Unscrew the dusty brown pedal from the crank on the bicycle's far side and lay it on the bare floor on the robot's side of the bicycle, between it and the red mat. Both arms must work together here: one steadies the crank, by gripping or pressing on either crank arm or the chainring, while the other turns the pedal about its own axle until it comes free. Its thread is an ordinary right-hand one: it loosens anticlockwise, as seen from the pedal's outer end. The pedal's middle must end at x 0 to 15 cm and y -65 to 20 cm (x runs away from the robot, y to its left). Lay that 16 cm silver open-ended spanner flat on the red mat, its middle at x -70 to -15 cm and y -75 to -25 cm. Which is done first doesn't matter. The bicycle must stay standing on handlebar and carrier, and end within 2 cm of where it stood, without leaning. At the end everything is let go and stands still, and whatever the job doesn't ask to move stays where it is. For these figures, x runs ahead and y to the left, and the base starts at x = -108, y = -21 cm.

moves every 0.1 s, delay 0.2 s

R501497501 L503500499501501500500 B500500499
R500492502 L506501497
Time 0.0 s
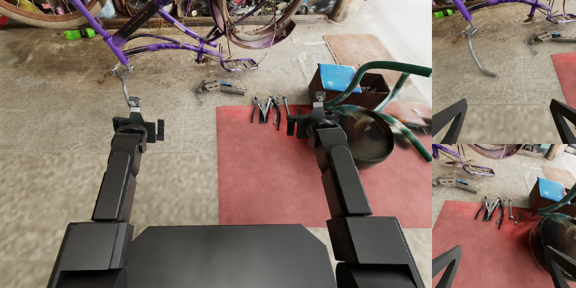C560 R576631349509554584599484499099e582608232 L441633347491554583599514502099e436609230

R503481505499500500500 L514499495502504500500
R506469509499499500500 L524496494504507500500
R511454514501499499500 L529496491505508500495
R515452514500500499500 L531497490505507500495
R512457512 L528497491504506500500
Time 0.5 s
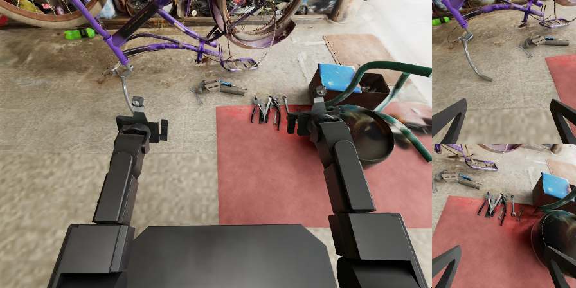C560 R577625351507560580599485502099e584607236 L448630347496550587599514496097e436609229

R511459512501501499500 L527497492504507500500
R510460510499500500500 L526496492504507500500
R512454513500500500500 L526497491504506500500
R512464509 L519499493503504500500
R510466509501500499500 L521499492502505499495
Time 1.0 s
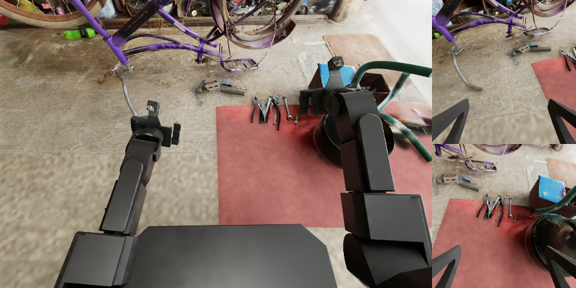C560 R581608355506565576599486504099e588603245 L460627344505542591598516487094e438609226

R508467507498499500500 L523497492503506500495
R512456512500500499500 L527496491505507500500
R511463511 L520499493503505499500
R509467508501501499500 L519500492502504500500
R509470506497500500500 L522497492503505500500
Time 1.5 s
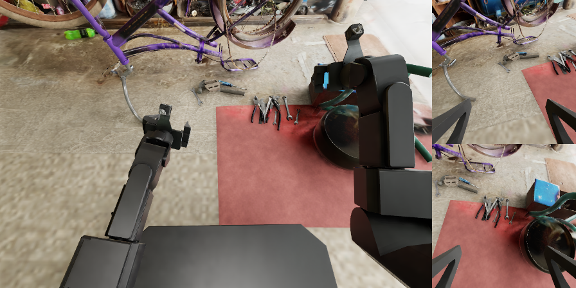C560 R585592360506568573599486505099e593597257 L470625342513536592596518479089e439610224

R512457512499500500500 L529497491504507499500
R512466510 L520499493503505499500
R508473508500501500500 L520499492502505500494
R504477507496500500500e514480519 L524497491504506500494
R505466513498500500500e517474525 L529496490504507500500
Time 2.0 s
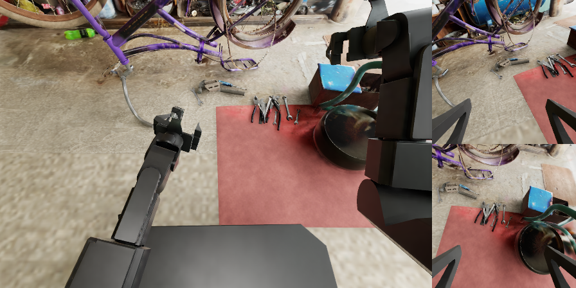C560 R587580362505571570599487506099e596591266 L478623341520531593594520473087e440610224

R499462515499500497500 L530497490504508500500
R488470514498500499500 L533494490505508499500
R484479512 L526496491504506500500
R480482512498498498500e528462517 L527496491504506499495
R480484511498500498500e528457518 L527496491504507500495
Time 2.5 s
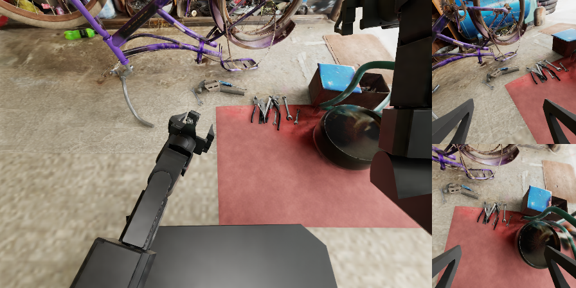C560 R584563368503573568599489507099e601579277 L491619338531523592590524464083e442610224

R478483512499500495500 L528497491504507500500
R472486512500499497500 L528496492504507499500
R468489512 L527497492504507499500
R466490512e496469523 L527497492504507500500
R475493508e499474516 L518499495502505500500
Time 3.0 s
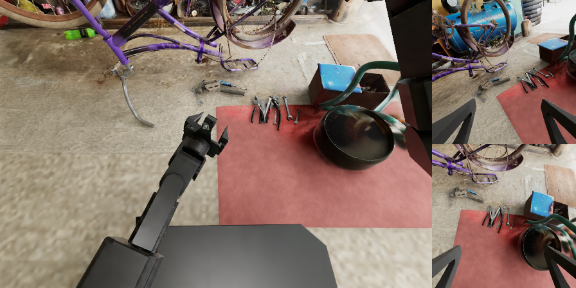C560 R573555373505574567599489505099e607563286 L503616335542515590585527456078e443611225

R478492508 L520499496502505500494
R477494509 L521498496504505500494
R473493510 L524498495503506500500
R476493508e491480514 L518500496501504500500
R483496506 L514500498502503500500
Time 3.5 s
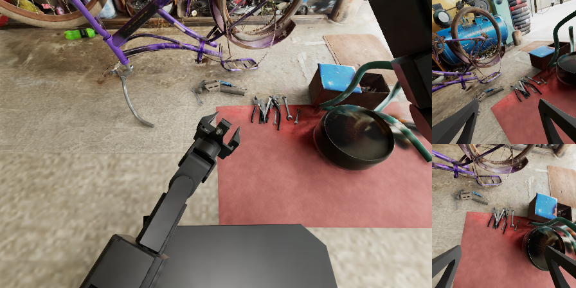C560 R560549377504574567599488506099e604553294 L514613332550510586580531449072e445611227

R488498505 L513500498502503500500
R487498505 L514501497501503500500
R485498505e497481508 L511500498501503500500
R488498504e501477507 L510502498e499500506
R496496503500500496500 L508502499501502500500
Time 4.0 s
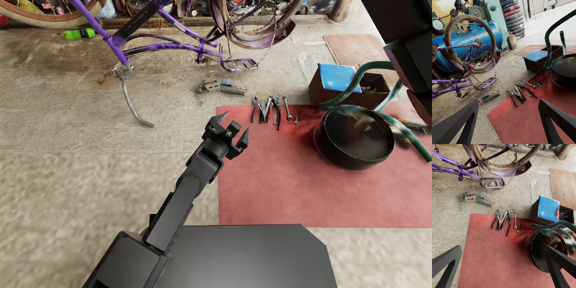C560 R553548379503575566599491507099e601547298 L518612331554507584578533447072e446611229

R502499503 L507503498
R499501503 L505504498500502500500
R496501503e502482503 L506503498
R497499503e503482503 L503504499
R503497502502500497500 L501504500
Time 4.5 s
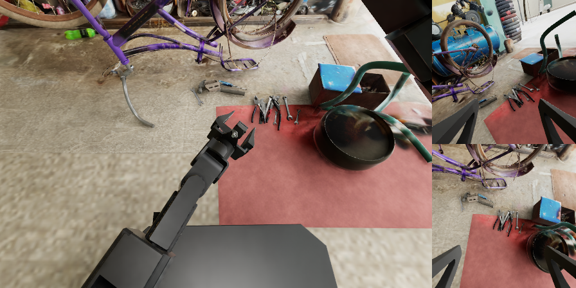C560 R550547380502576565599490508099e600541300 L522611331556505582577533445072e446611230

R507500501 L500505500
R505503500 L500505500
R503503500 L500504500
R503503500 L500503499
R503502500
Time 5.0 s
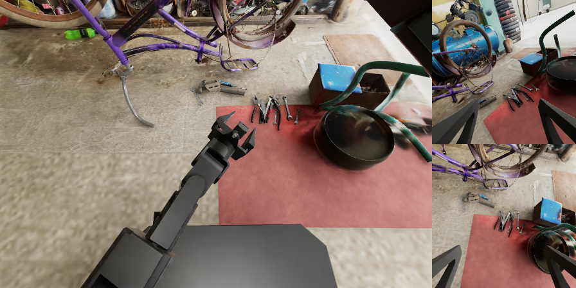C560 R550546380504575566599488508099e601538301 L522612331556506582577533445072e446611230

R502502500
hold
hold
hold
B505500501
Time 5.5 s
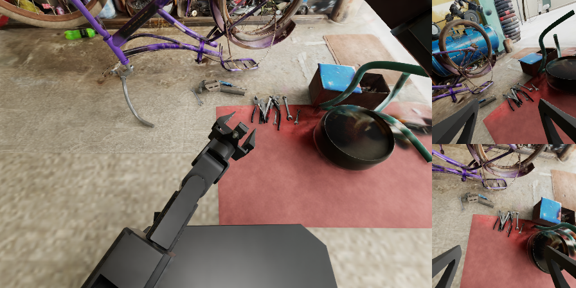C560 R550547381505575566599487507099e601538302 L522612331557506582576533445072e446611231

B510499503
B515499504
B519499505
B520498505
B520498506
B520498506
B520498506
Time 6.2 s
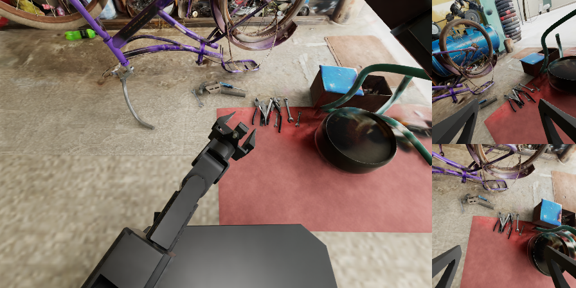C560 R546545382504575566599487508099e597536303 L519610332556506583577533445072e444609232

B520498506
B520498506
B520498506
B520498506
B520498506
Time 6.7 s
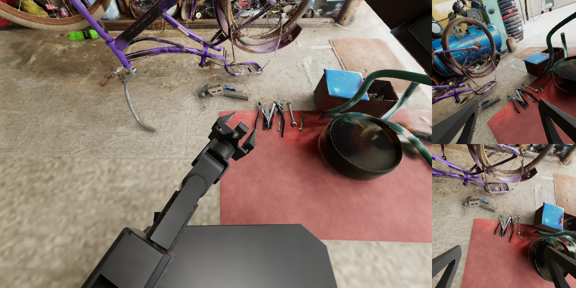C560 R548545385504575566599487509099e599536305 L520610334556506583577533446072e446609233

B520498506
B520498506
B520497506
B520497506
B521497506
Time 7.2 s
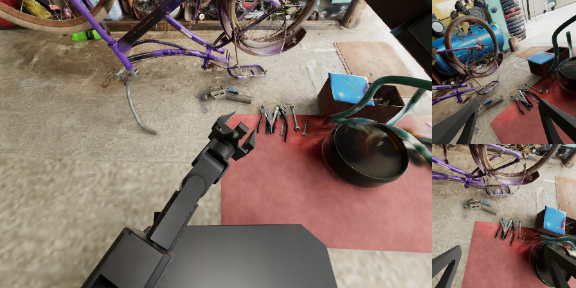C560 R549546383504575566599487508099e600538304 L521611333556506583577533445072e446610232

B521498506
B521498506
B520498506
B520498506
B520498506
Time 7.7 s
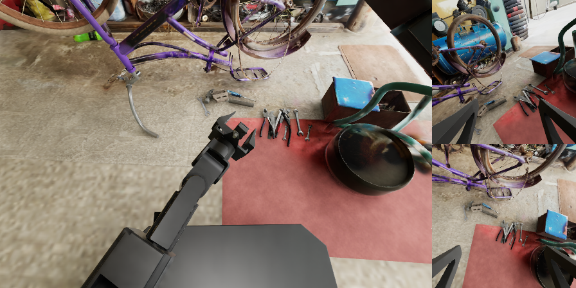C559 R549543385504575566599487509099e601534305 L522608334556506583577533446072e447607233

B520498506
B520498505
B520498505
B520498506
B520498506
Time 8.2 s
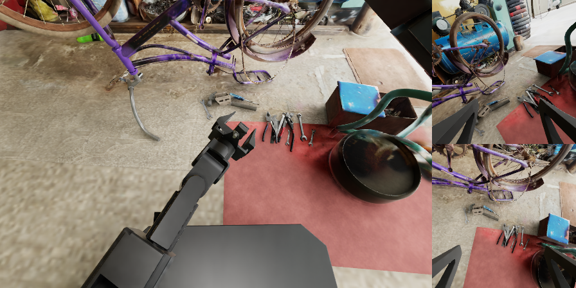C560 R549545386504575566599487508099e600537306 L521610336556506582577533445072e446609235

B520498506
B520498506
B520498506
B520498506
B520498506
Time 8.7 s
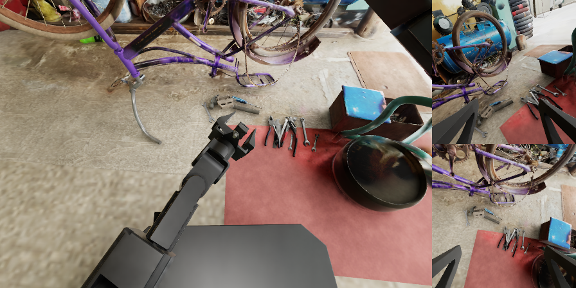C560 R548545383504575566599487508099e599536304 L520610333556506583577533446072e445609232

B520498506
B520498506
B520498506
B520498506
B520498506
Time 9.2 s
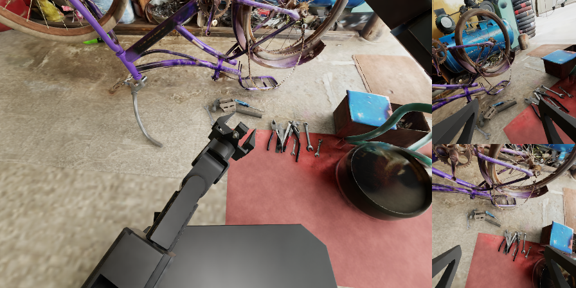C560 R547547385504575566599487509099e598538305 L519612334555506583577533446072e445611233

B520498505
B520498506
B521498506
B521499506
B521499506
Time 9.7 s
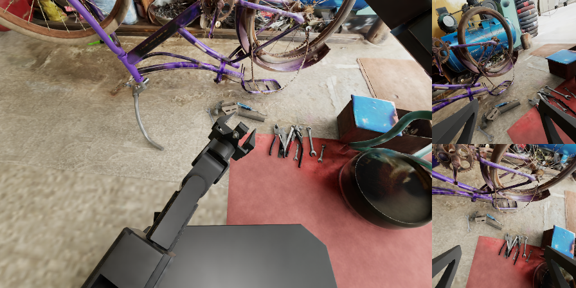C560 R547545386504575566599487508099e598537306 L519610336556506583577533446072e445609235

B520499506
B520499506
B520499506
B520499505
B520499505
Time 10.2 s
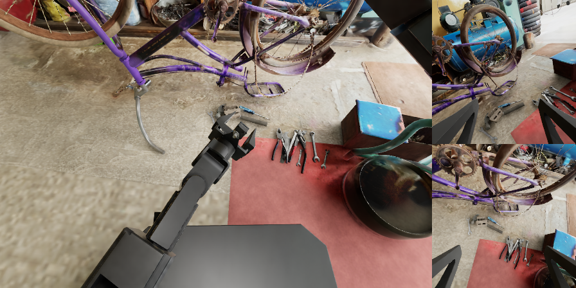C559 R552549387504575566599487508099e603540307 L524614337556506583577533446072e450613236

B520499506
B520499506
B520500506
B521500506
B521500506
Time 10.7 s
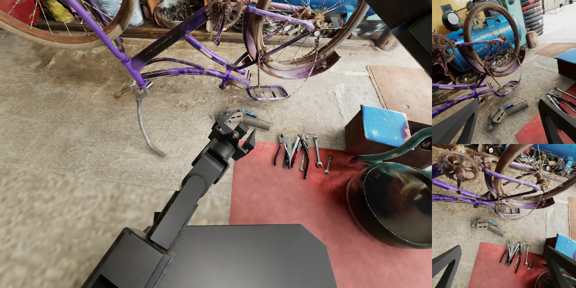C559 R544544383504575566599487508099e595535304 L516609333556506583577533446072e441608233

B521499506
B521499506
B520499506
B520499506
B520499506
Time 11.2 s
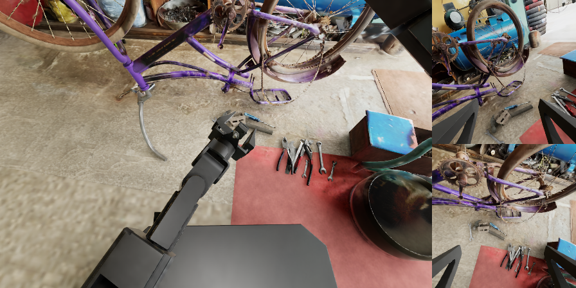C559 R548543386504575566599487509099e599535307 L520608336555506583577533446072e446607235

B520499506
B520499506
B520500505
B520500506
B520500506
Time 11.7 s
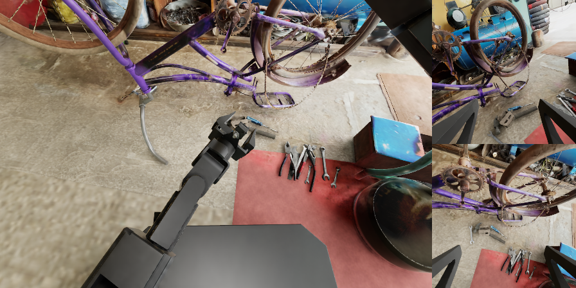C560 R546545384504575566599487508099e597537304 L518610334556506582577533445072e443609233

B521499506
B521499506
B521499506
B520499505
B520499505
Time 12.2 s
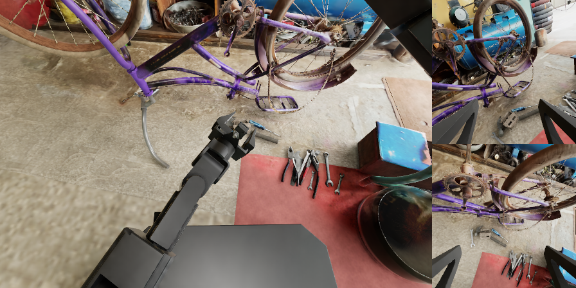C559 R547543386504575566599487508099e597534306 L519608335556506582577533445072e443607235

B520499506
B520499506
B520499506
B520500506
B521500506
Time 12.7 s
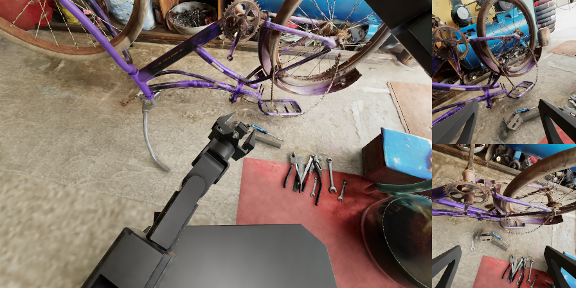C560 R550547387505575566599487506099e599538306 L521612337558506581576533444072e444611238

B521500506
B521499506
B521499506
B520499506
B520499506
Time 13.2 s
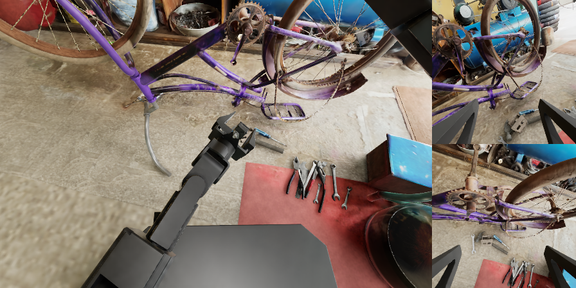C559 R550546385505575566599487507099e600537304 L521610335557506582576533445072e445610235

B520499506
B520499505
B520499506
B520499506
B520499506
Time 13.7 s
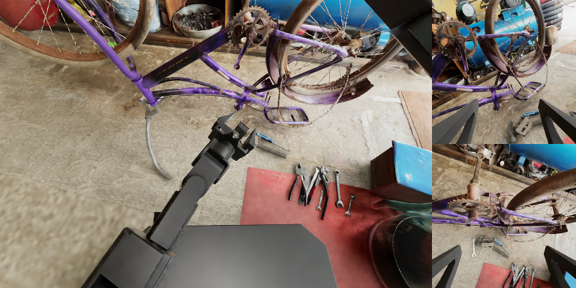C560 R548545384504575566599487509099e599536305 L521610334556506583577533446072e446609233

B520499506
B520499505
B521500506
B521500506
B521500506
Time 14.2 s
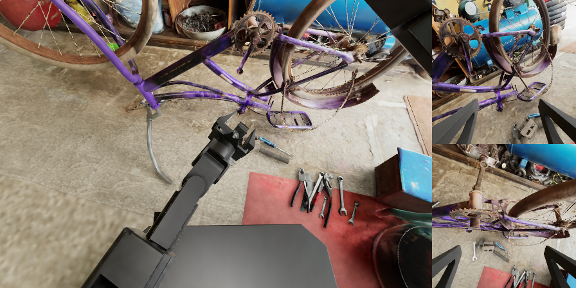C560 R545545384504575566599487508099e596536305 L517610334556506582577533445072e442609234

B521499506
B520499506
B520499506
B520499505
B520499506
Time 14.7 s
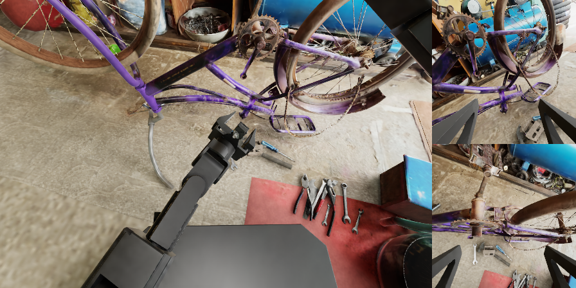C560 R547545383505575566599487507099e597536303 L518610333557506582576533445072e442609233

B520499506
B520499506
B521499506
B521499506
B521499506
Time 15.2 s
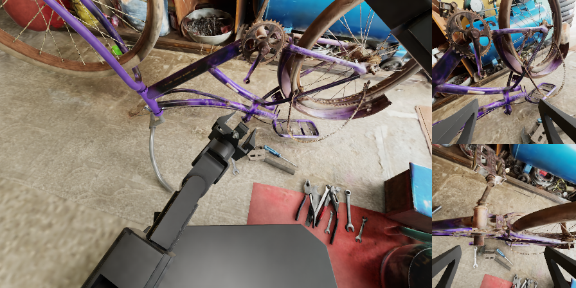C559 R544549386504575566599487508099e595540306 L516614335556506583577533446072e442613235

B521499506
B520499506
B520499505
B520500505
B520500506
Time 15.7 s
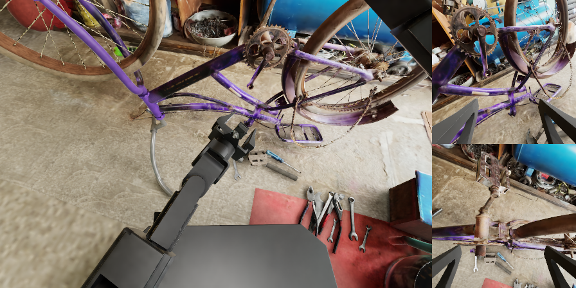C560 R547546386504575566599487508099e598538307 L519611336556506583577533446072e444610235

B520500506
B520499506
B521499506
B521499506
B521499506
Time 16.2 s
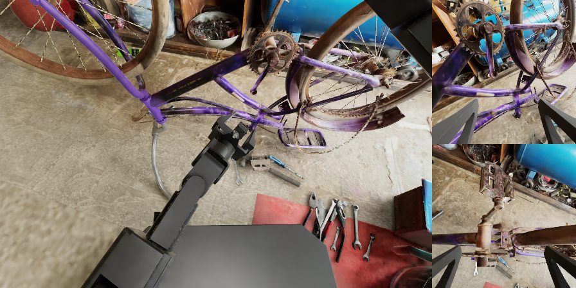C560 R546542389504575566599487509099e598533310 L519607338555506583577533446072e445606237

B521499506
B520499506
B520499506
B520499506
B520499506
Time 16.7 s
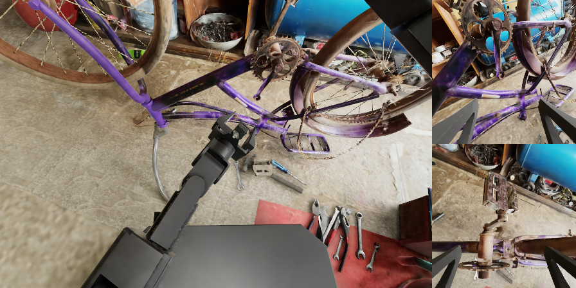C559 R545544386503575566599487510099e598535308 L518609336555506584578533447072e445608234

B520499506
B520499506
B520499505
B521499506
B521499506
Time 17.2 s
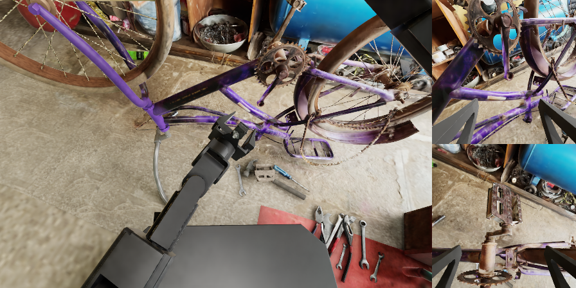C559 R547544385504575566599487508099e598536305 L519609335556506582577533445072e444608234

B516500504
B511500502
B506500501
hold
hold
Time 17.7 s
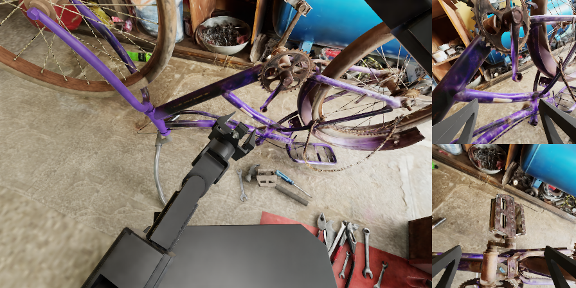C560 R548544385504575566599487509099e600536306 L521609335555506583577533446072e446608233

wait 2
R500501501500500497500 L503501502
R499502502500500494500 L505501504501500501500
R498505505499500489500 L510502509501501501495
R497507507499500484500e492472509 L516499513501502501495
R494507510499499482495e487467512 L524498518501502501490
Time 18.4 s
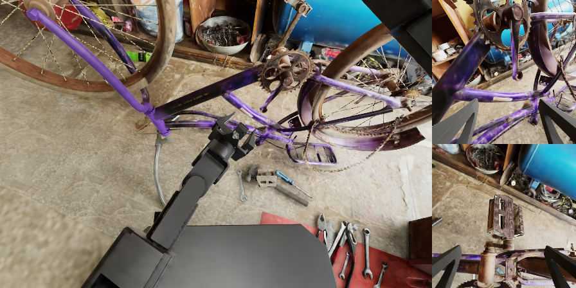C560 R549545385509574567598480509099e598534306 L521611335555507583577534446070e448608235

R496506510499499479495 L527499520501502501491
R498508511499500480491 L528502520500502501490
R495512510498500480494 L526502520501502501492e513494532
R497509510500500480492e478478510 L523503519501501501490e510493531
R498508511500499480500e478476509 L521504518500502501493
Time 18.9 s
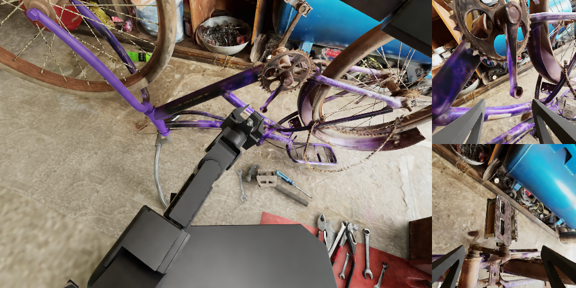C560 R546550389531568566586449511088e592524310 L531610345557505582575536445052e454607246

R503507511500499479491 L518504516499501500492
R504510512501500480494 L517502514499501499495
R504513511501500480490 L514501511499501499494
R504512511501499481494 L510501510e503493518
R507512513501499484491e480493505 L508500507e499494516
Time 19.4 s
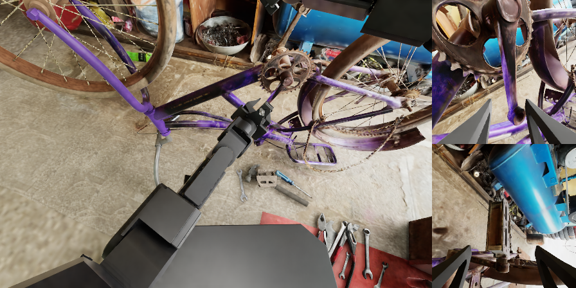C560 R546555393550553568563423513073e583519314 L538611353558506581574537444038e458604256

R510512515501500488495e482493505 L507500504
R510504511501502492500 L501502502
R509500510501502497500 L500503500500500501495
R508500511 L501501500500500501495
R508502510 L501502500500500500490e494497508
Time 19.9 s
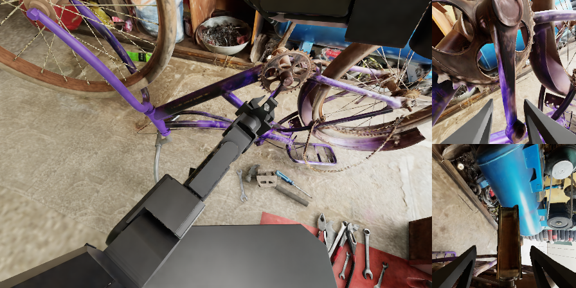C560 R548560398557543570549414513064e577518315 L540610355558506581574536444034e459602261

R507503508e492495502 L501501500500500500490e493496509
R505504506e492495502 L499502501501501503490
R504499505501500497500 L497502502500500501490
R504495507 L499501501500499500491
R505497508 L498501501500499500491
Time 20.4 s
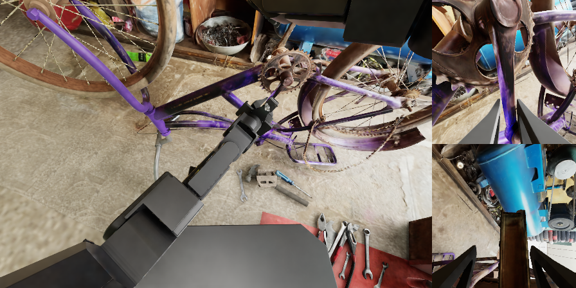C560 R551563400557544570549414514064e576518316 L541610355559506581574536444018e457601262

R505498507 L499501500500500500495e494497507
R503499504 L499501500500500500495e494497507
R501499502e494496501 L499501500500501501495
Re494496501 L500501500499500500505
R499496502
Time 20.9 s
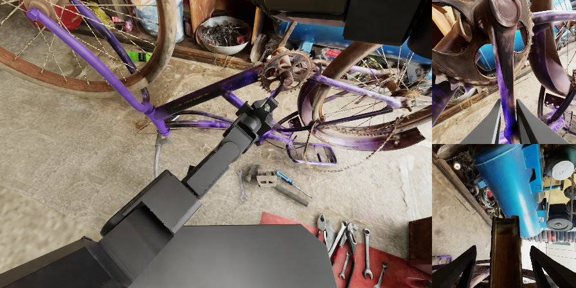C560 R553564402557544570549414513064e575517316 L541610355559505581574537444018e456600264

R499495502
R500498502
hold
hold
hold
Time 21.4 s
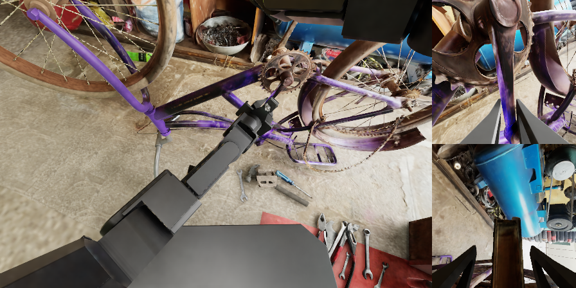C560 R552562403558542570548413512064e574517316 L541610355559506581574537444018e456600264

hold
hold
R500499500499501500481
R500496502500501500481
R500496504500500500460
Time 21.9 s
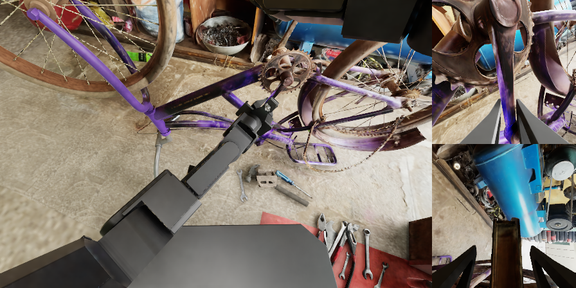C560 R552562403558542570548413513055e574516316 L541610355559506581574537444018e456600264

R501499502500500500460
R501501500500500500470
R502498501501500499478
R502498501501500499478
R502498501501500499478
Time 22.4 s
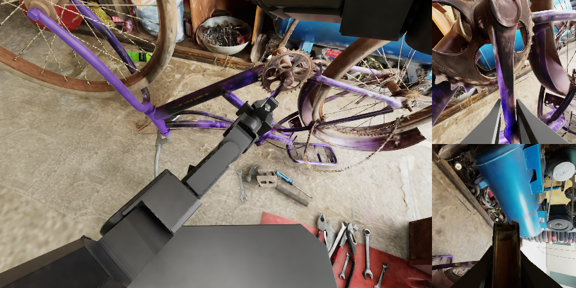C560 R552562403558543570548414513023e573516316 L541610355559506581574537443018e456600264

R502499504500501503490
R502499506500501507490
R503499505500502514490
R504498502501503518490
R503498498501502520490
R503499495500501520490
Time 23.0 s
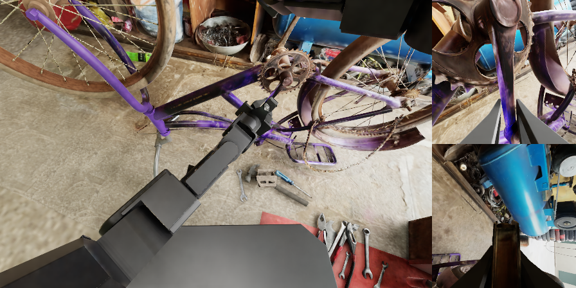C560 R551562404553552567560421513023e575516316 L540610355559506581574537444018e456600264

R503499495499502520490
R502500498499502519490e518502495
R502501500499502520490
R501501501499501519490
R501501501499502519490
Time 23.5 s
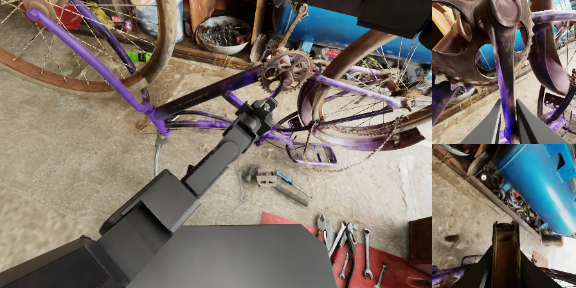C560 R552561404536567565582445511023e583517314 L541610355559506581574537443018e456600264

R501500500500502519490
R500500499500502520490
R500499498500501520490
R499499498500501520490
R499499498500501519490
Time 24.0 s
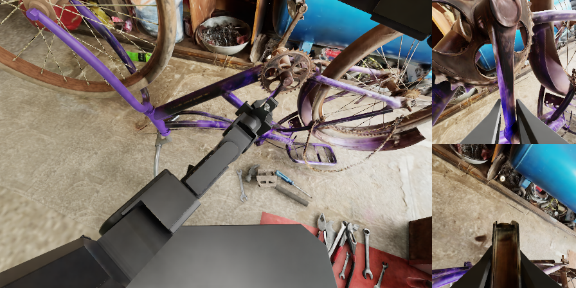C560 R552561404516577562596474508023e589521312 L541610355559506581574537443018e456600264

R499499498500501519490
R498499499500501520490
R498499499500502520490
R498500499500502520490
R498500499499501520490
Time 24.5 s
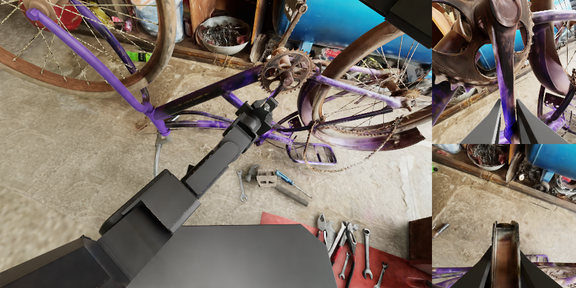C560 R553561404491578561600509504023e596527309 L541610355559506581574537443018e456600264

R499501500499501519490
R500501502499502519490e505521494
R499501503499502520490e503522494
R499500502500502514490
R499502502500501505490
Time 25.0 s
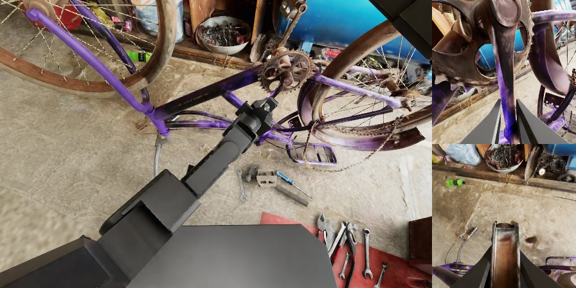C560 R553561405470574561593536502023e599532307 L541610355559506581574537443018e456600264

R497501501
R497501501
R500500500500500500490 L500502499
L500502500
hold
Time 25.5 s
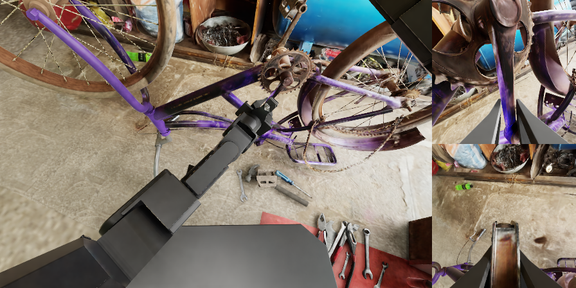C560 R553561405469573561592539501023e599535306 L541610355559506581574537443018e456600264

hold
L499502500
L499502500
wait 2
R499500502
R499501504
R499498507
R500494510
R499479510500499498490 L500501500500500500514
R499466509500499497490 L500501500500500500513
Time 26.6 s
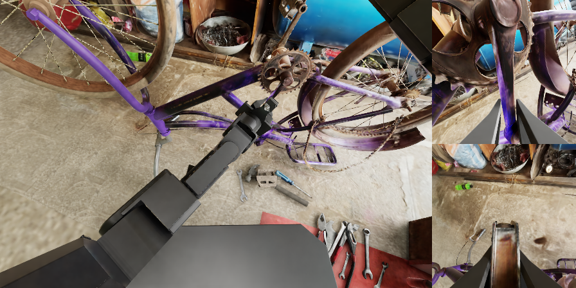C560 R553561407468573561592539501023e598533307 L541610355559506581574537443018e455600264

R501458504501499497490 L500499500500500500524e496497507
R502460498500498496490 L501496499501500499516e495497507
R502477496500498496490 L502495499502502500509
R506484486501498496490 L497495499
R512488473500498495490 L495496498
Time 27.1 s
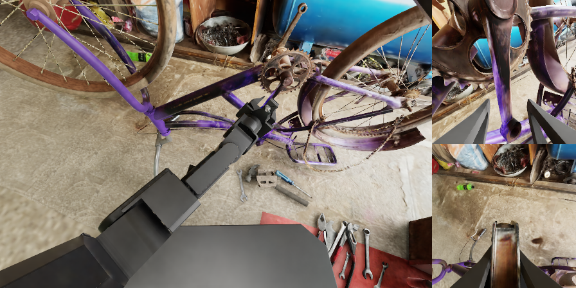C560 R553544408470575559594535503023e597524308 L541612355559507581574536443045e455600265

R514488473501497494490 L496497497
R513491471501497494490 L496497493501500499505
R510494467500496494490e525506483 L494497489500500499505
R511493463501495494490e528505480 L492499485
R507498477501497498490 L494501489e488501497
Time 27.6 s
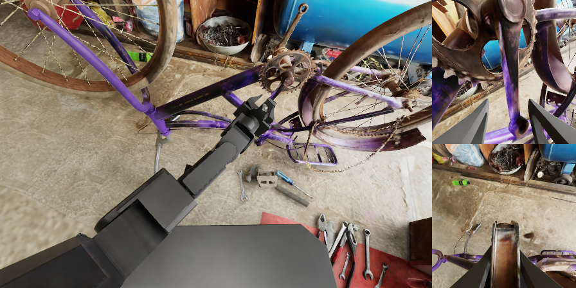C560 R560539396476578558596526506023e607522303 L539610354558506581574537444049e452600264

R508498476501497496490 L494499487500500499506e487501497
R510501470499496495490 L493498483500501500506
R514500464500495493490 L490495482
R519509464499497492490 L489500480
R515515464499496491490e526493474 L489499480499500498500
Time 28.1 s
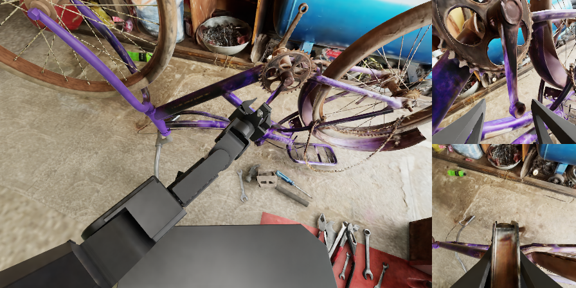C560 R566536383478579557597520510023e617522295 L534610348558507581574538444054e447601261

R513517464499495491490e525491473 L488496481
R515516463498495491490 L484495482498499498506
R515510465499495492490 L480495484497498498506
R515512464499495492490 L478494484497498497500
R509512476499496494490 L486494490498498497500
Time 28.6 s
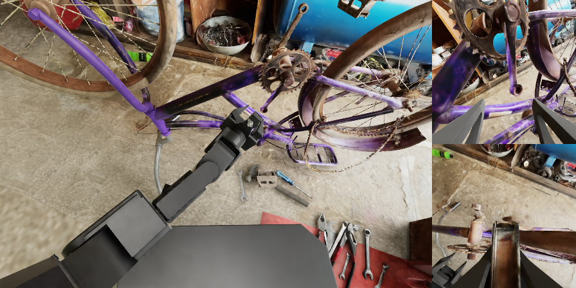C560 R575542366487582555599505516023e629520283 L526610340557509582575536444059e439602253

R509515475498496494490e513492481 L484493491498498497500
R512515472499496493490e515490477 L479493490496497497500
R518516463498496491490 L471493488496496497500
R519517466499496491490 L469494487496496497500
R515522469498495491490 L471491487496497496500
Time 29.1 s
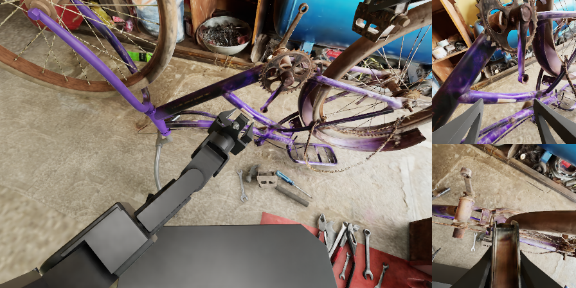C560 R581548354493584553598495521023e636518274 L517608337553512584578532446060e432602247

R514528470497495492490 L474490487496497496500
R515532475497496493490 L473491488496497497500
R517533478498496492490 L474492487495497496500
R517537479497496492490 L472492487496497497500
R516537478496497492490 L472492487496496497500
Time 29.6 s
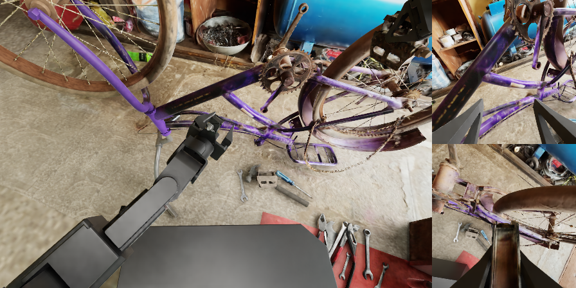C560 R589558344501584554594481528023e642517263 L503605332549516586582526448060e422600239

R517536480497497492490 L473492487495496497500e483495480
R516536480497496493490 L474491487496497497500
R512525484497498495490 L485493491498498497500
R512525484497498495490 L484495491497498498500
R512527485498496494490 L480494489495498496500
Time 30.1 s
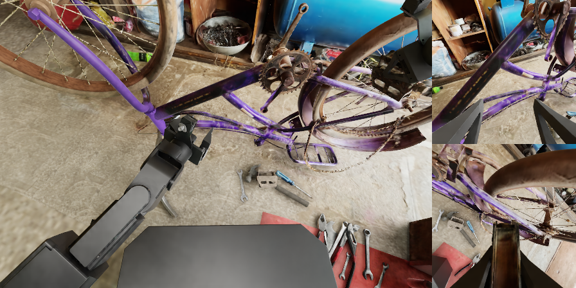C560 R597573337509586551590471533023e644519257 L490602327544520588585522453060e414597231

R517537478496497493490 L473493486496497497500
R513527483496499495490 L482496491498498499500
R512525484497499495490 L486495491497498497500
R514527485499497494490 L481494490495497496500
R520538477496497493490 L473493487495497497500
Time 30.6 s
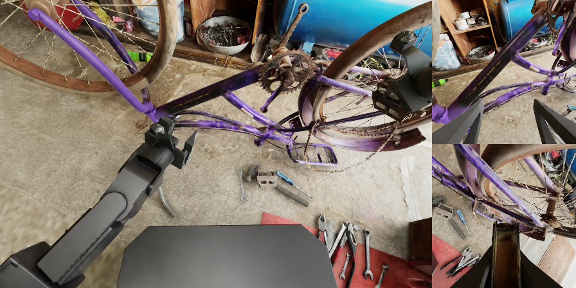C560 R602583334514584553584462538023e645520254 L481601324541523588588517455060e407593225

R516527482496499495490 L483495491497498498500
R516524486496500495490 L484495491498498498500
R519527487498499493490 L481494489496498497500
R524537480497499491490 L474495486495497498500
R518529482496500494490 L482495491497498499500
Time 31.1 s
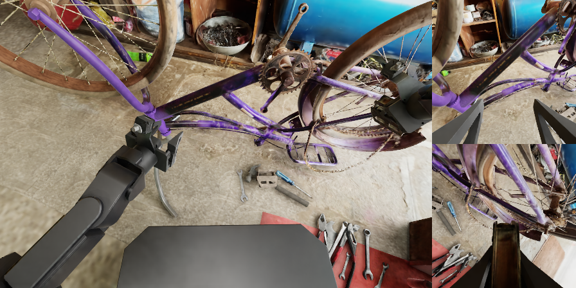C560 R607595329519582553577454543023e646521253 L470599319538528588590511458060e401589220

R518525484496500495490 L485495491497498498500
R520527486498498493490 L481495490496497496500e489488485
R525535481497498491490 L474495487495497498500
R519529481496500495490 L484497491496498498500
R517526486497500495490 L486495491497498498500
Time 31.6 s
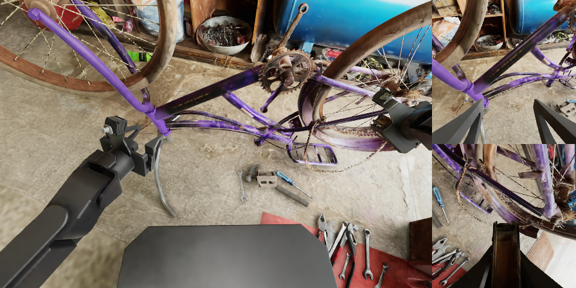C560 R614608322526581553569446548023e645524253 L458597316533532589593508463060e394582213

R518528488498499494490 L481494489496497497500
R522538483497499493490 L474494487495497498500
R513529485496499496490 L484496492497499499500
R512527490497499497490 L488496493498499498500
R516529495499499496490 L487497491497498497500
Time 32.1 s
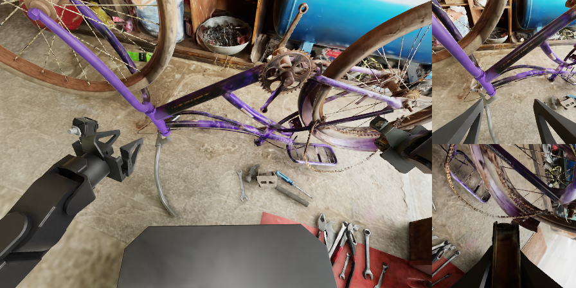C560 R622620317532580551564442551023e645528254 L448594312530536588594505466060e388573208

R521539491498499494490e496523504 L482497490496497499500
R514529489497500496490e497517500 L490497493497498498500
R516526492498501497490 L496498495
R517524502501500497490 L498500495498500498500
R522534497499500496490 L495500495497499499500
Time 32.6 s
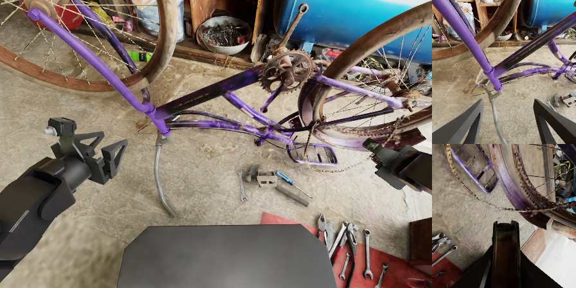C560 R629633315534578552559439553023e643536256 L442593309528538588595502469060e384567204

R515526493498500497490 L498499496
R517525493498500496490 L502500496
R519531492499499496490 L503501497
R521540489497499495490 L502502497
R515528489497500496490 L502501497
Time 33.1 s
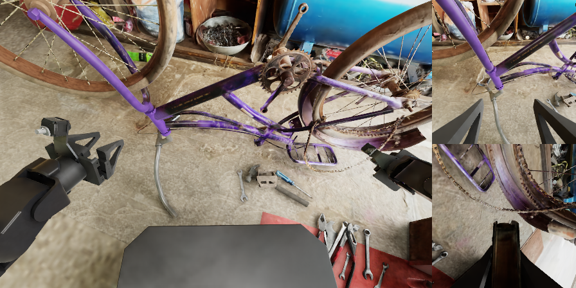C560 R635643316536576554556436553023e641541258 L440592309527539588595503469060e383566204

R518525492498501496490 L502502497
R520530492499500496490 L502501498
R522538489497500495490 L502501498
R515528488497500497490
R517521491498501497490e493517497
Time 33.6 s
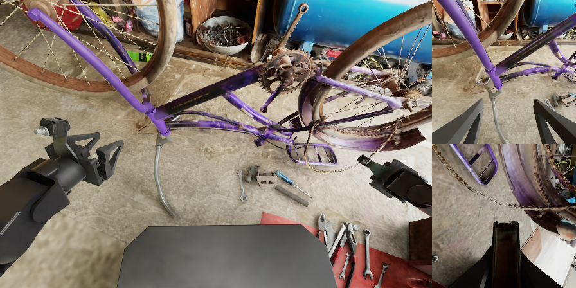C560 R641658314539575554551434555023e636551261 L440592308527539588595501470060e383566203

R517520493499500497490
R517522493499501496490
R511518496499501497490
R510513498
R511511495500501498490
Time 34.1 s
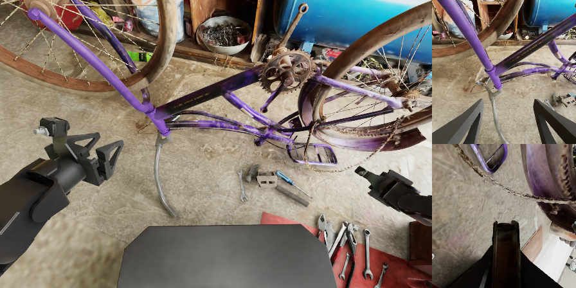C560 R646667312541574553547433557023e632559261 L440592308528539588595501470060e383566203

R511509495
R508510495
R506509496499501499490
R506509496
R506508496
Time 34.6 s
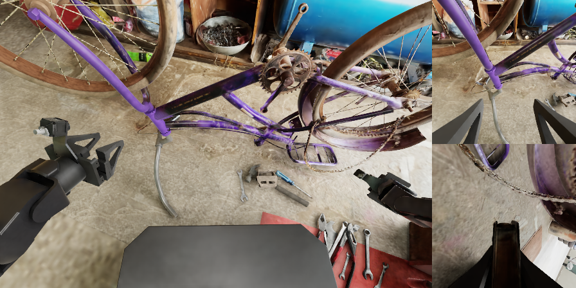C560 R649671311542574553546432558023e630563262 L441592308528539588595501470060e383565203

R506506495
R504504496
R503503497
R502503497
R502503497
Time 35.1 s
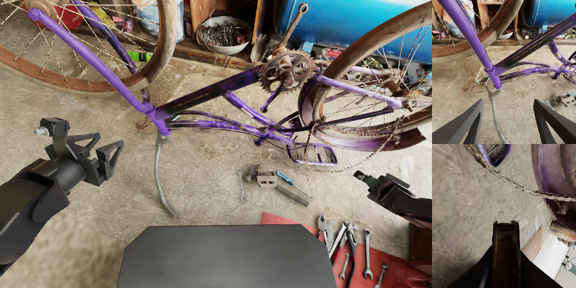C560 R650672311542574553545432558023e628564262 L441592308528539588595501470060e383565203

R502502497
R502502497
R501501498
hold
hold
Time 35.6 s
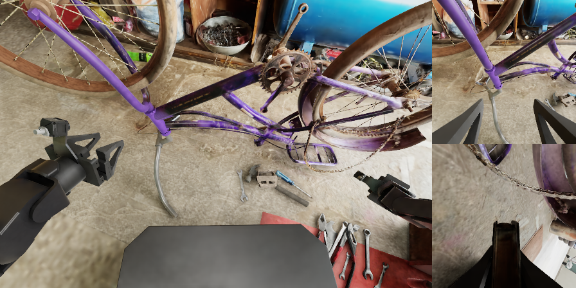C560 R650673310543574552546433558023e628565262 L441592308528539588595501470060e383566203

hold
R500507500e500508500 L500508500e500507500
R500514500e500515500 L500515500e500514500
R499519500e501520501 L499521500e500521500
R498525501e502524501 L499526501e500528500
R500530501e502530501 L499532501e500533500
R501534501e502534501 L498536501e500537500
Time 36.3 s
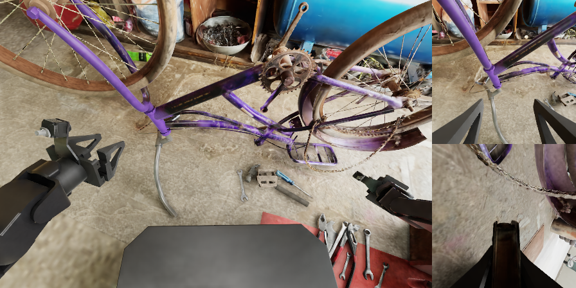C560 R650675310543574552547432557023e627567262 L441593308528539588595500469060e383566203

R502536501e503537501 L498540501e500541500
R500538499e504538501 L497543501e499544500
R499538499e507538502 L498544501e499547501
R502537500e510537503 L498543501e497549501
R503536501e513537504 L497543501e495551502
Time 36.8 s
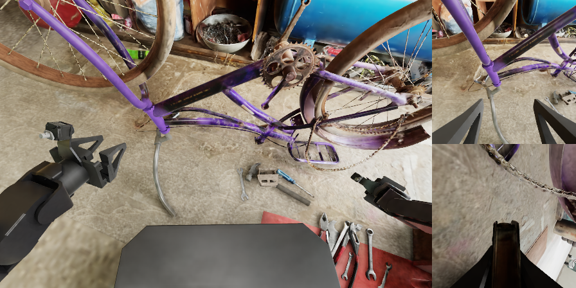C559 R648679308543574552547433557023e622571259 L439597307529539587595500468060e381568203

R502536501e516536505 L497543501e494553503
R502537500e519536506 L498543501e493555503
R502530500e522529506 L498536501e491551504
R502530499e526529507 L498536501e490553505
R500526501e527524507 L498531501e489549505
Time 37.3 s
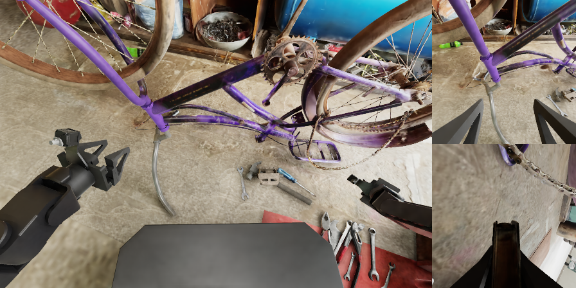C560 R649685311543574552548433557023e621577261 L441603310529539587595500468060e384571205

R503522500e528520507 L498528501e489545505
R500526500e528524507 L499531501e489550505
R499525500e527522507 L499528501e489547505
R500528500e527526507 L498532501e489550505
R500525501e527523507 L499528501e489547505
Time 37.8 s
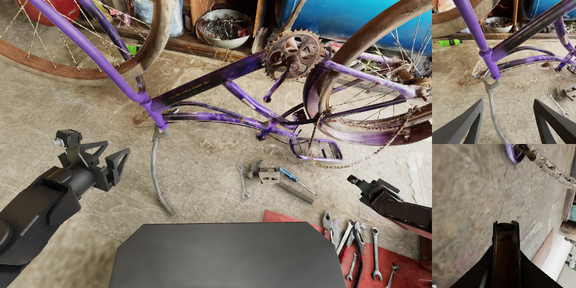C559 R651683311543574552548432556023e622575261 L442601310529539587595500468060e386569205

R501529500e527527507 L499532501e489551505
R500526501e527524507 L499529501e489549505
R502521500e528520507 L499526501e489545505
R500521500e527518508 L499524501e489543505
R498521501e527517507 L499523501e489542505
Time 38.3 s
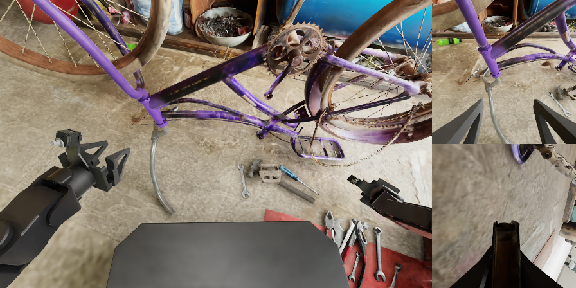C559 R650683310544573552547432556023e621575260 L440601308529540587595500469060e384570203

R501517504e525516507 L500521501e490541505
R502516505e524516507 L499521501e490539505
R502517503e522516507 L499521501e490537505
R501518502e520517506 L498520501e490535505
R500519502e519518505 L498519502e491534504
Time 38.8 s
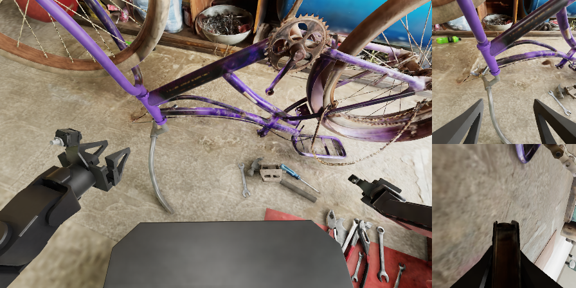C560 R647683311543574552547432556023e620576262 L438603310529540587595500469060e382572205

R500518502e517518505 L498519502e492533504
R501518502e516518505 L498519502e493532503
R501518503e514517505 L498519502e493531503
R501518503e513518504 L498519502e494530503
R500518502e511518503 L497519502e495529502
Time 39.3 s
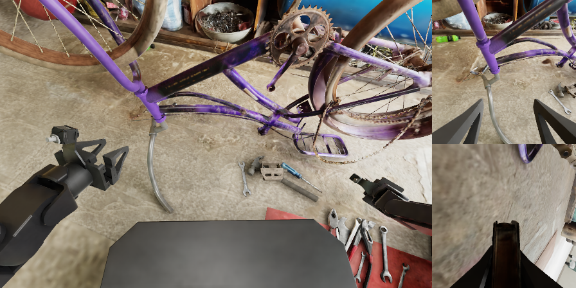C559 R648675311543574552547432557023e623568262 L439595309529540587595500469060e382565205

R501518501e510518503 L498519502e496528502
R502518501e509518503 L498519502e496527502
R502518501e507518502 L498519502e497526501
R501518501e506518502 L498519502e498525501
R500518501e505519501 L498519503e498524501
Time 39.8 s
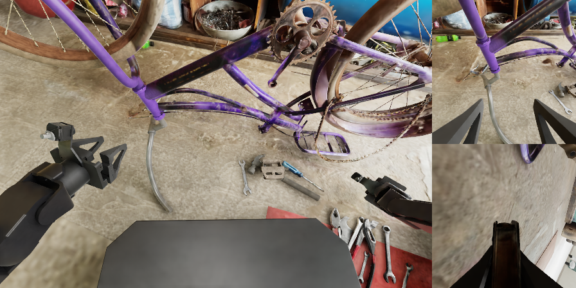C560 R652679309543574552547432556023e628571260 L443598307529540587595500468060e385570203

R500519501e504519501 L498519503e499523500
R501518501e503518501 L498518502e500522500
R501515501e502515501 L498515502e500519500
R501512502e502512500 L498512503e500516500
R502509501e503509500 L498510502e500513500
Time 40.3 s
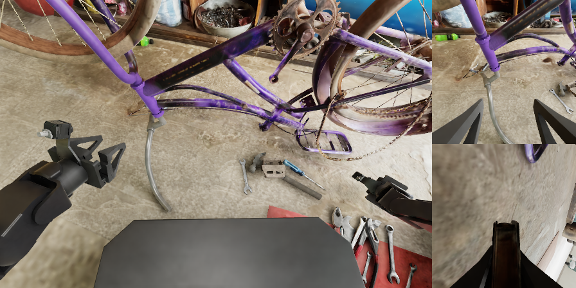C559 R649674306544574552548432556023e626566258 L441593307530540587595500468060e381565204

R504504500e503505501 L497507502e499510500
R499504500e503503501 L498506502e500509500
R500502500 L497505502
L497502502
L497503502
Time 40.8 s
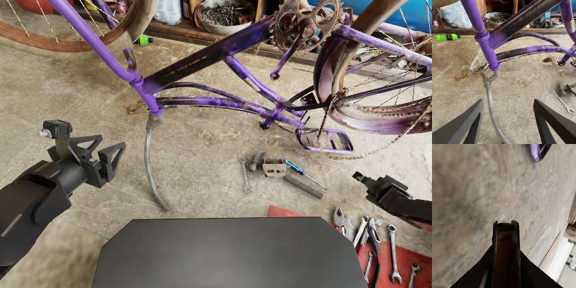C559 R655675307543574552547433557023e632567259 L446593305529539587595500469060e387566201

L497503502
L497503502
L498502502
hold
hold
hold
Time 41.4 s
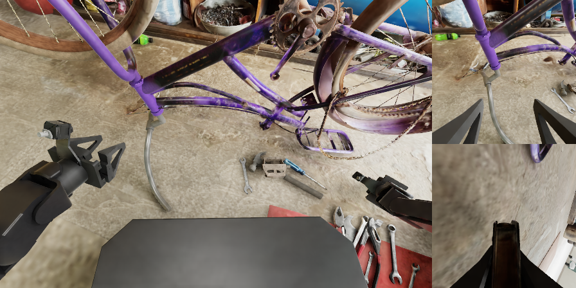C559 R654675307542574552547433557023e632567259 L445594305528540587595500469060e388566201

hold
R500503500
R500506500
R502506500
R499509500500500499490
R497510499
R498510498
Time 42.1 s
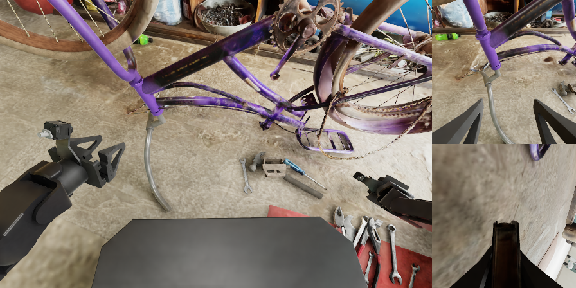C559 R656675308543573553545432557023e631568259 L445594305528540587595500469060e388566201

R500508498
R501508498
R500508498
R498509498
R498509498
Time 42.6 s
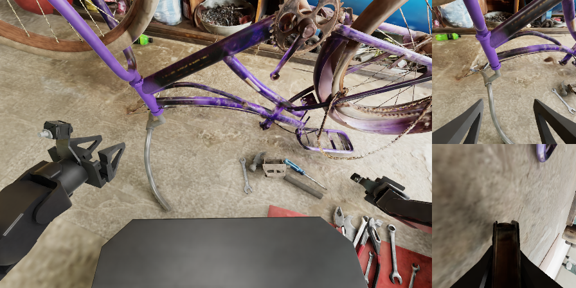C559 R656678308543573553544431558023e628571260 L445594305528540587595500469060e388566201

R499509498
R500500500500500500490
R500500500500500500490
R495504501
R498504500
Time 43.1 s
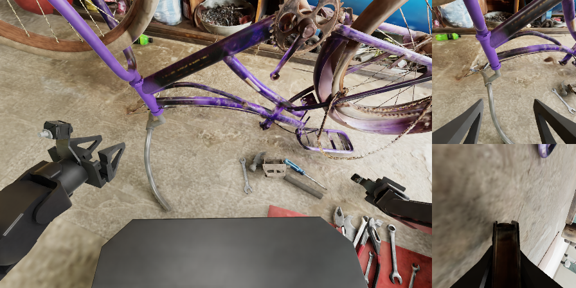C559 R656678308543572554544431558023e628571260 L445594305528540587595500469060e388566201

R498503501500500500540
R498502501500500500540
R497502500500500501540
R497502500500500501537
R498502500500500501522
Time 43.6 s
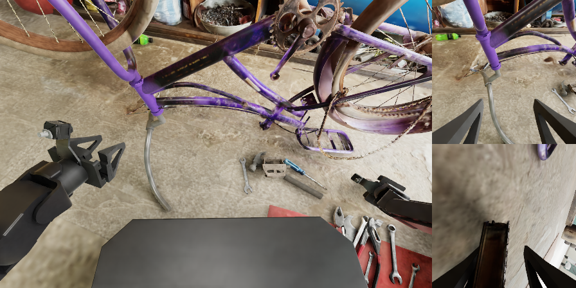C559 R656678308543573554544431558063e628571260 L445594305528540587595500469060e388566201

R498502500500500500510
R498502500
R497502501
R499502500
R496501495
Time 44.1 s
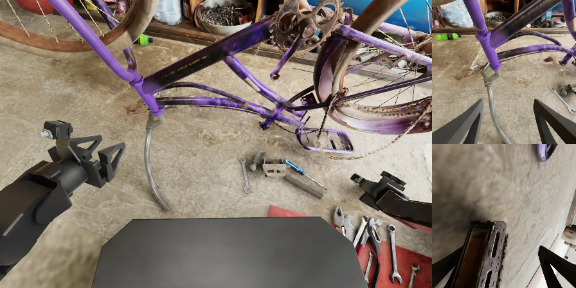C559 R656679308543573554544431558084e628571260 L445594305528540587595500469060e388566201

R493501491
R487502485
R486503481
R490500481
R493499481
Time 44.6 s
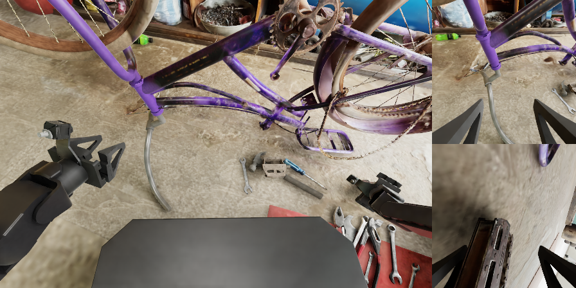C559 R651679306543572554545431556084e628571258 L445594305528540587595500469060e388566201

R492494482
R492489482
R493477485
R494469486
R495479491
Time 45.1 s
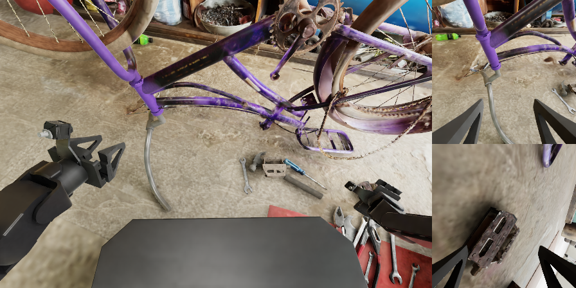C559 R647673298545572554544430557084e633567255 L445594305528540587595500469060e388566201

R495492498
R496499502
R495500501
R496500501
R498500501
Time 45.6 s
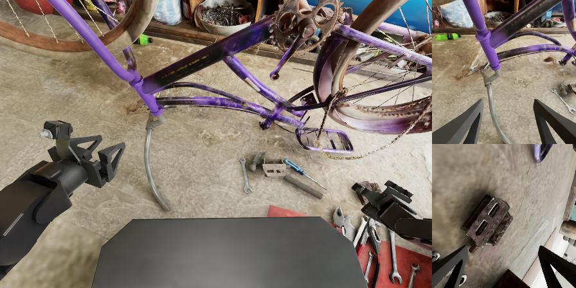C559 R647669296544572553544431557084e637562253 L445594305528540587595500469060e388566201

hold
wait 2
R500495500498500502500
R500490500497501504500
R501475502494502507489
R503467500491504509489
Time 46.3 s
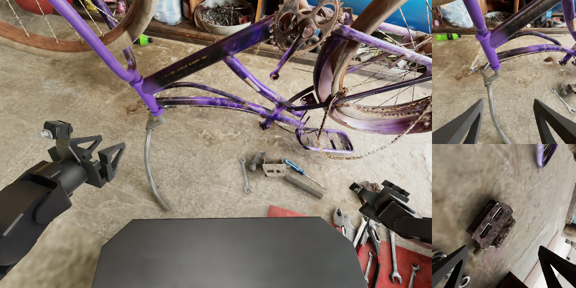C559 R644668297540575552546434560084e639559253 L445594305528540587595500469060e388566201

R489467510494505510490
R474477513495505510500
R472490513497503508500
R471494515499503507500
R471498514498506506500
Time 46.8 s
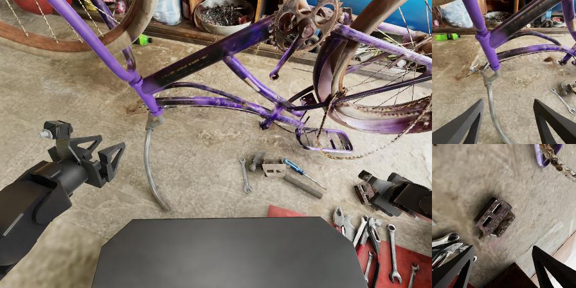C559 R638657298531587538557451566069e644547254 L445594305528540587595500469060e388566201

R460498519498505507500
R452499522499504508500
R455499521499505508500
R459499519498505508500e492514507
R461498519498505507495e491515507
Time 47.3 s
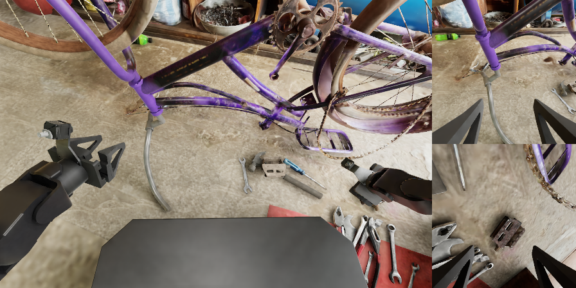C559 R622656303527592529567461562069e641550258 L445594305528540587595500469060e388566201

R460498519498506508495
R459502513497505508500
R459499518498505507500
R459497521499505507500
R459497520499505507500
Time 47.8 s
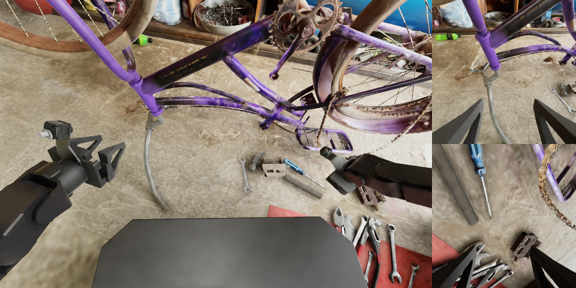C559 R606656308521595521575470559064e636555263 L445594305528540587595500469060e388566201

R460499517497506507500
R461499518497506507500
R463499519498506507500e483518510
R466503516499508506495e482521507
R467508511499511505495
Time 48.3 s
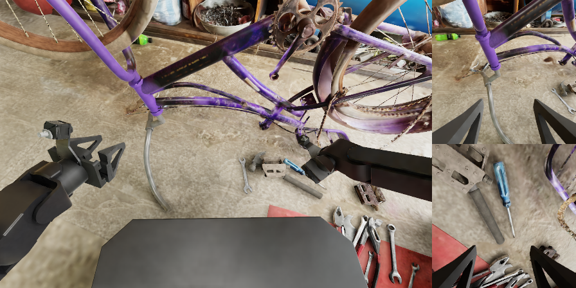C559 R586654315512598515582482554064e629562269 L445594305528540587595500469060e388566201

R466514501496510505500
R465516499496510505500
R467516501498512504500
R467518499497512504500
R464518497496512504495
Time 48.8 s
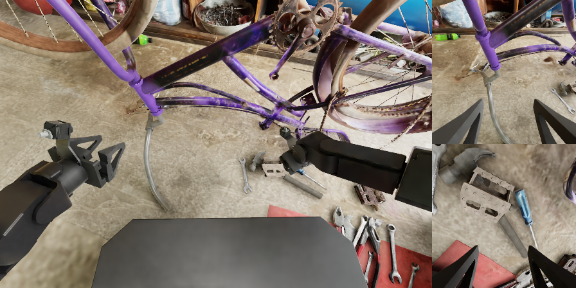C559 R567658319506599512592490538059e617572273 L445594305528540587595500469060e388566201

R465517498497513504495
R467517498497512504500e471526497
R481514497498508503500e482519495
R486513498498507502500
R488512499498508501500
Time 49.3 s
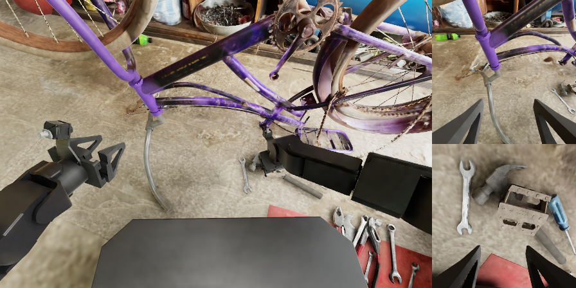C559 R551663318502600508597496525054e606580275 L445594305528540587595500469060e388566201

R484512499498508502500
R480511495497506503500
R487511495497506502500
R494510497498506501500
R495509497498505501500
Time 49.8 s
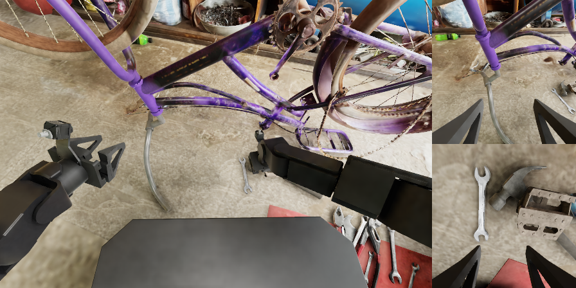C559 R545665318501600507599498517054e599584275 L445594305528540587595500469060e388566201

R494509496497504501500
R493509497497505501500
R493508497498505501500
R494508497498504502500
R497507495498503501500
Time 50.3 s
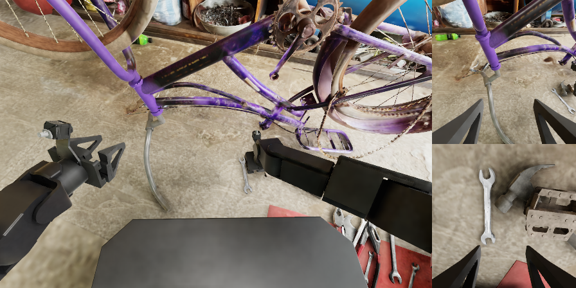C559 R542667319500600506599499512054e596586275 L445594305528540587595500469060e388566201

R501507495498503500500
R501506496
R500506496
R500506496
R500506496
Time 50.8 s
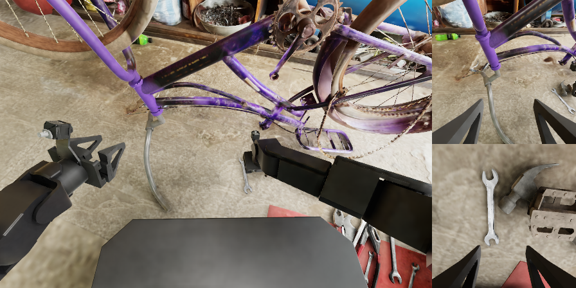C559 R541667319500600506599500511054e595587275 L445594305528540587595500469060e388566201

R501505497
R501503499
hold
hold
hold
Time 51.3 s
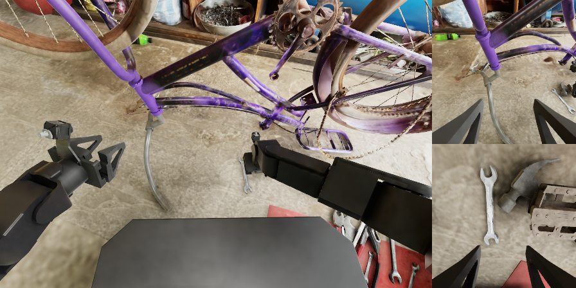C559 R541668318500600505600500509054e594587275 L445594305528540587595500469060e387566201

hold
B504504501
B508507501
B512510502
B515512502
B516513503
B512510502
B508506501
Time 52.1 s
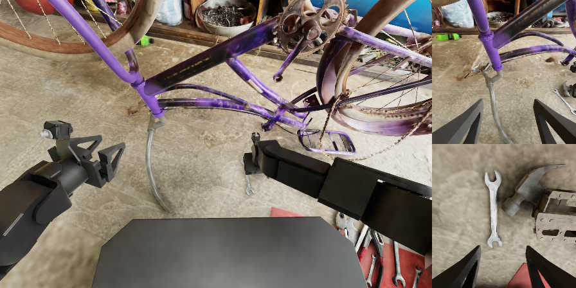C559 R536666323500600505600500507054e589585278 L440592313530540587595500467060e381564209

B505503501
hold
hold
hold
hold
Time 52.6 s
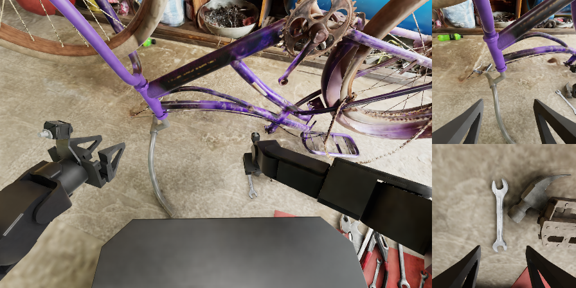C560 R531667315500600505600500508054e583587271 L435593304529540587595500468060e376565200

R500505498500500500493
R499509495500500500493
R497520489499500500489
R494527485499500500493
R495525485
R498520489
R500517495
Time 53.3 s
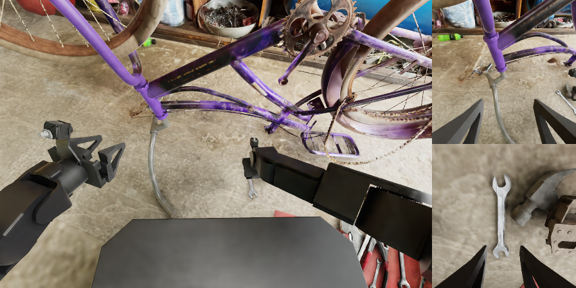C560 R530675312499600505600500508039e581589269 L435593304529540587595500468060e376565200

R500515496
R499514494
R498512494
R499510495
R498509496
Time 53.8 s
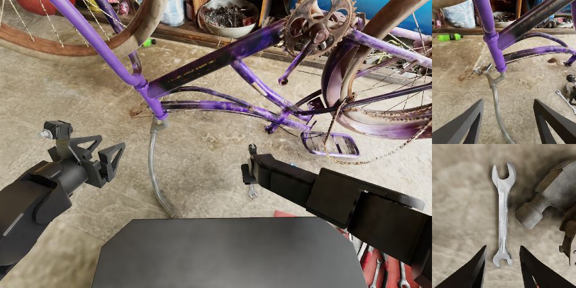C560 R530681311500600505600500508039e578591268 L435593304529540587595500468060e376565200

R498509497
R498510497
R499508497
R499505497
R499502497
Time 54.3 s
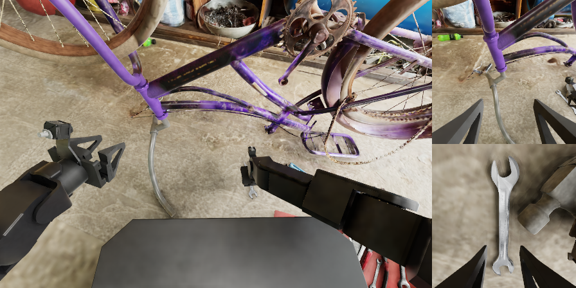C560 R530684310500600505600500508039e576592268 L435593304529540587595500468060e376565200

R498502497
R497502498
R498501498
R498501499
hold
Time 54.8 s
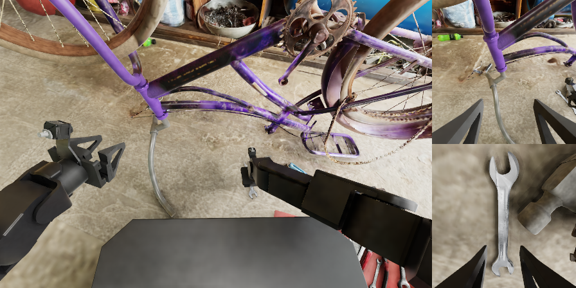C560 R530685310500600505600500508039e576592267 L435593304529540587595500468060e376565200

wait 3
R500502500
R500503500
R501505500
R502506500
R503506500
R503506499
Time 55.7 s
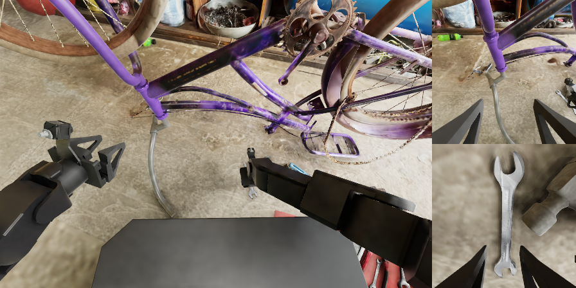C560 R529686310499600505600500508039e575592267 L435593304529540587595500468060e376565200

R503505500
R502505499499500500500
R503506500
R503506501
R503505501
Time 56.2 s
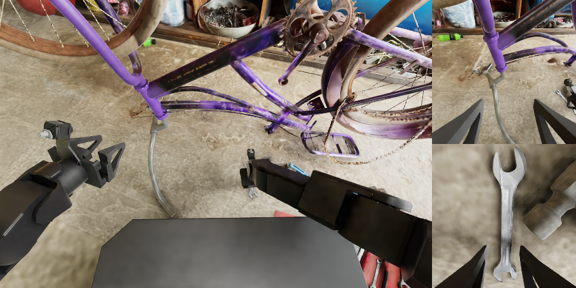C560 R529687310499600504600501508039e574593267 L435593304529540587595500468060e376565200

R503505501
R500500500
hold
hold
hold
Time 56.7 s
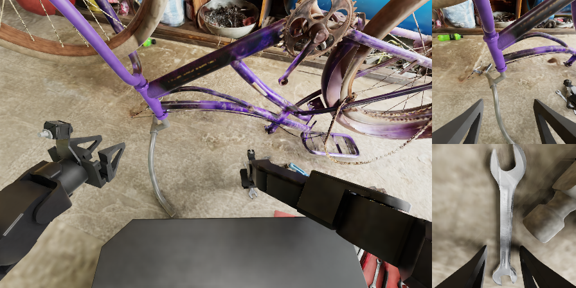C560 R530688310499600504600500507039e573593267 L435593304529540587595500468060e376565200

hold
hold
R500500500500499500462
R500500500500499501462
R500500501500500501476
R501500501500500500489
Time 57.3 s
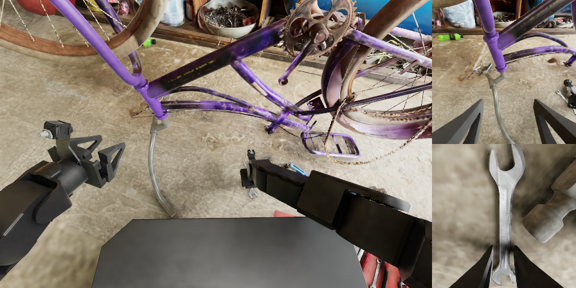C560 R529688310499600504600501508012e573593267 L435593304529540587595500468060e376565200

R501500500500500500490
R501500501500500500490
R499495501
R500491501
R500477502
R504467502
R503459505503498500490
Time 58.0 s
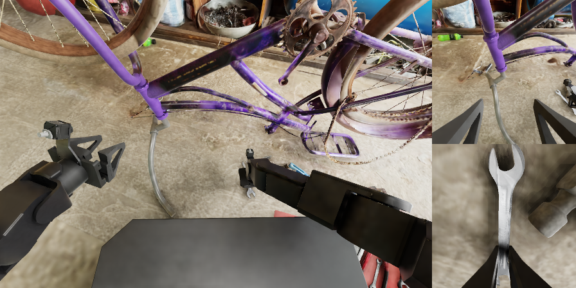C560 R528684309499600502600501506012e576592267 L435593304529540587595500468060e376565200

R499456504503498501490
R496469507503498501490
R497485509503497501490
R501498505
R503500503
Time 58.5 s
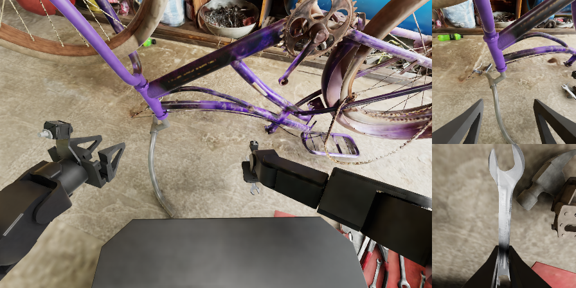C560 R528670309498600503600502507012e583589267 L435593304529540587595500468060e376565200

R504500503
R504500503
R504500504
R503500503
R502500502
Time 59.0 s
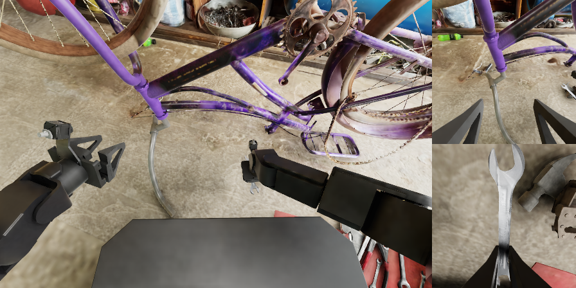C560 R528670309498600504600502508012e583589268 L435593304529540587595500468060e376565200

R502501500
hold
hold
hold
hold
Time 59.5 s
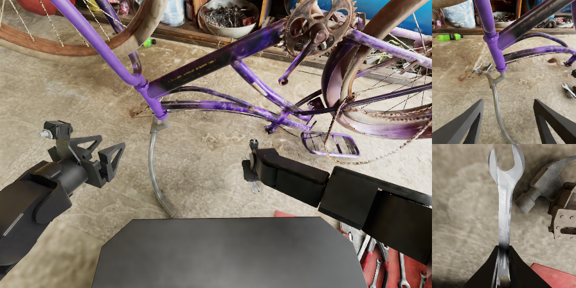C560 R529669309498600504600501508012e585588268 L435593304529540587595500468060e376565200

hold
R504500500
R509498500
R522495499500499500490
R532492499500498500490
R538491498500498500490
R537491497500498500490
R533491497500498501490
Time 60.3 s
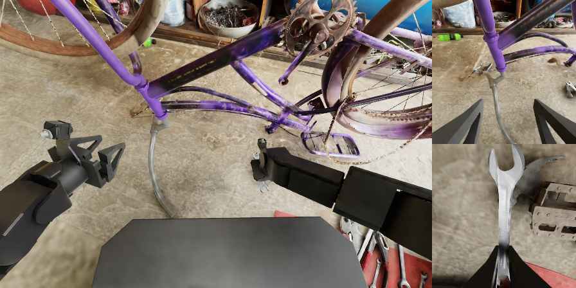C560 R541667309500600505599500512012e593585266 L435593304529540587595500468060e376565200

R532492493499498501490
R534493491500499501490
R534494490500499501490e527490480
R533497484
R532499482500499501490
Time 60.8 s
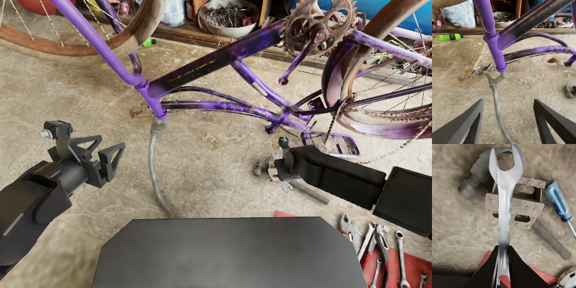C560 R558663307500600505598499517012e607577261 L435593304529540587595500468060e376565200

R532499481
R521499487
R520500486499500501490
R520500484
R531501477499500501490
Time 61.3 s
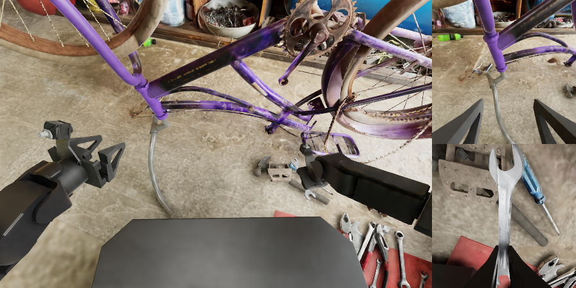C560 R573662300499600505598500521012e619571252 L435593304529540587595500468060e376565200

R527501484
R523500485499500500490
R521500484
R531501478499500501490e516488478
R528501483e511491482
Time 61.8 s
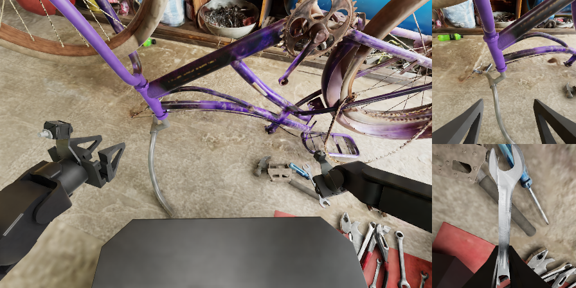C560 R583662293498600506597501524012e625566247 L435593304529540587595500468060e376565200

R526501486
R527501486501500500490
R538501479499500499490
R530502483
R528503484
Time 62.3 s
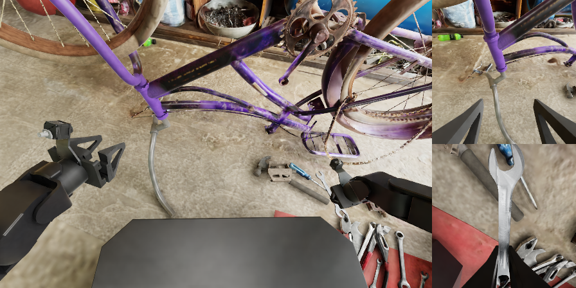C560 R598662284498600505596501526012e631558239 L435593304529540587595500468060e376565200

R526503482500501500490
R536504473499500498490
R536505469
R528506465498501498490
R519506465
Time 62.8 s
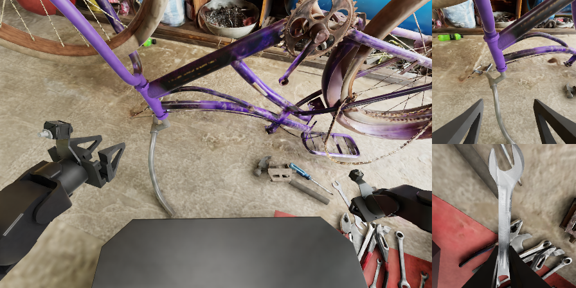C560 R609662275498600507596500528012e635552235 L435593304529540587595500468060e376565200

R511507465498500500490
R505507461
R501509455
R496508454497499500490
R494507457
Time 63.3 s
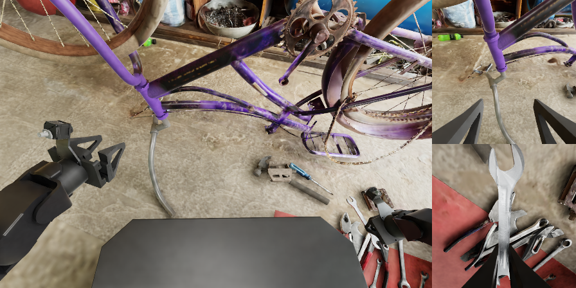C560 R614664261499600507596499528012e637548230 L435593304529540587595500468060e376565200

R494507457498498501490e501501484
R496505468e501502487
R497505471
R495505476
R494507462500499501490
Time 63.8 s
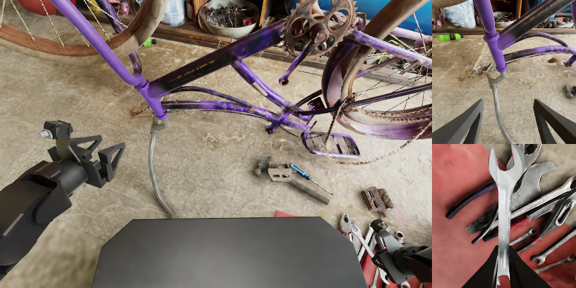C560 R613667244499600505595499530012e638548225 L435593304529540587595500468060e376565200

R495506468
R493506468
R492507466
R491508454497499501490
R491507464496499501490
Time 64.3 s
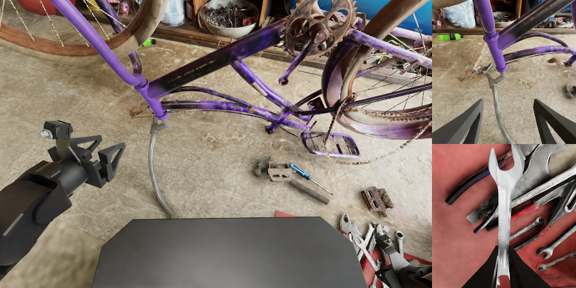C560 R613669232500600508595497531012e637549222 L435593304529540587595500468060e376565200

R490509468
R492510466500500501490
R492512454
R494515448496499500490
R497516454
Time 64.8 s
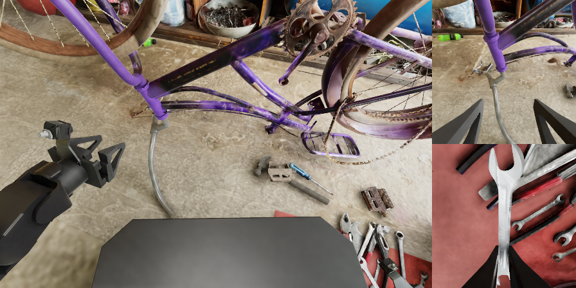C560 R610672217498600507594499533012e636552217 L435593304529540587595500468060e376565200

R499515462
R499517463
R499518466
R499517468e490516481
R500512474e493511484
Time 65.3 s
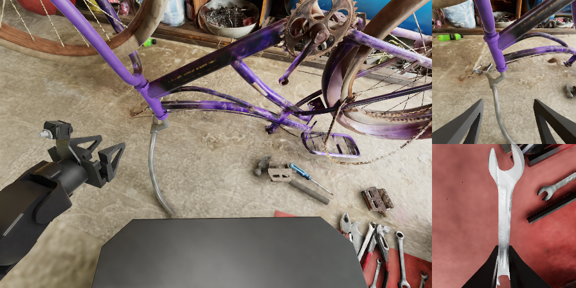C560 R609678202498600507594499534012e633557212 L435593304529540587595500468060e376565200

R502510480
R503510488
R501510489
R500509489
R500508488
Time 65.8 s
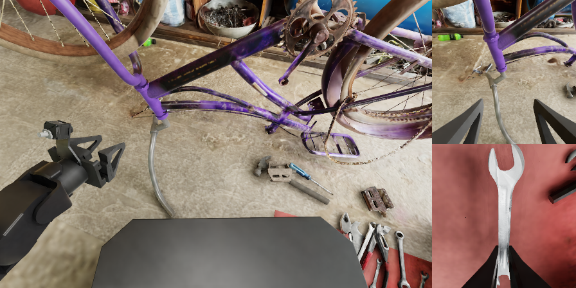C560 R608682194498600505594500535012e630561207 L435593304529540587595500468060e376565200

R501507488
R500507487499500499490
R499507486
R499506487
R499504489
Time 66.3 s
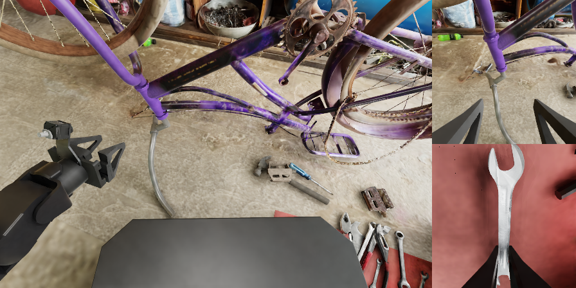C560 R608684192499600506594499535012e629563206 L435593304529540587595500468060e376565200

R500503491
R500503492
R499503492
R499503492
R499502493
R500501497
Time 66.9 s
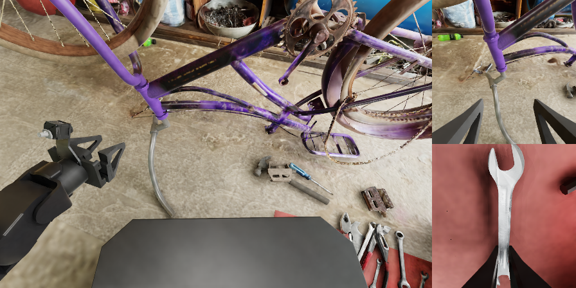C560 R608685190499600505594499535012e628564205 L435593304529540587595500468060e376565200

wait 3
R500502499
R500504499
R500505500
R499505501
R499505503
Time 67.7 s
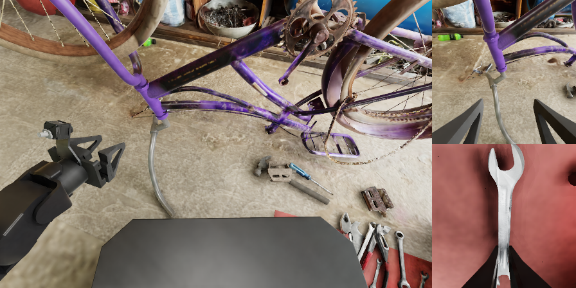C560 R608685188499600504594499534012e628565204 L435593304529540587595500468060e376565200

R499505503500499501490
R499505504
R501506507
R500506506
R499506505
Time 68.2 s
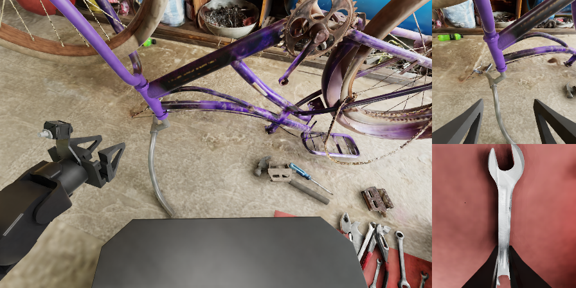C560 R608687188499600503594500535012e627566204 L435593304529540587595500468060e376565200

R499505505
R500500500
hold
hold
hold
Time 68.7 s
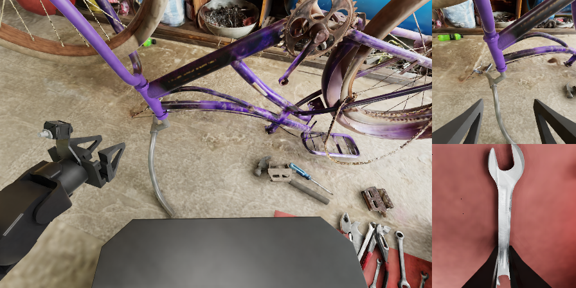C560 R608687188498600504594500535012e627567204 L435593304529540587595500468060e376565200

hold
hold
R500500500499500500522
R500500501499500500522
R499501501500500500518
R498501501
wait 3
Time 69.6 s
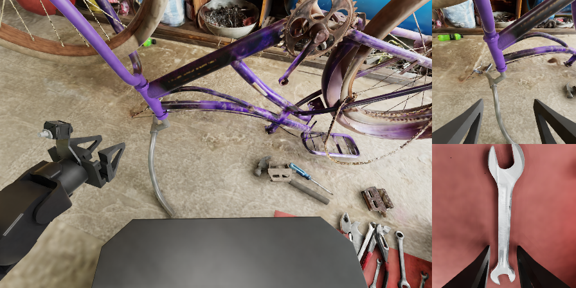C560 R608687187499600504594500535032e627567204 L435593304529540587595500468060e376565200

R499495500500500501509
R500489500500500500509
R502474500500500500515
R504462498499500500511
R503450499499500500516
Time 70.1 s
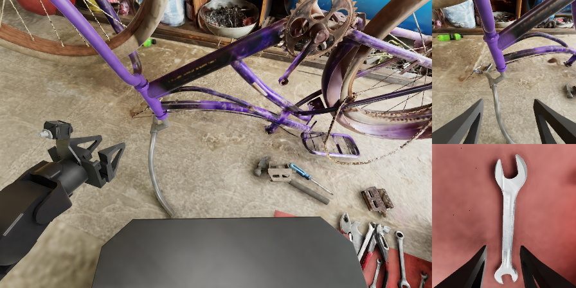C560 R608681187498600504593500535047e630561205 L435593304529540587595500468060e376565200

R499445502500500501511
R494448503500501502506
R495453505
R495474506
R497490505
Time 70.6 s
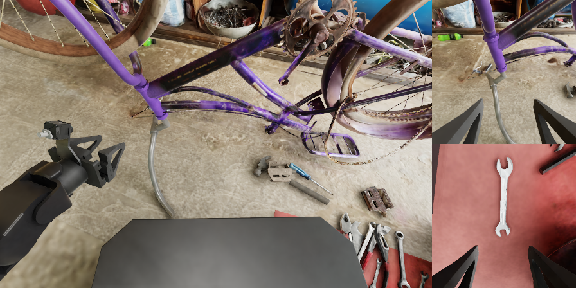C560 R608659186499600502593500536059e637547209 L435593304529540587595500468060e376565200

R501501505
R501501504
R501502504
R502502504
R502501503
hold
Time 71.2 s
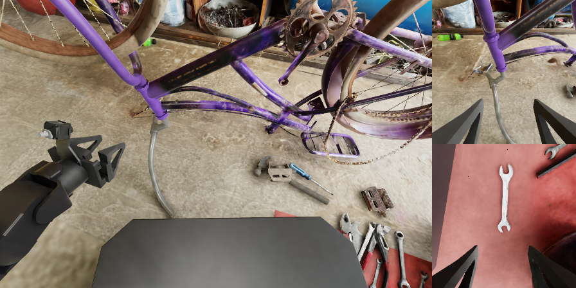C560 R608656187498600502593501536059e639543211 L435593304529540587595500468060e376565200

hold
hold
hold
hold
hold
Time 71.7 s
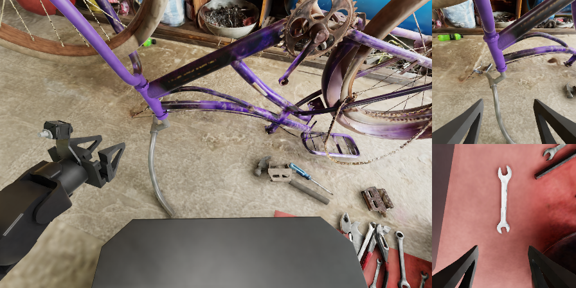C560 R608656187498600503594501535059e639543211 L435593304529540587595500468060e376565200

hold
hold
hold
hold
hold
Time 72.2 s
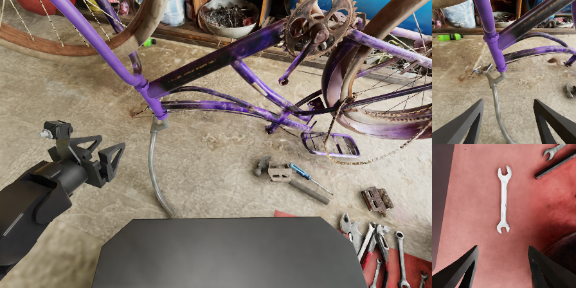C560 R608656187498600503594501535059e639543211 L435593304529540587595500468060e376565200

hold
hold
hold
hold
hold
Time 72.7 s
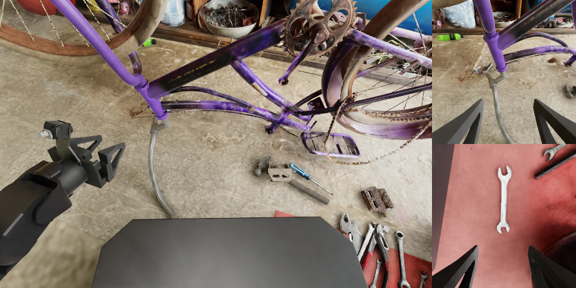C560 R608656187498600503594501535059e639543211 L435593304529540587595500468060e376565200

done
